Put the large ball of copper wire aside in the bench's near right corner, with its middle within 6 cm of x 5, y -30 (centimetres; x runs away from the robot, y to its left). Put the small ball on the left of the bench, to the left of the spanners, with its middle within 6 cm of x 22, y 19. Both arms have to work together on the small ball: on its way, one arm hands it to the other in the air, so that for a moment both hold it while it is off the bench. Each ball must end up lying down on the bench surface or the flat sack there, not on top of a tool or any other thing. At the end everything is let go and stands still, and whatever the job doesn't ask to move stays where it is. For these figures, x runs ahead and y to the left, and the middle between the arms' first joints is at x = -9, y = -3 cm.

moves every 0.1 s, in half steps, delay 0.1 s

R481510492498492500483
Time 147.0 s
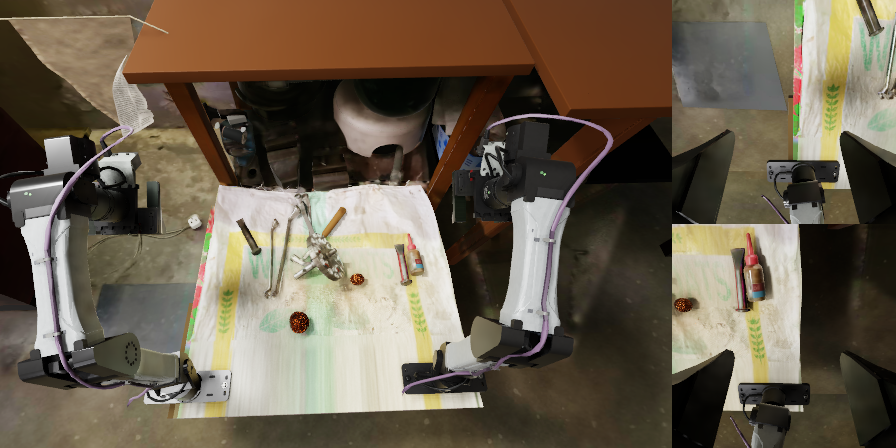C559 R577663351498588547600502501087 L399662344498588547600501502087

R463518484498486498483
R433534471496474496489
R411534463501466494500
R394536455505460494500
R386542454505458494500
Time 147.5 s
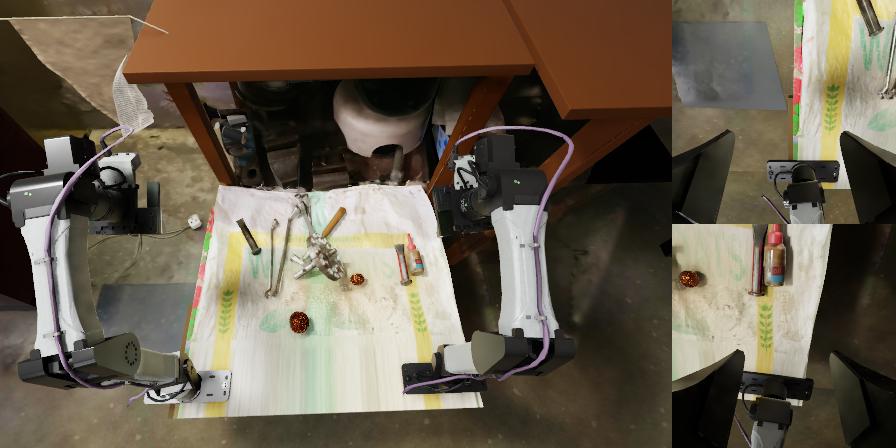C559 R562672344490591539598502521070 L399662344498588547600501502087

R380550453503458494500
R378554455503458494500
R380554457503460494500
R380554459503462494500
R379552461504462496500
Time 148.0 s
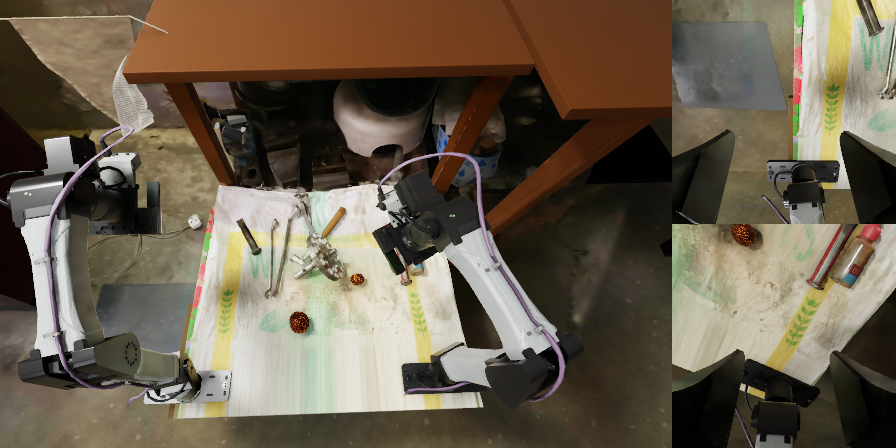C559 R536685332481594529583500556070 L399662344498588547600501502087

R377558461502462496500
R373566463498462496500
R371570462496462496500
R369568462496460496500
R367566460498458498500
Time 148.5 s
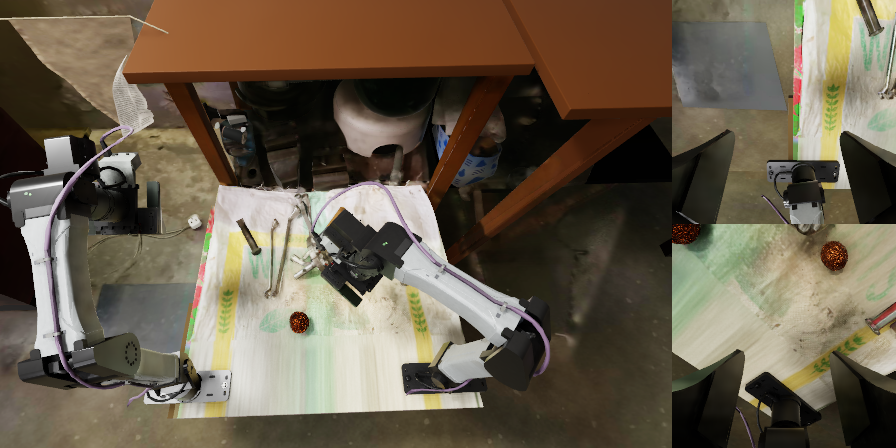C559 R512696322477595519562499579070 L399662344498588547600501502087

R370566458496458498500
R365560460498458500500
R379554469499468506500
R394554477501478508500
R425550486501490508500
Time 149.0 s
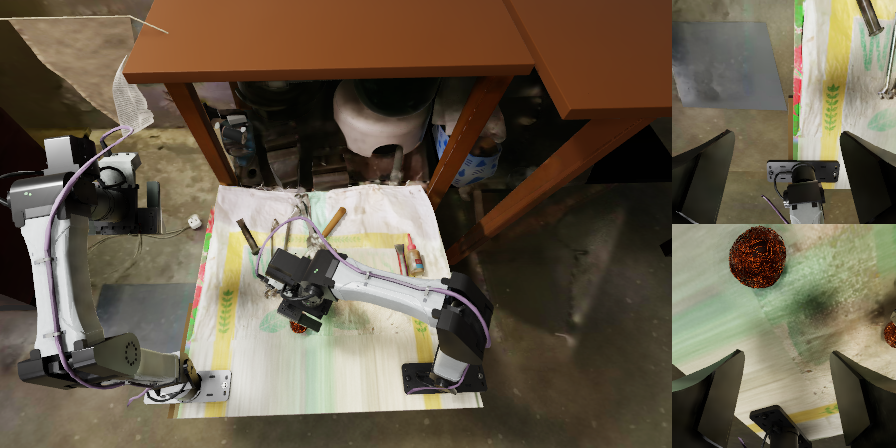C559 R488714313479597510538499592070 L399662344498588547600501502087

R442546494499496508500
R462526498499498508500
R476512498499500506500
R486506495
R493506493
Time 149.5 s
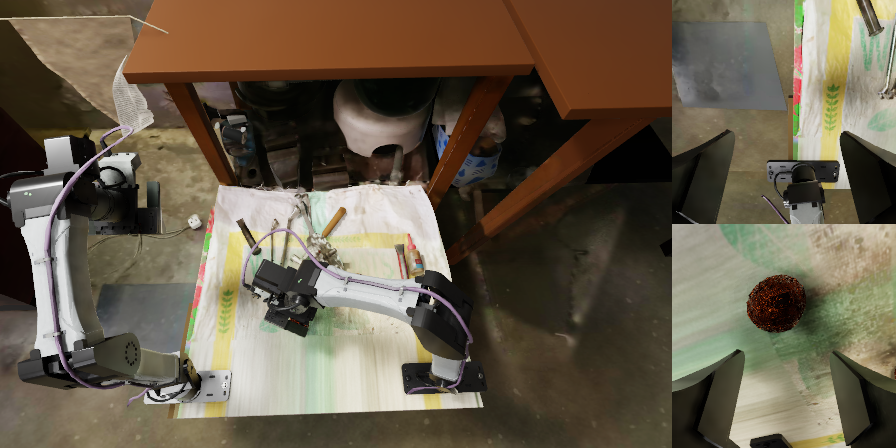C559 R482719313476596511536499593070 L399662344498588547600501502087

R495506491
R497506492
R497506492
R497504494
R498502496
hold
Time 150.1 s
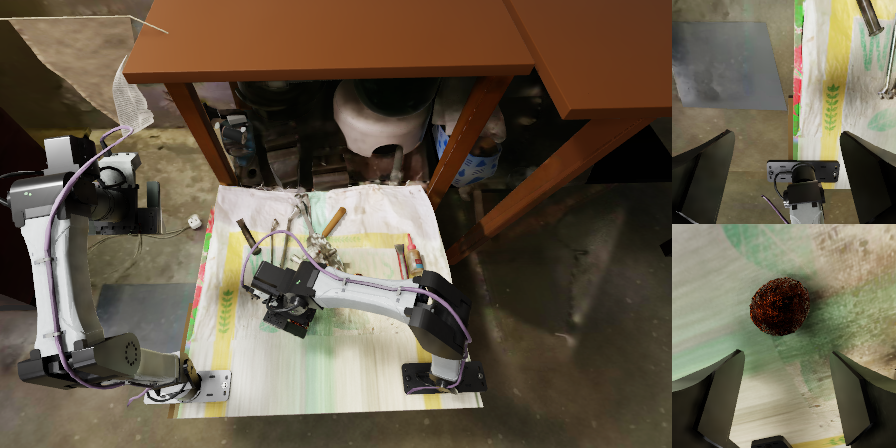C559 R481720312476597510536499593070 L399662344498588547600501502087

hold
hold
hold
R488518499
R478538498
R476554499
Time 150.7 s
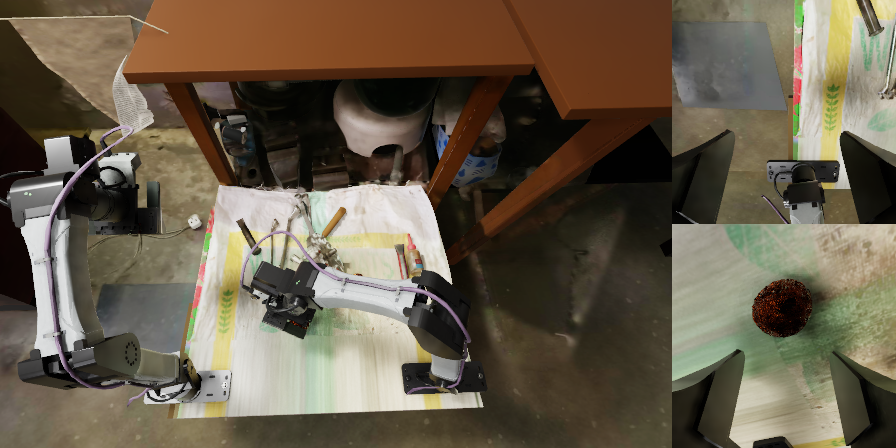C559 R480721312476597509536500593070 L399662344498588547600501502087

R478558502
R485550505
R489544505
R493536505
R496532504
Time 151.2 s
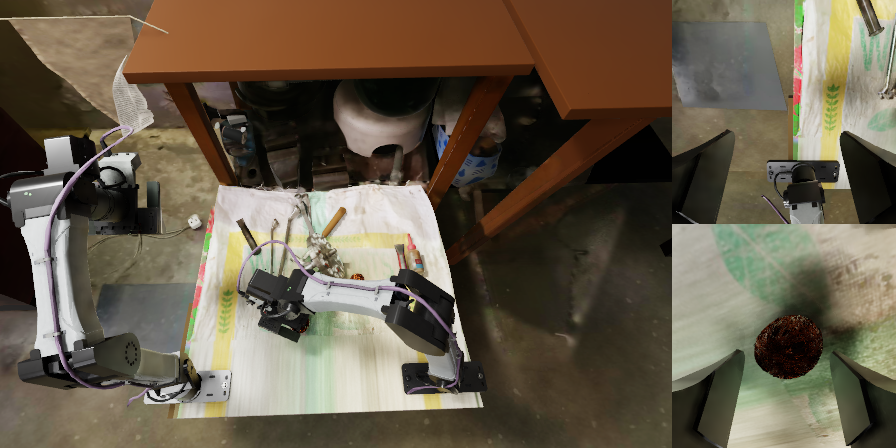C559 R476730313475597509536500593070 L399662344498588547600501502087

R500522502
R504516500
R506512499
R508510499
R510510499
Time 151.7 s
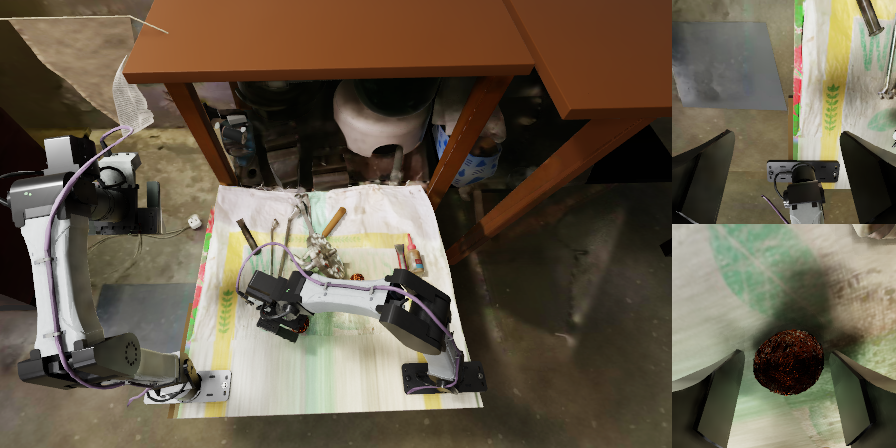C559 R475732313474596509536500593070 L399662344498588547600501502087

R510510499
R508508499
R504504500
hold
hold
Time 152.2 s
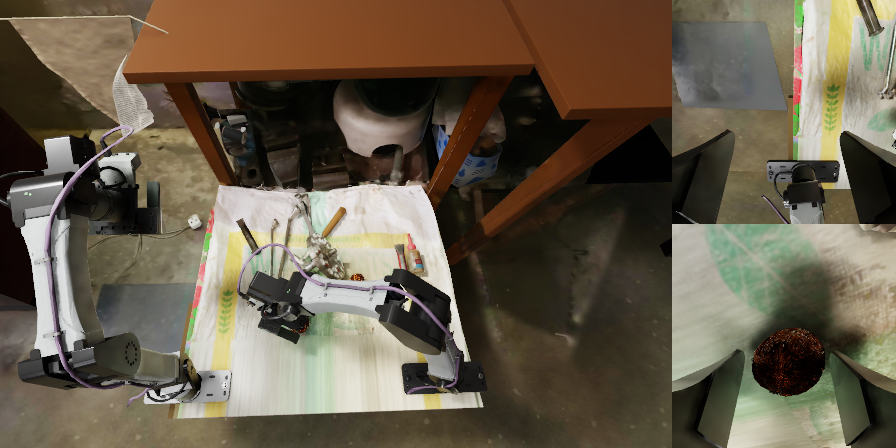C559 R476733313475596509536500593070 L399662344498588547600501502087

R502504500
hold
hold
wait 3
R500498500500500500460
R500498500500500500460
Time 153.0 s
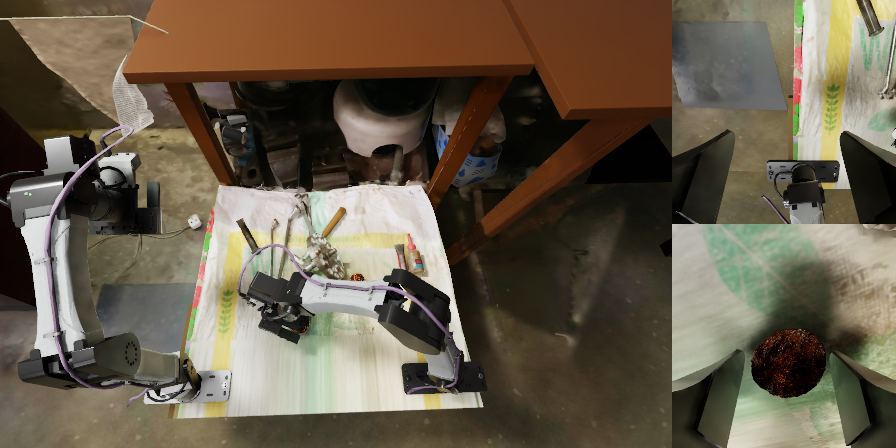C559 R476733313476597509536500593062 L399662344498588547600501502087

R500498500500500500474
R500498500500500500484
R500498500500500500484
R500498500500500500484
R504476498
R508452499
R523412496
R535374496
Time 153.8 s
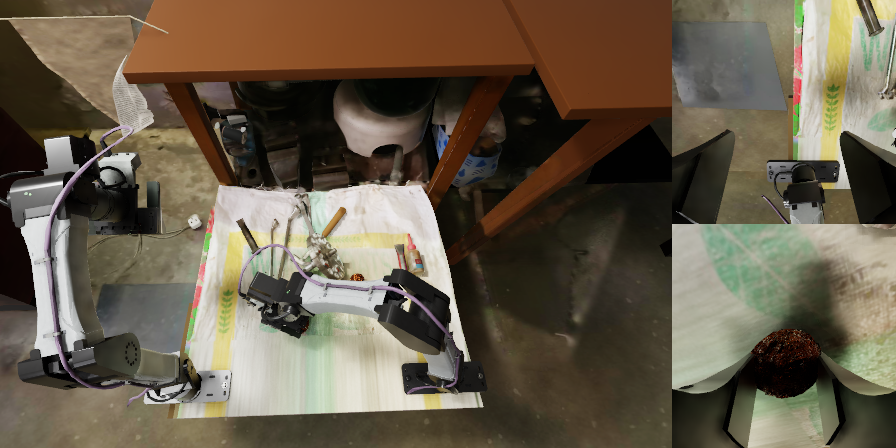C559 R477733312477597509536500593044 L399662344498588547600501502087

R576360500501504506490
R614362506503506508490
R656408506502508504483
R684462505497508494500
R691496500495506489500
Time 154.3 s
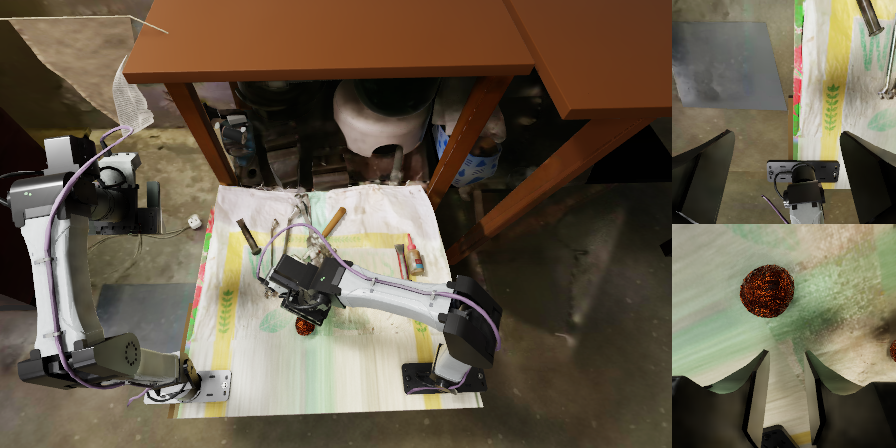C559 R496713314473595513542499591028 L399662344498588547600501502087

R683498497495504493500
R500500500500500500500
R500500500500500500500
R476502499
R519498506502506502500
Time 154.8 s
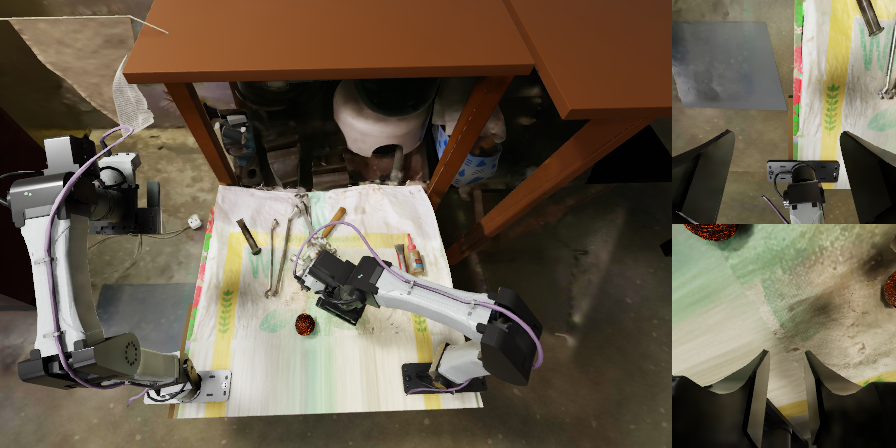C559 R509716314478597511544500590028 L399662344498588547600501502087

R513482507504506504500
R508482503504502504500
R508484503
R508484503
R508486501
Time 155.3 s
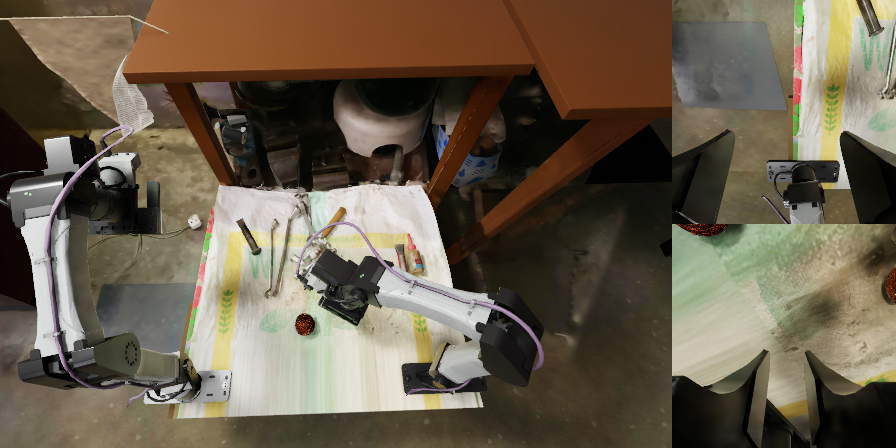C559 R511716314477597512545500589028 L399662344498588547600501502087

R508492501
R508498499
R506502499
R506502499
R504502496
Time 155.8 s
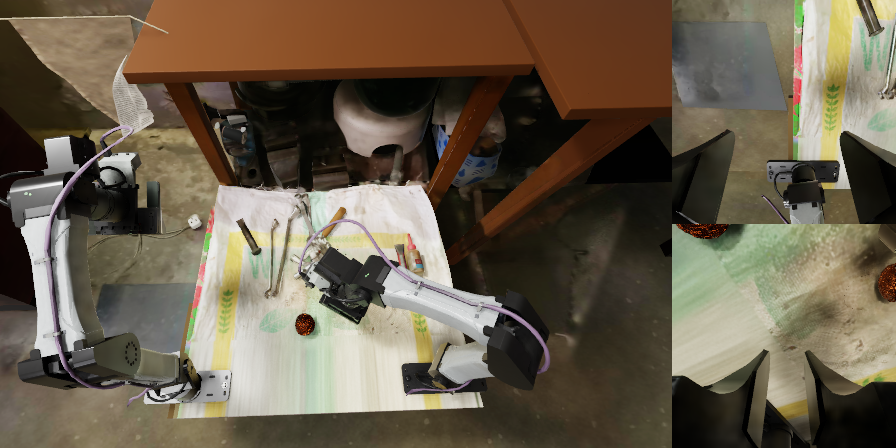C559 R511715315475596513546500589028 L399662344498588547600501502087

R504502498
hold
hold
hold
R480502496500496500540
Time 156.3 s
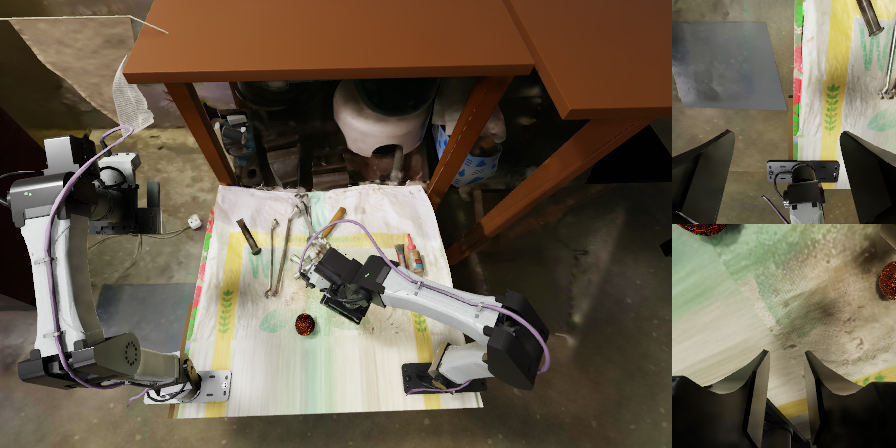C559 R511715315476596513546500589028 L399662344498588547600501502087

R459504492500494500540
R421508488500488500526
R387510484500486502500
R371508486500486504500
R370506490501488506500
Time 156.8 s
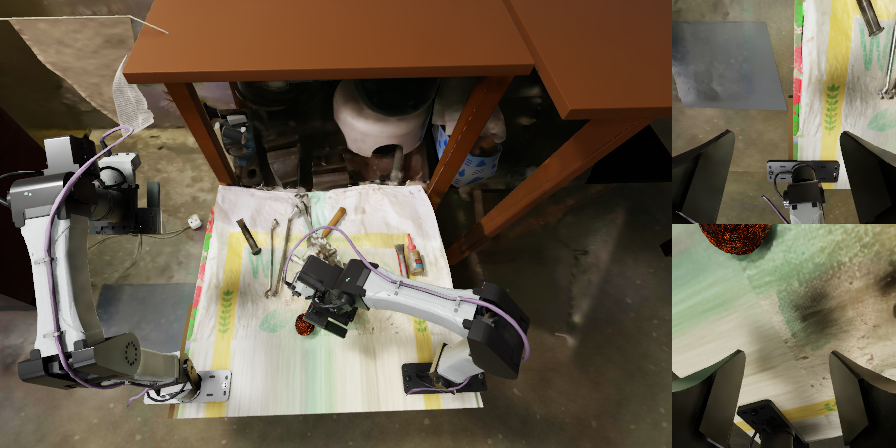C559 R501717311479597508538501593069 L399662344498588547600501502087

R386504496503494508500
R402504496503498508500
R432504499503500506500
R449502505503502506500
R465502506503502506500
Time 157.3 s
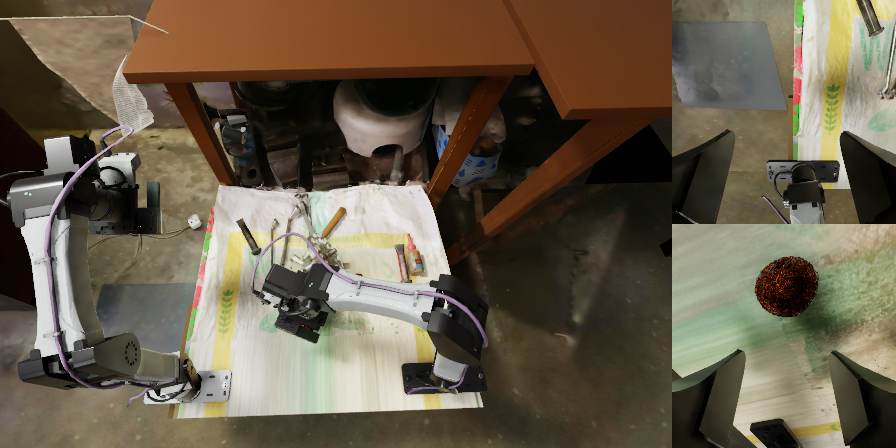C559 R488718309478597506533502594069 L399662344498588547600501502087

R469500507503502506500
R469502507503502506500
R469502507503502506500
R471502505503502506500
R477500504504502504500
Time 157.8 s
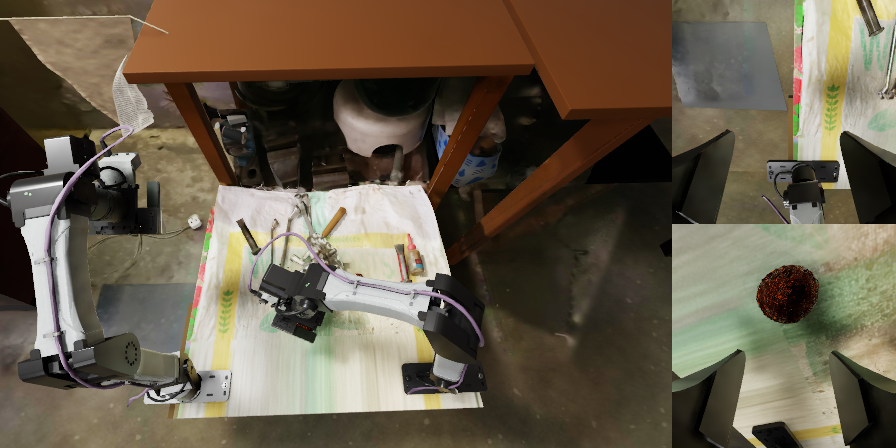C559 R486718309477597507534502594069 L399662344498588547600501502087

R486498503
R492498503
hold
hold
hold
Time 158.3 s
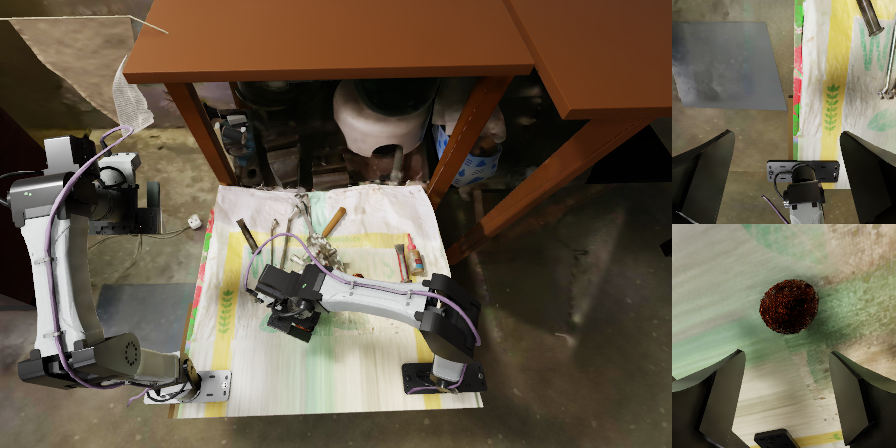C559 R484718310475597508535501594069 L399662344498588547600501502087

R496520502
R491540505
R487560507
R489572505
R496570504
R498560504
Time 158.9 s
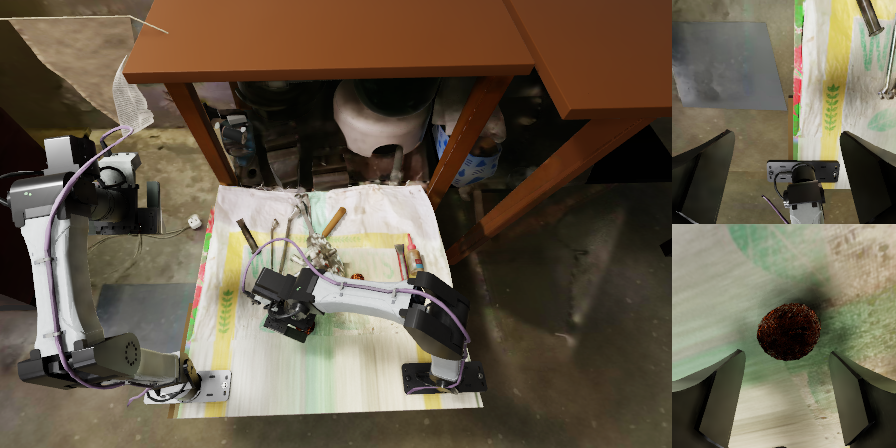C559 R480727311475597508535501594069 L399662344498588547600501502087

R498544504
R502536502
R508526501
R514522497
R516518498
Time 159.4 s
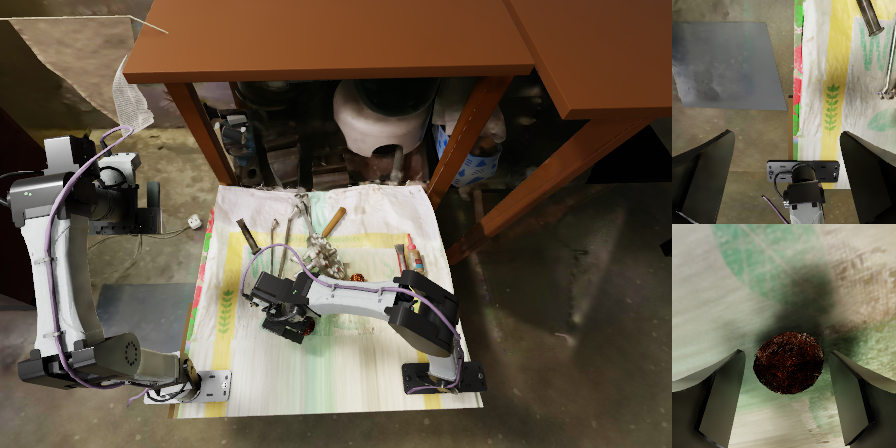C559 R478731312473596509535501594069 L399662344498588547600501502087

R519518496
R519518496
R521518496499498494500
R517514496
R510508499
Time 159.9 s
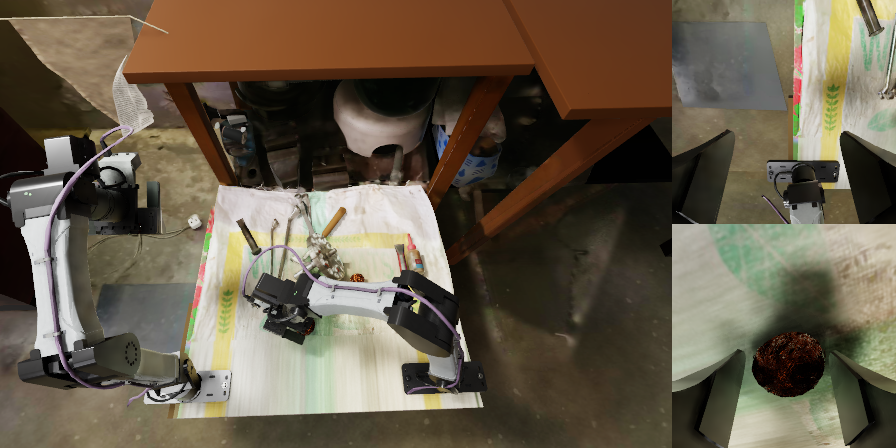C559 R480733311475596509535501594069 L399662344498588547600501502087

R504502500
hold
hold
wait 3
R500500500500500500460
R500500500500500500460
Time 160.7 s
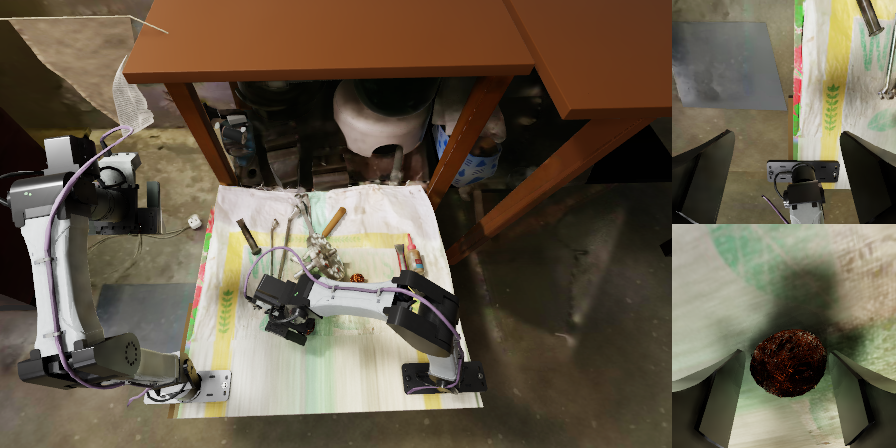C559 R480733311476597508534501594061 L399662344498588547600501502087

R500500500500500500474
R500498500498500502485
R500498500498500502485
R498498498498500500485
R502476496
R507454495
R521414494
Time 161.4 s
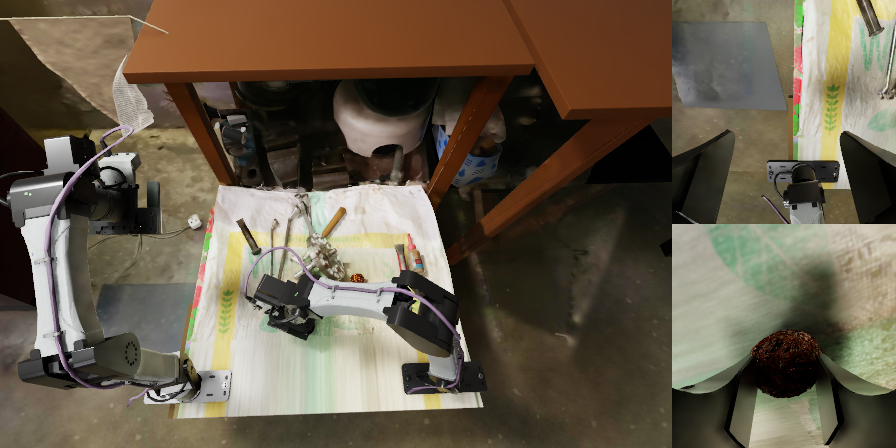C559 R480733311476597509534500594043 L399662344498588547600501502087

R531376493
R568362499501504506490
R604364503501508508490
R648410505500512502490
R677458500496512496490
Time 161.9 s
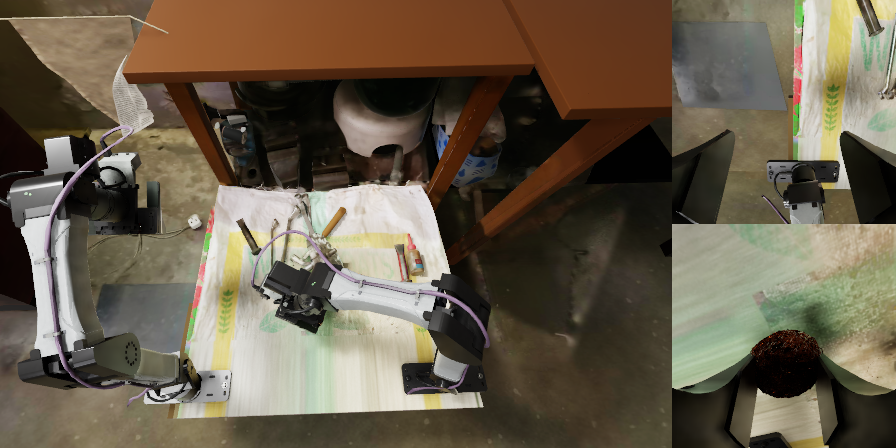C559 R489716313472595512537500593043 L399662344498588547600501502087

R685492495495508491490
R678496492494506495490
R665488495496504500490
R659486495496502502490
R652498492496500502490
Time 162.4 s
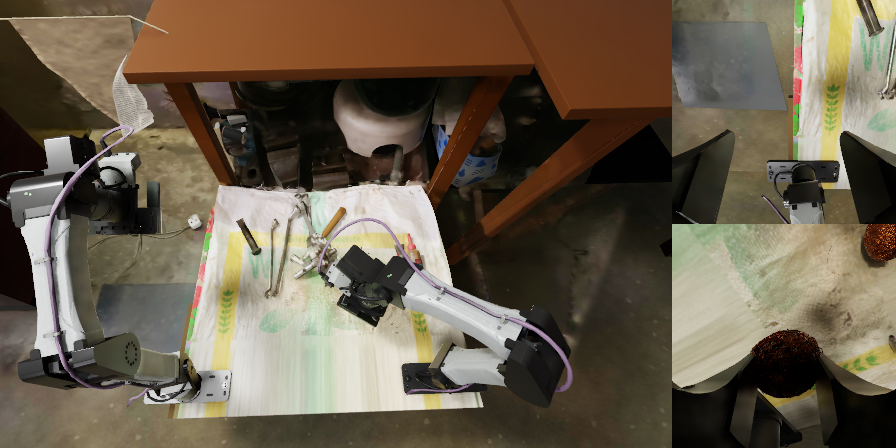C559 R525715316477596515548498588043 L399662344498588547600501502087

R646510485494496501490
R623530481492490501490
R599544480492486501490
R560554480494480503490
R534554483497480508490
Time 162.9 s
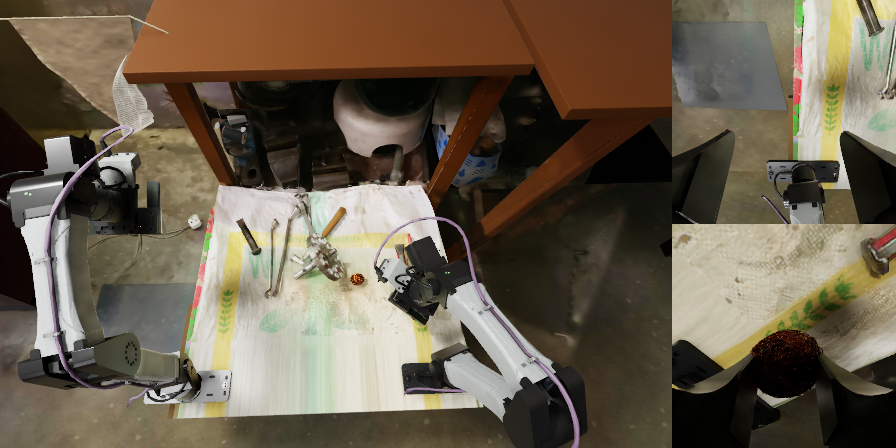C559 R555723316482598512555500583043 L399662344498588547600501502087

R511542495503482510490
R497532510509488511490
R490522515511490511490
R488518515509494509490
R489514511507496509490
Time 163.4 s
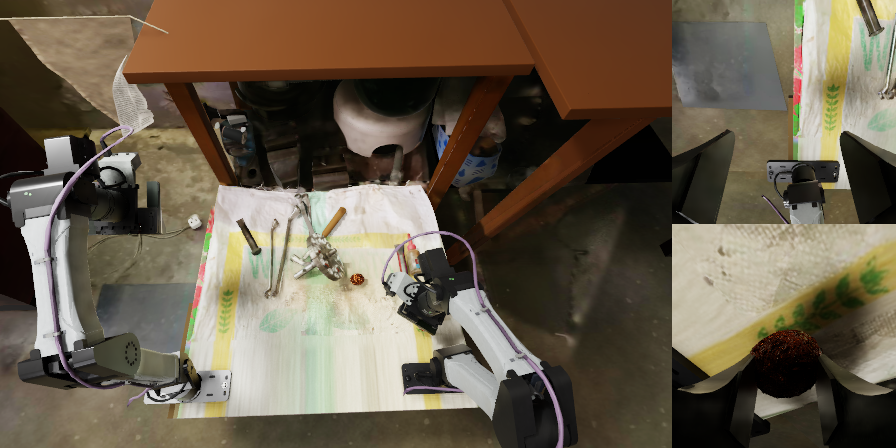C559 R559732314480598510549501587043 L399662344498588547600501502087

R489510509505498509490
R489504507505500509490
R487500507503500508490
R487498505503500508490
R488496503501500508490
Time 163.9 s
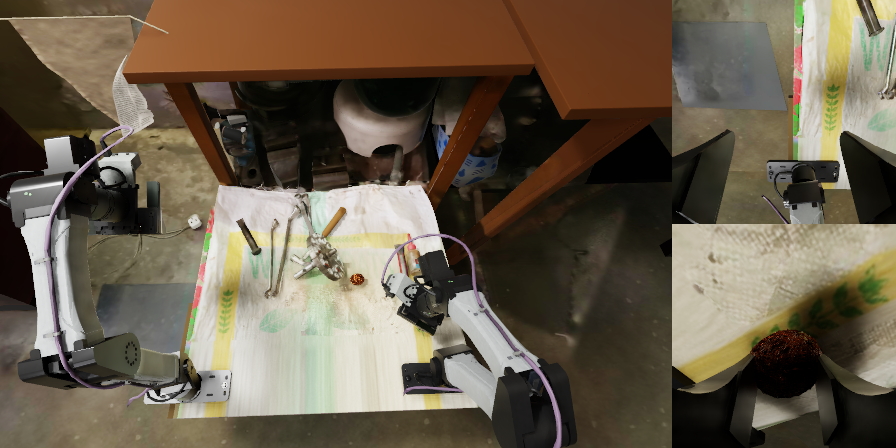C559 R559733315480597511549500587043 L399662344498588547600501502087

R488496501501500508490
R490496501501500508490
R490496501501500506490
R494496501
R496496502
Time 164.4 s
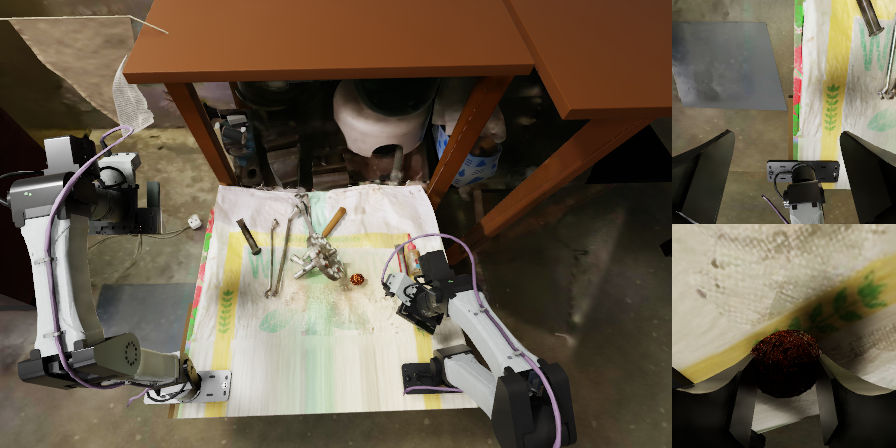C559 R558733315477597511549501587043 L399662344498588547600501502087

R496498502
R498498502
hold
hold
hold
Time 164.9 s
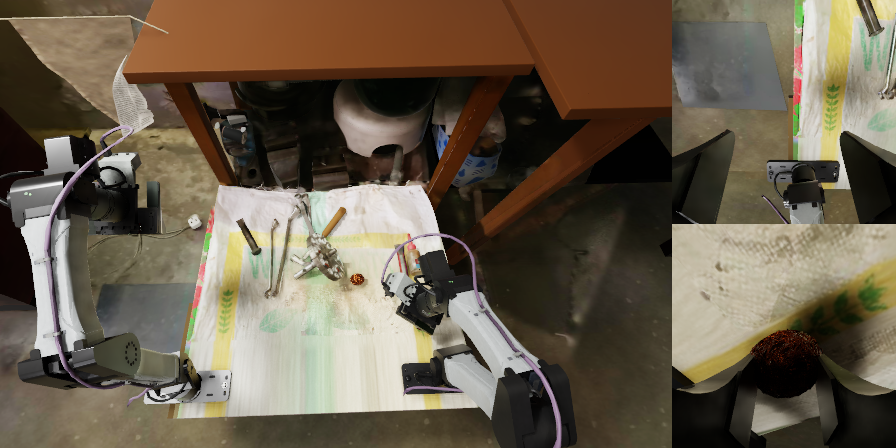C559 R557733315476596512548501587043 L399662344498588547600501502087

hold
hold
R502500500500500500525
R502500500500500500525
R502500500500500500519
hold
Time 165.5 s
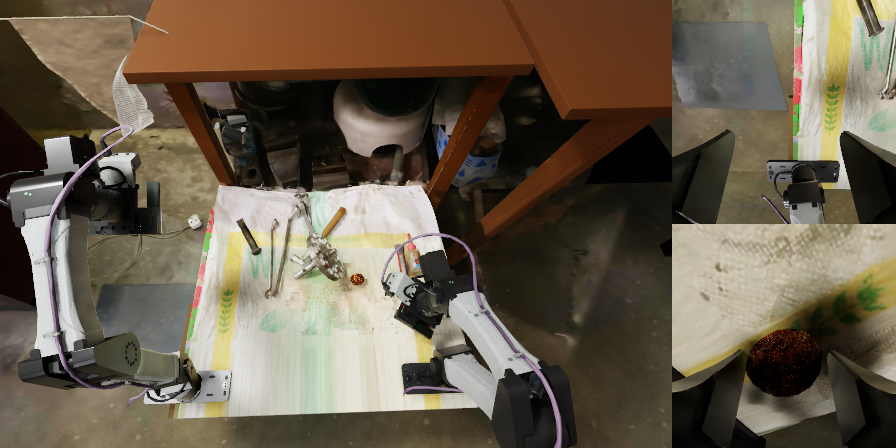C559 R557733315476596512548501587067 L399662344498588547600501502087

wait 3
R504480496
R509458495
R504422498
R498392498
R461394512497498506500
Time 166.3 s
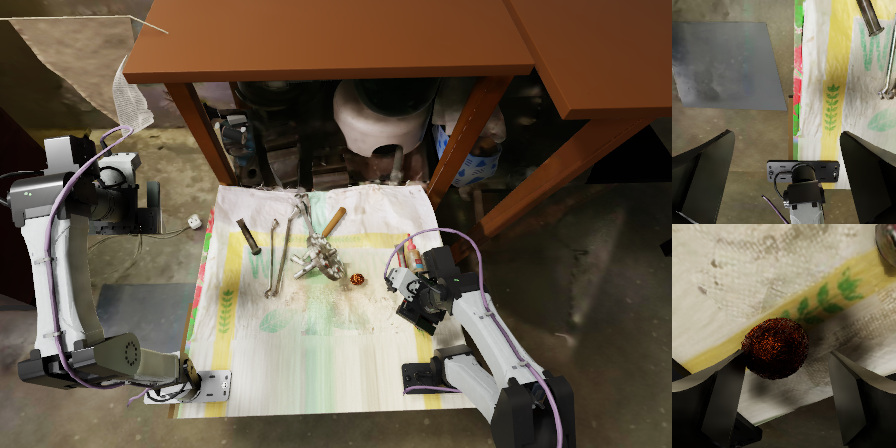C559 R558724319476595518549496587067 L399662344498588547600501502087

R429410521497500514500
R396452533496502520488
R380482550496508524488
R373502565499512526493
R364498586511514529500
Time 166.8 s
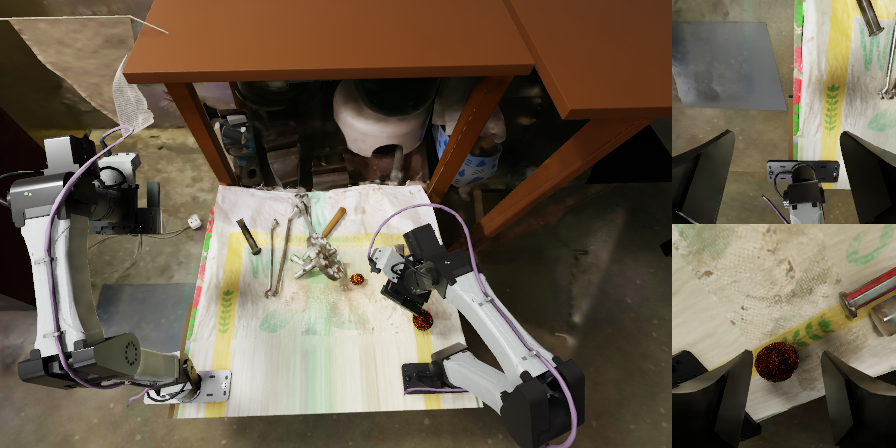C559 R541715325467593515546502589056 L399662344498588547600501502087

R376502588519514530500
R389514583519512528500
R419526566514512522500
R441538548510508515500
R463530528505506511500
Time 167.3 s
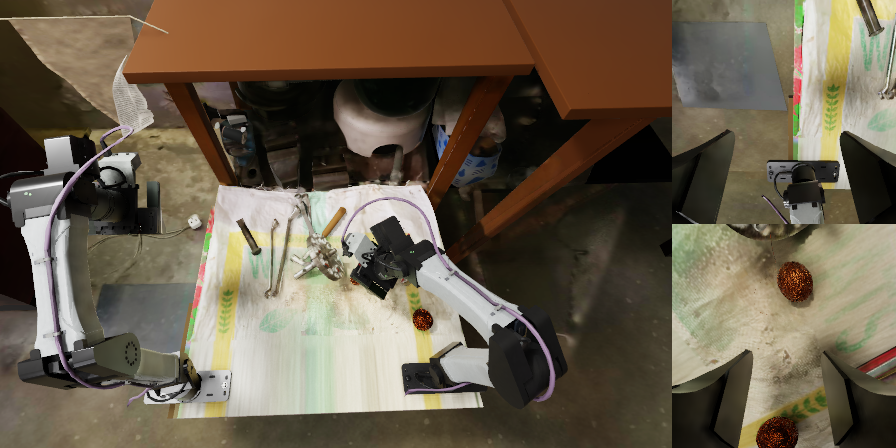C559 R524720337457587524550501587056 L399662344498588547600501502087

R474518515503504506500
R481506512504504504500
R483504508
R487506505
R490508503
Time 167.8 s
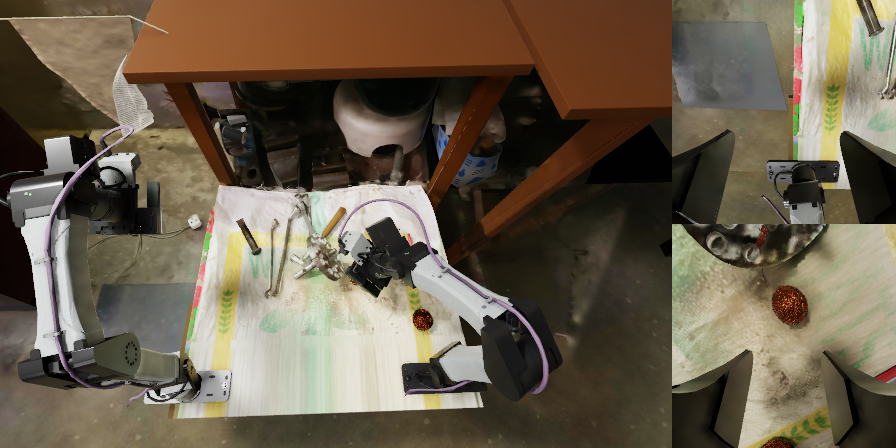C559 R522721339455586526551501586056 L399662344498588547600501502087

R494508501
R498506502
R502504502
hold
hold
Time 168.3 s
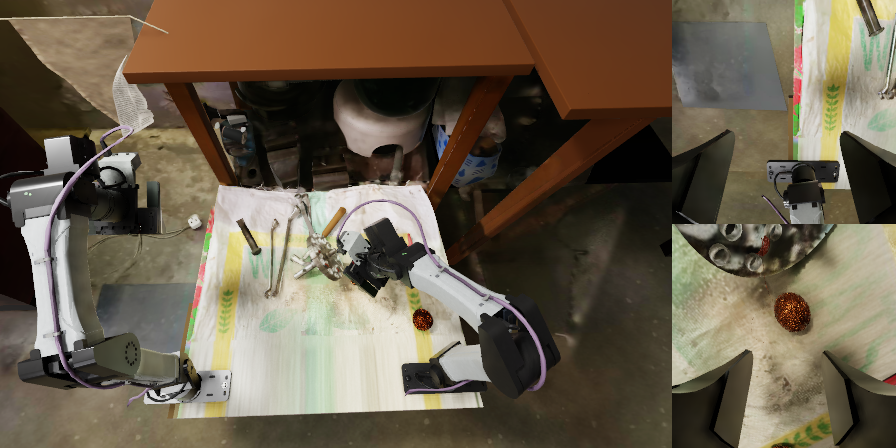C559 R521722339455585526551501586056 L399662344498588547600501502087

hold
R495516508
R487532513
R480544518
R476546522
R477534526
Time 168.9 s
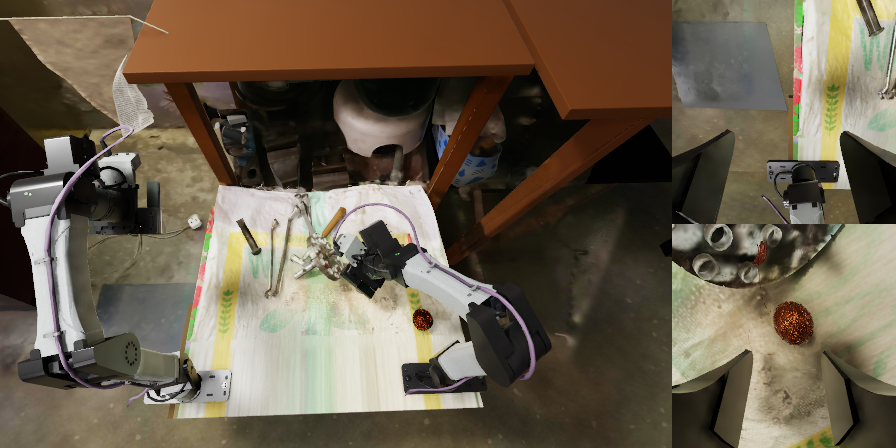C559 R519729340457587524551502586056 L399662344498588547600501502087

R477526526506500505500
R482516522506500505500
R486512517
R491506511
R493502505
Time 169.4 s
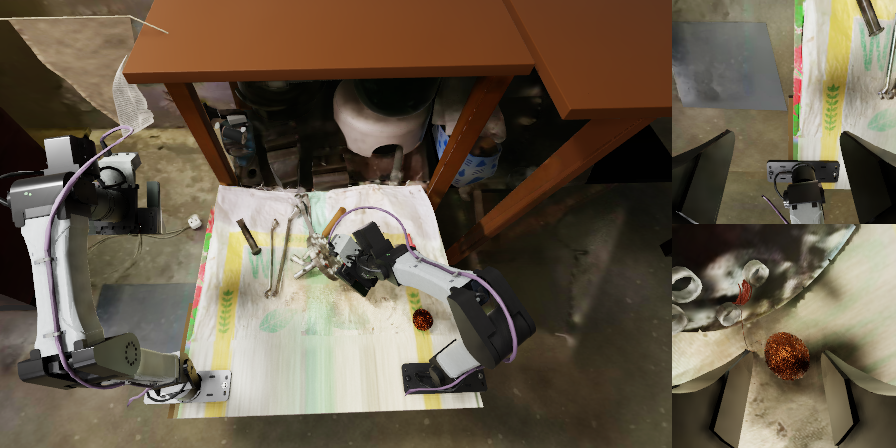C559 R516733343455586525551501586056 L399662344498588547600501502087

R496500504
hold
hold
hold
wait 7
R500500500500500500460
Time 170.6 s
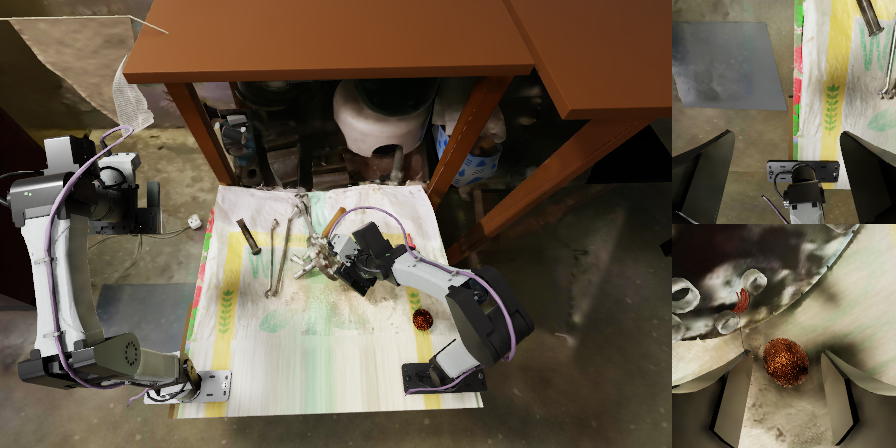C559 R515733344455585526551501586056 L399662344498588547600501502087

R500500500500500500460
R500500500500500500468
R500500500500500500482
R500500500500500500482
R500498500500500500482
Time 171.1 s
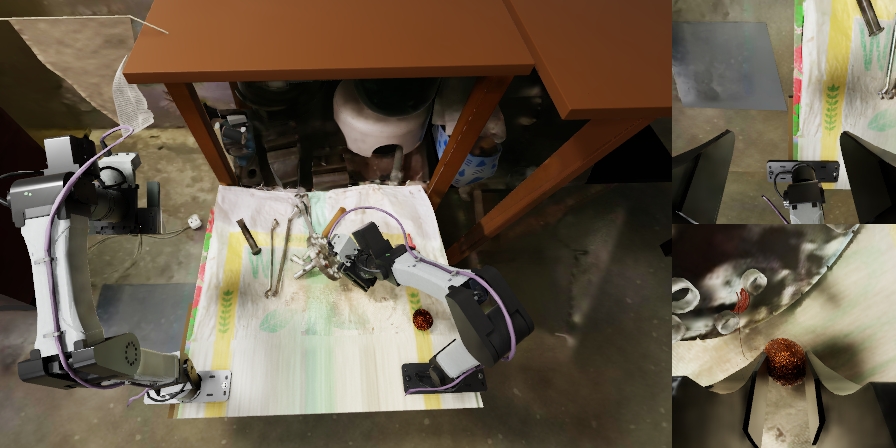C559 R515733344455585526551501586027 L399662344498588547600501502087

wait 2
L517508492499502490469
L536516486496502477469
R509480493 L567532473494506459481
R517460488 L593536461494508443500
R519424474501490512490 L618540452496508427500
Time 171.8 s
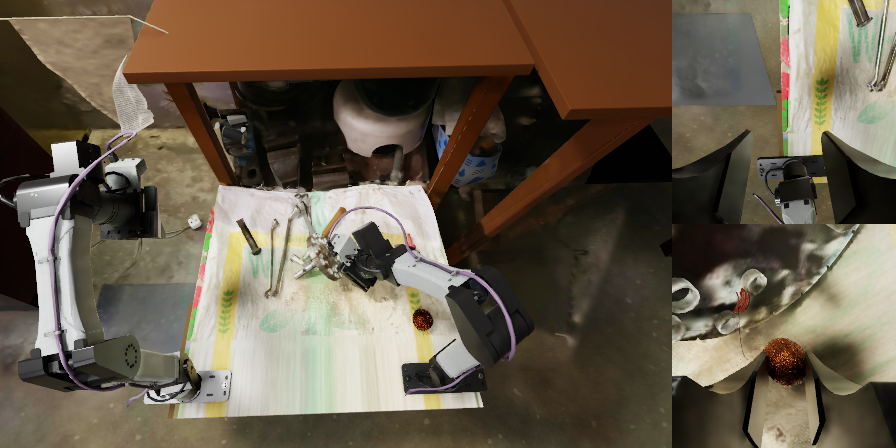C559 R515733343455586526551501586028 L403667342508590543600491501057

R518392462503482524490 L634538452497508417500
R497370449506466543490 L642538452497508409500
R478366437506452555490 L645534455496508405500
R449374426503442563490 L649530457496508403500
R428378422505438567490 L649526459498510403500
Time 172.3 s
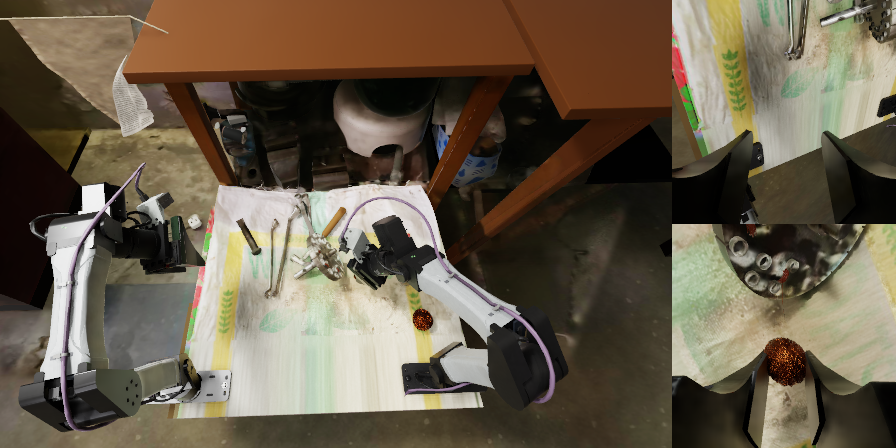C559 R515712337433571523537506593028 L427682329554578533582443501057

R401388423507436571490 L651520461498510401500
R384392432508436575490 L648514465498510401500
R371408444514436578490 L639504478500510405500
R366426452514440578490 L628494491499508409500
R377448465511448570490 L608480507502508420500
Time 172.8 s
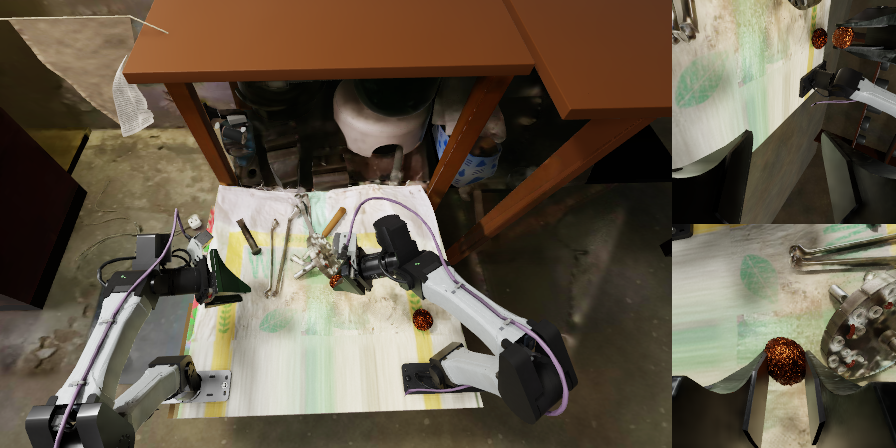C559 R495700327408539496500511599028 L453697320586543526543410504057

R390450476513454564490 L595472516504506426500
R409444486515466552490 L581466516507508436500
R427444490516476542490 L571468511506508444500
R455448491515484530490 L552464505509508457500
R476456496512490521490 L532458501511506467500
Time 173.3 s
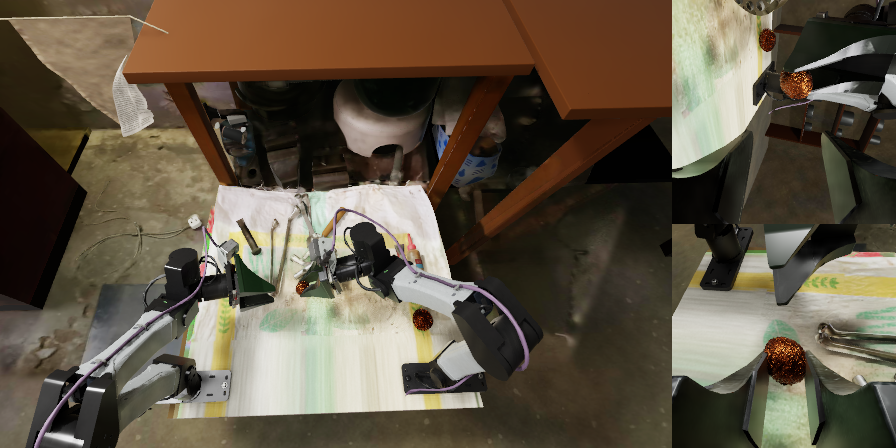C559 R479700324404518480482509598027 L465700322595520524519402509057

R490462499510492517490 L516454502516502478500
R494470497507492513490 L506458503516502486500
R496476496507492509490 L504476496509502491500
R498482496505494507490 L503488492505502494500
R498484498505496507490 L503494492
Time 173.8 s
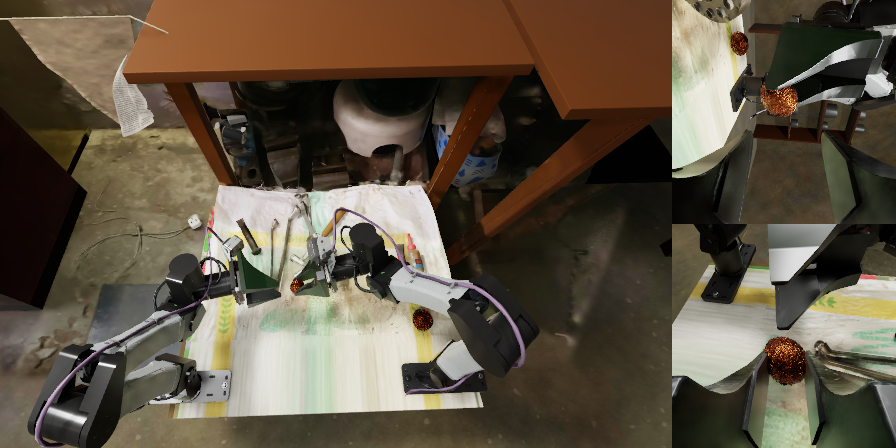C559 R477697324403513479479505598027 L468695323597508525508400503057

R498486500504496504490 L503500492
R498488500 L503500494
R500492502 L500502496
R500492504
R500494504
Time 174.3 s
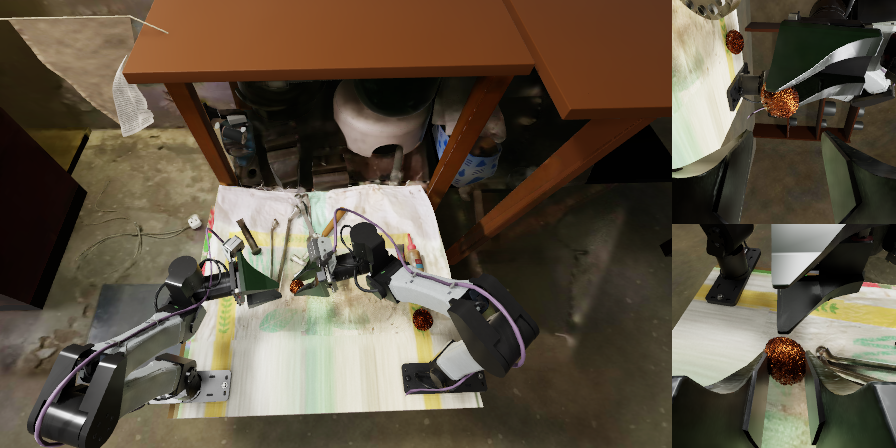C559 R477695323404512476477503597027 L468694322597506524506400502057

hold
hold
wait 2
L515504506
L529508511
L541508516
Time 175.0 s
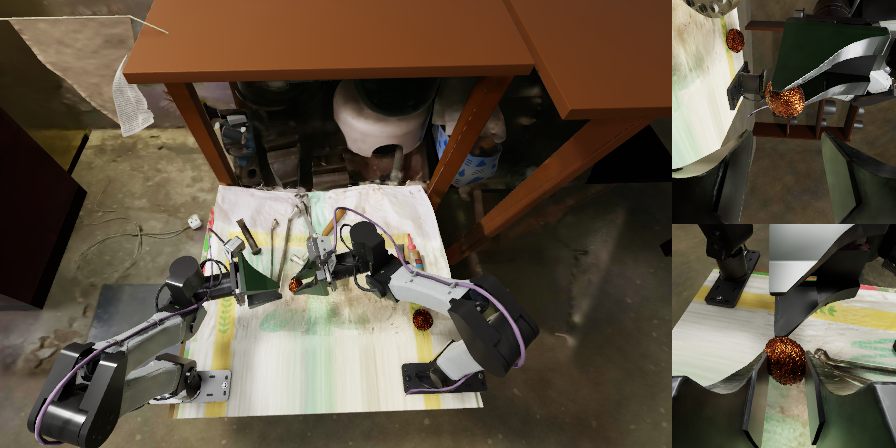C559 R477694323403511476476502597027 L470696321598507521507400504057

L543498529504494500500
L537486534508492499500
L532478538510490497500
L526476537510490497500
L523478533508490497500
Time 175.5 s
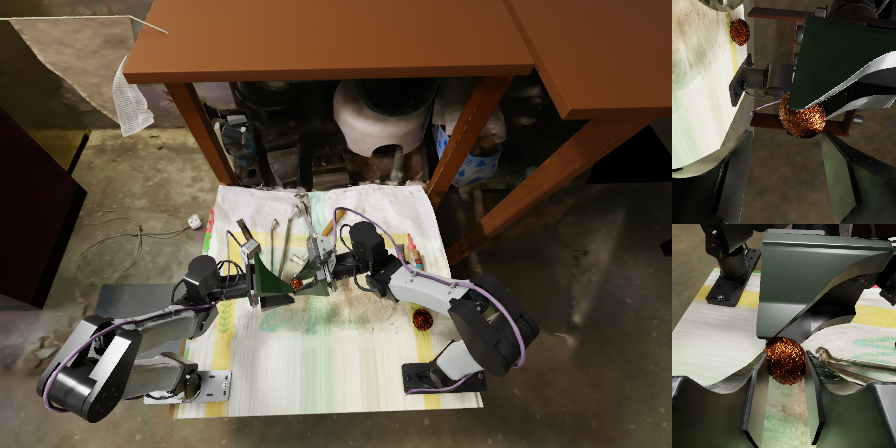C559 R477695323404512476476503597027 L477699322598509518509401506057

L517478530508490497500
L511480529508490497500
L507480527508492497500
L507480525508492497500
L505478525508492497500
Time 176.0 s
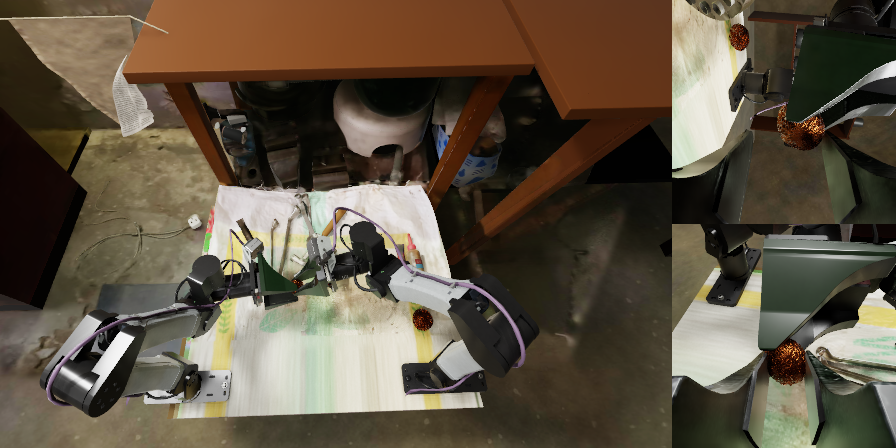C559 R477695323404512476476503597027 L478699322598509520508401506057

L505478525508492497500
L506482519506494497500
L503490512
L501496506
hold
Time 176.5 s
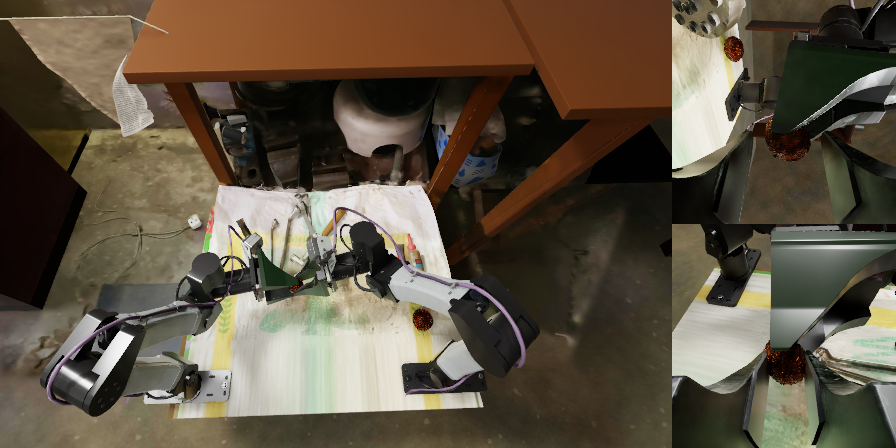C559 R477695323404512476476503597027 L479696325597507523507400503057

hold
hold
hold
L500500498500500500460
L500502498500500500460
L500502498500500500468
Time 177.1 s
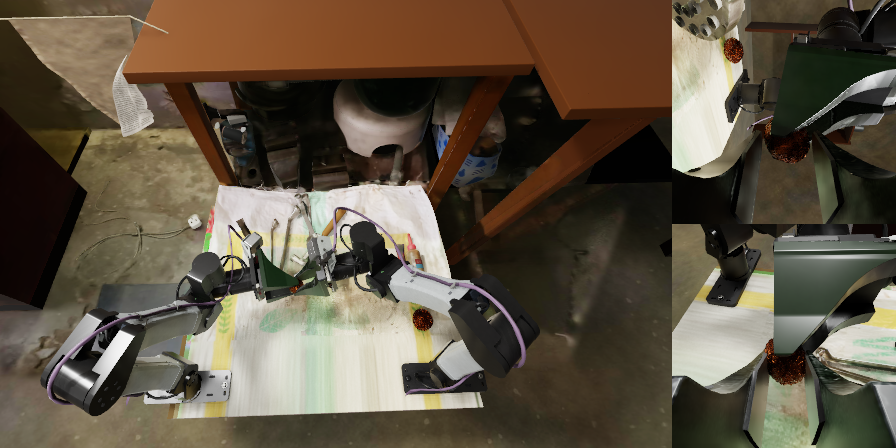C559 R477694323404512476477503597027 L479696326597507523507400503028

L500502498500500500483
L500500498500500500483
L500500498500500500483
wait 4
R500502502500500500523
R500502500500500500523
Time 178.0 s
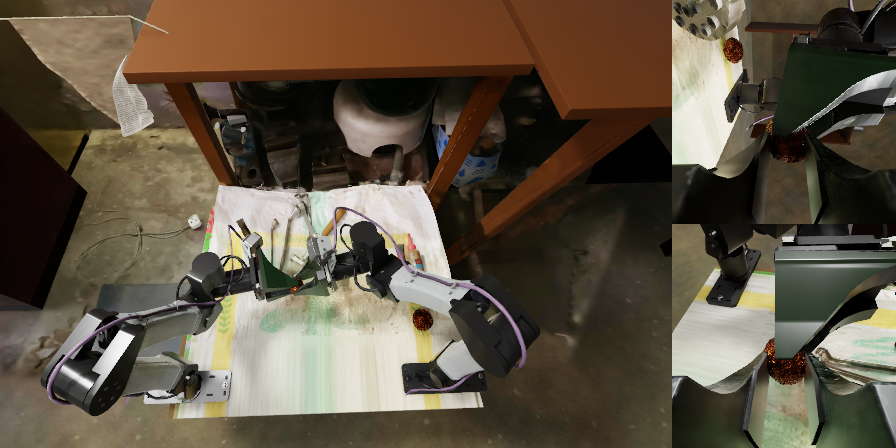C559 R477694323404512476477503597029 L479696326597507523507400503028

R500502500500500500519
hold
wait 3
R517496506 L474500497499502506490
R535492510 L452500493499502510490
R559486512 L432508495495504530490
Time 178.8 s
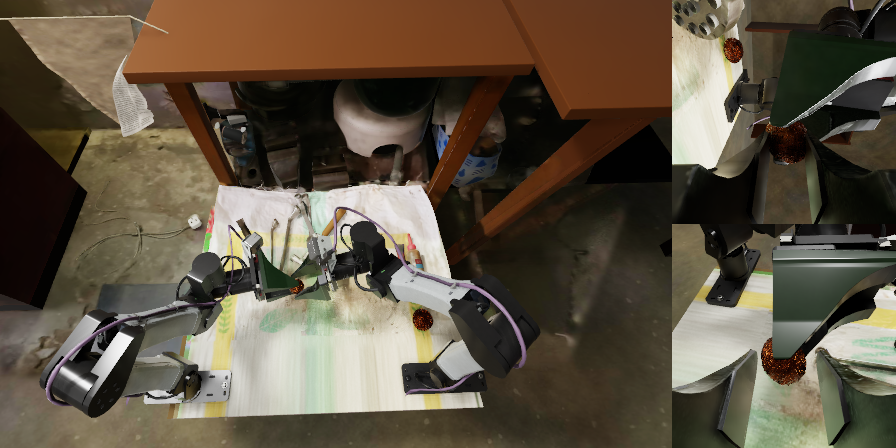C559 R478694325403511478479502598049 L477695326596508525507400502028

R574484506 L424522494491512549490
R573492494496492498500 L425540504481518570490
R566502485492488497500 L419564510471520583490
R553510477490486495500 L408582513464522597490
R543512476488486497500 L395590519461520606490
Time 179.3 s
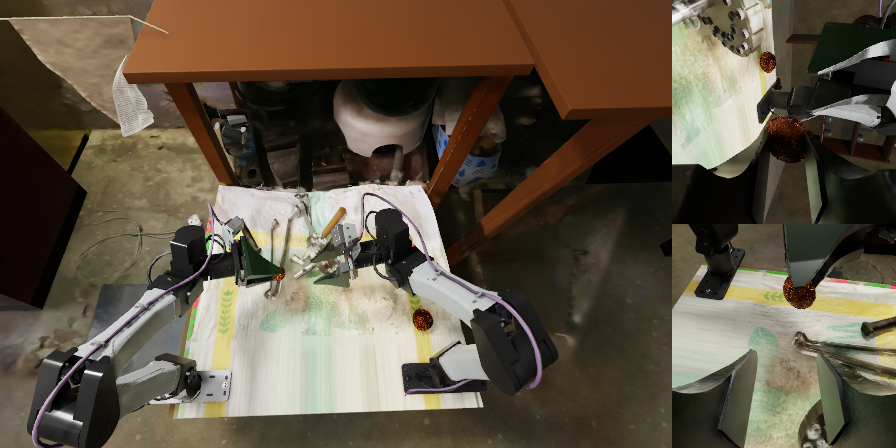C559 R489689330402510483482498598049 L467693333592529527531405498028

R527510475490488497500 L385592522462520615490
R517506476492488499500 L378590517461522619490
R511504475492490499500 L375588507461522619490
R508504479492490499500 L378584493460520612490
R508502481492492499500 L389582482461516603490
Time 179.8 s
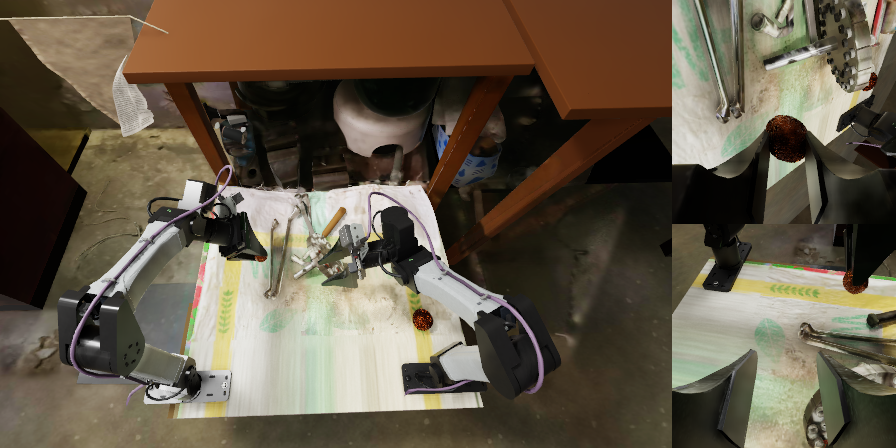C559 R493690330403511480480500598049 L452704349558579520580440505028

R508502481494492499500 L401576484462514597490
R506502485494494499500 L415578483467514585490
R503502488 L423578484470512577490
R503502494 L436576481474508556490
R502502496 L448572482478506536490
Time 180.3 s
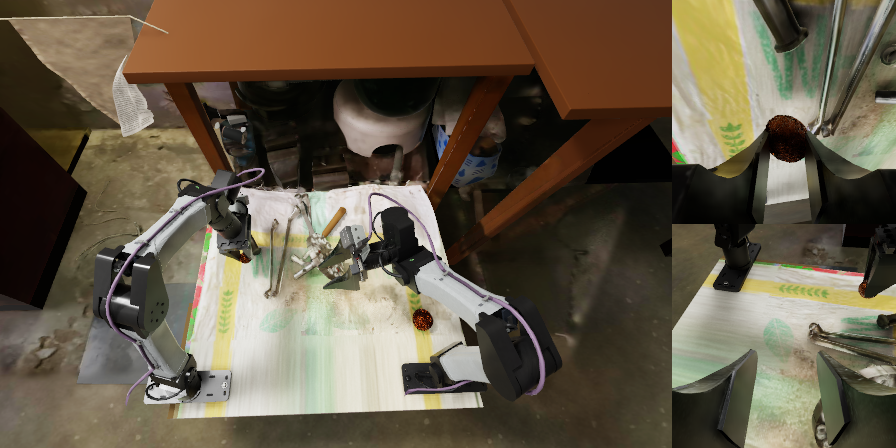C559 R494690327403511477477502597049 L439720354510599507599490505028

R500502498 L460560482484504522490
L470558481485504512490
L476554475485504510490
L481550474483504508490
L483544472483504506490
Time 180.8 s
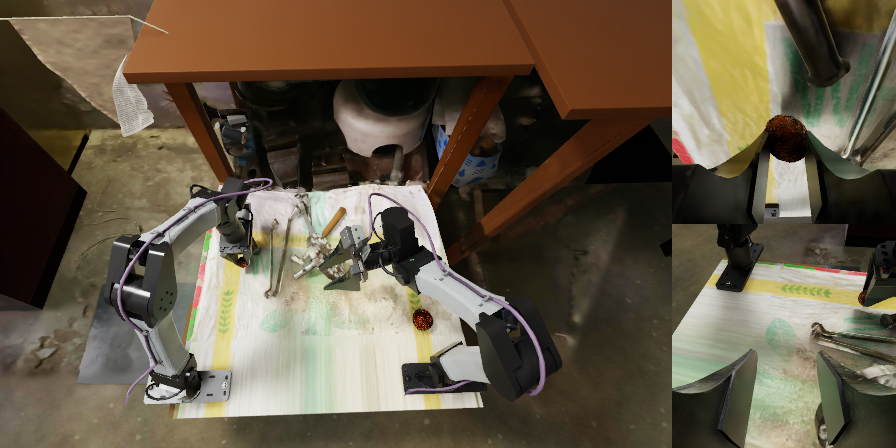C559 R494690327403511477477503597049 L436728356503600506600497505028

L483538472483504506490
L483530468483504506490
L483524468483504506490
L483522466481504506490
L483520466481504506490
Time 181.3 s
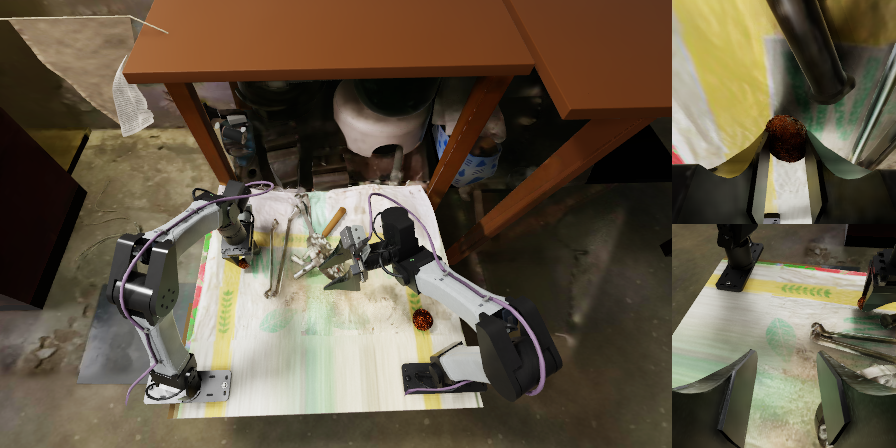C559 R494690327403511477477503597049 L436730356503600507600497504028

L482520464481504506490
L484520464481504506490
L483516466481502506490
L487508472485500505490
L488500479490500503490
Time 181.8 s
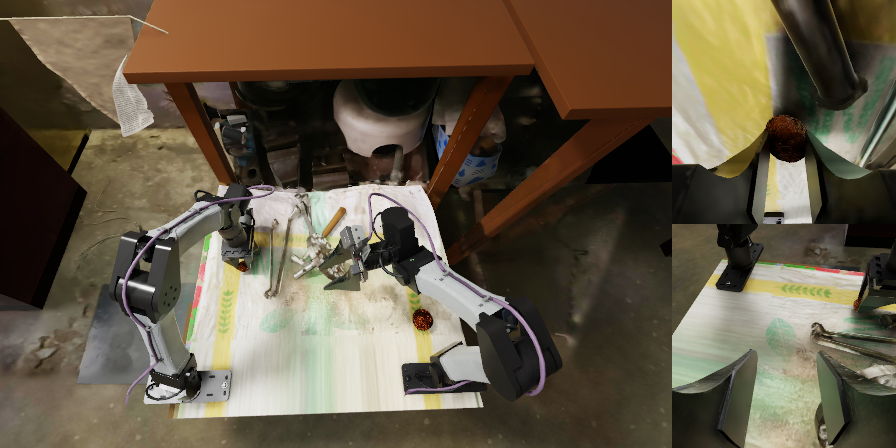C559 R494690327403511477477503597049 L435733354502600502600498503028

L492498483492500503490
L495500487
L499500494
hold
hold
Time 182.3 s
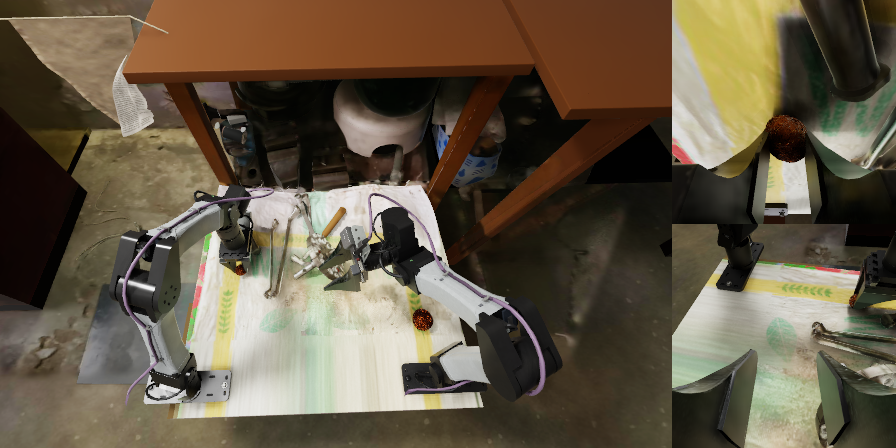C559 R494690327403511477477503597049 L434733352500600499600500502028

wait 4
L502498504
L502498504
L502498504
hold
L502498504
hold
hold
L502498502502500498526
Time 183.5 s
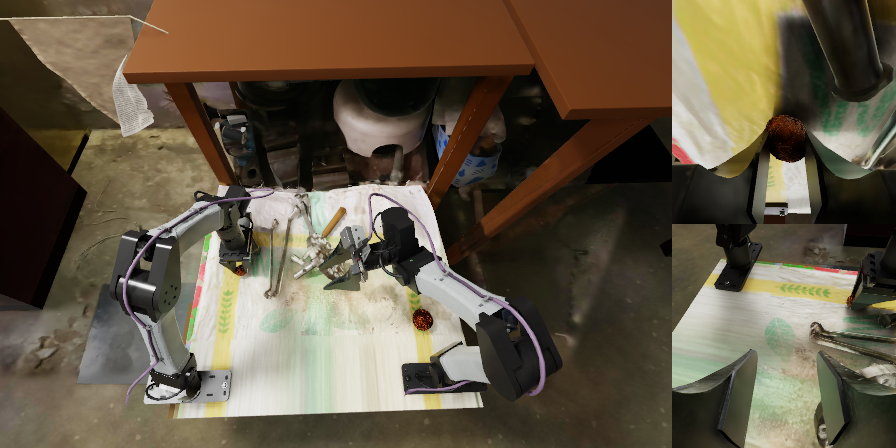C559 R494690327403511477477503597049 L434733352500600498600500502028

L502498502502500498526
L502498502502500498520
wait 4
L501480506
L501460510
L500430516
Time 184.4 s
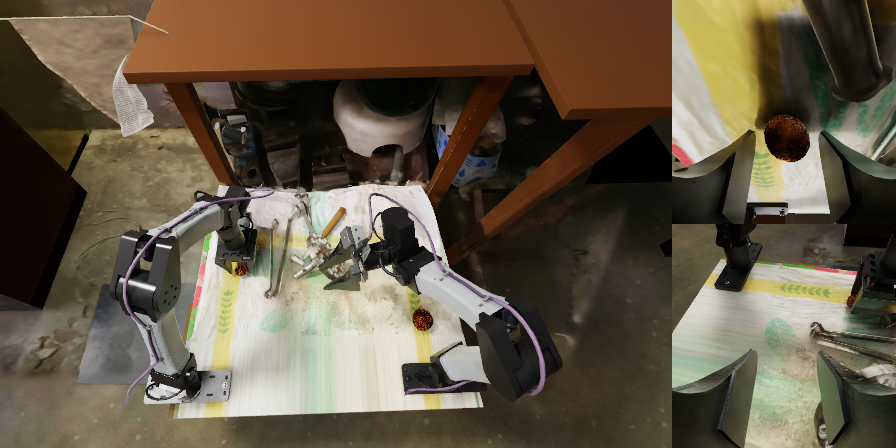C559 R494690327403511477477503597049 L434732352500600498600500502052

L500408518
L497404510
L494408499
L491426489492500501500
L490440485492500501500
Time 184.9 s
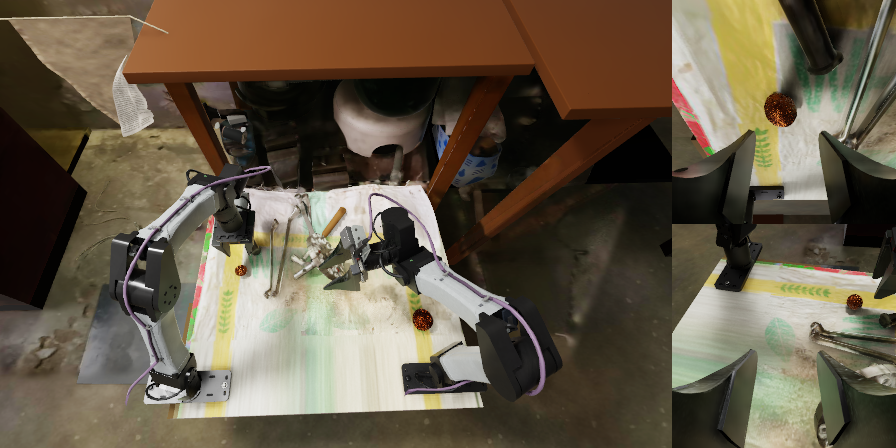C559 R494690327403511477477503597049 L435716359501600503600499503052

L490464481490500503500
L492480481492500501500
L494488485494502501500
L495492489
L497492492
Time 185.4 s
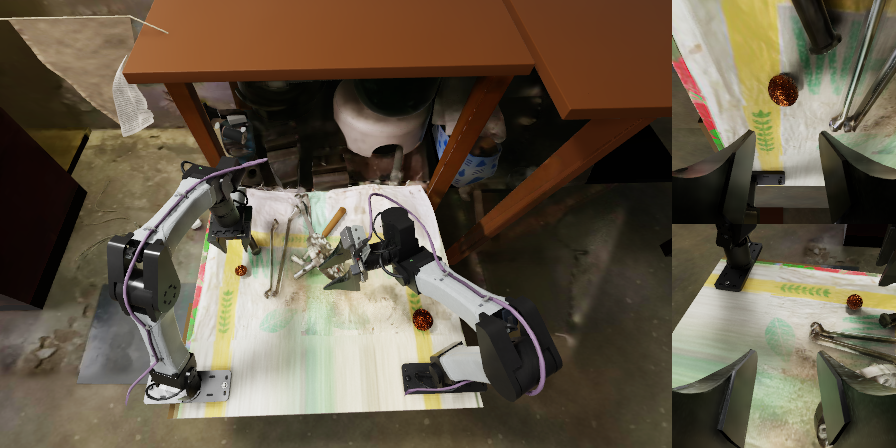C559 R494690327403511477477503597049 L434712358501600500600499503052

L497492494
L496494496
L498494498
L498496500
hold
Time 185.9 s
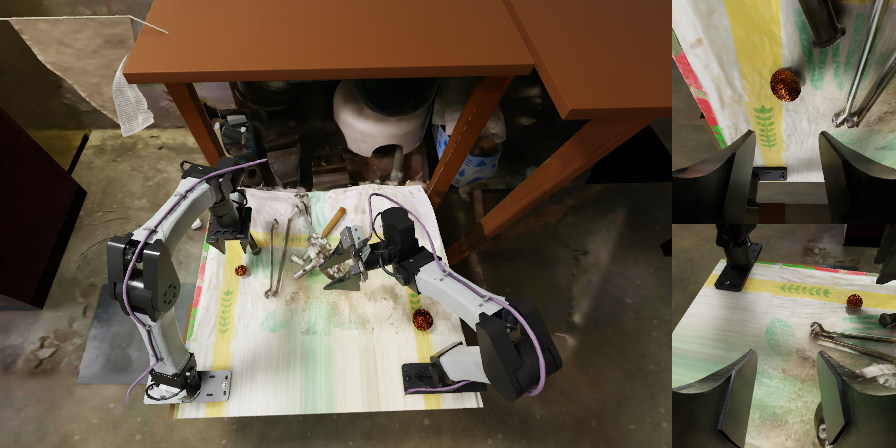C559 R494690327403511477477503597049 L434712357500600499600500502052

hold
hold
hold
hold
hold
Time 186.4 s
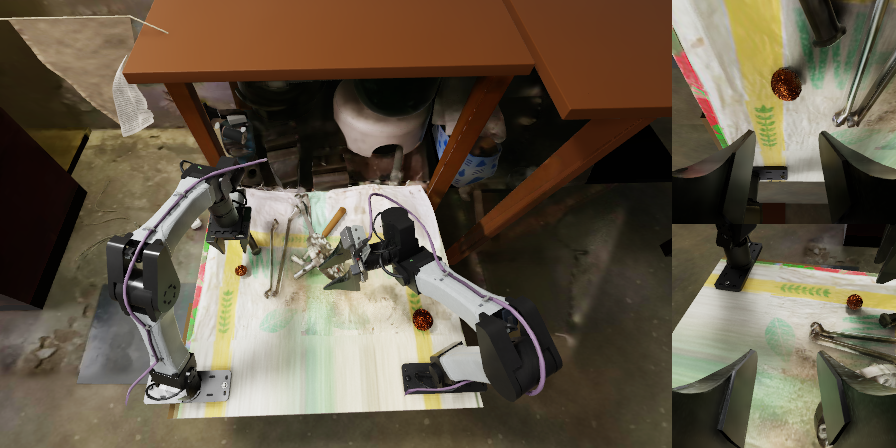C559 R494690327403511477477503597049 L434712357500600499600500502052

hold
hold
hold
hold
hold
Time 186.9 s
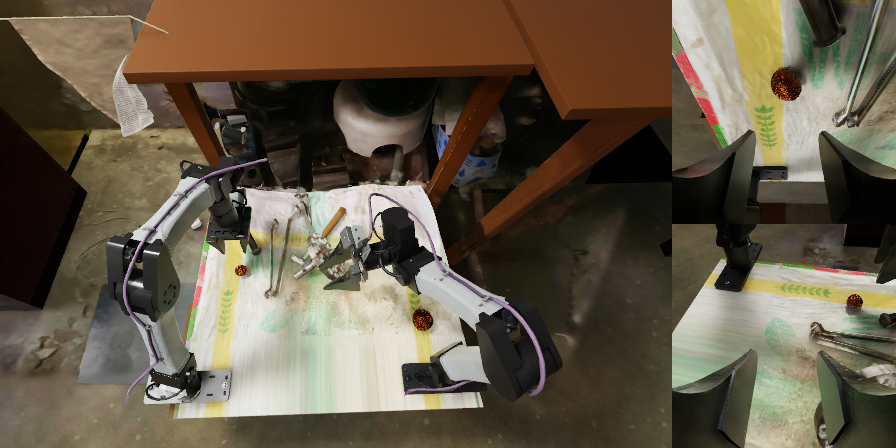C559 R494690327403511477477503597049 L434712357500600499600500502052

hold
hold
hold
hold
hold
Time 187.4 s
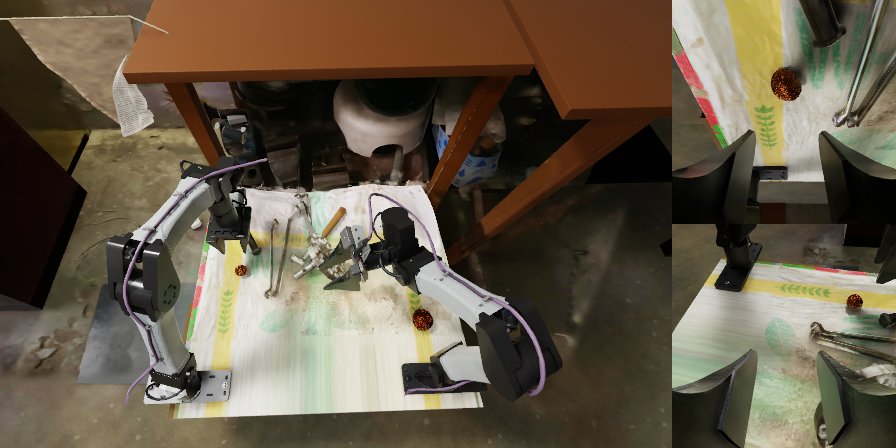C559 R494690327403511477477503597049 L434712357500600499600500502052

done
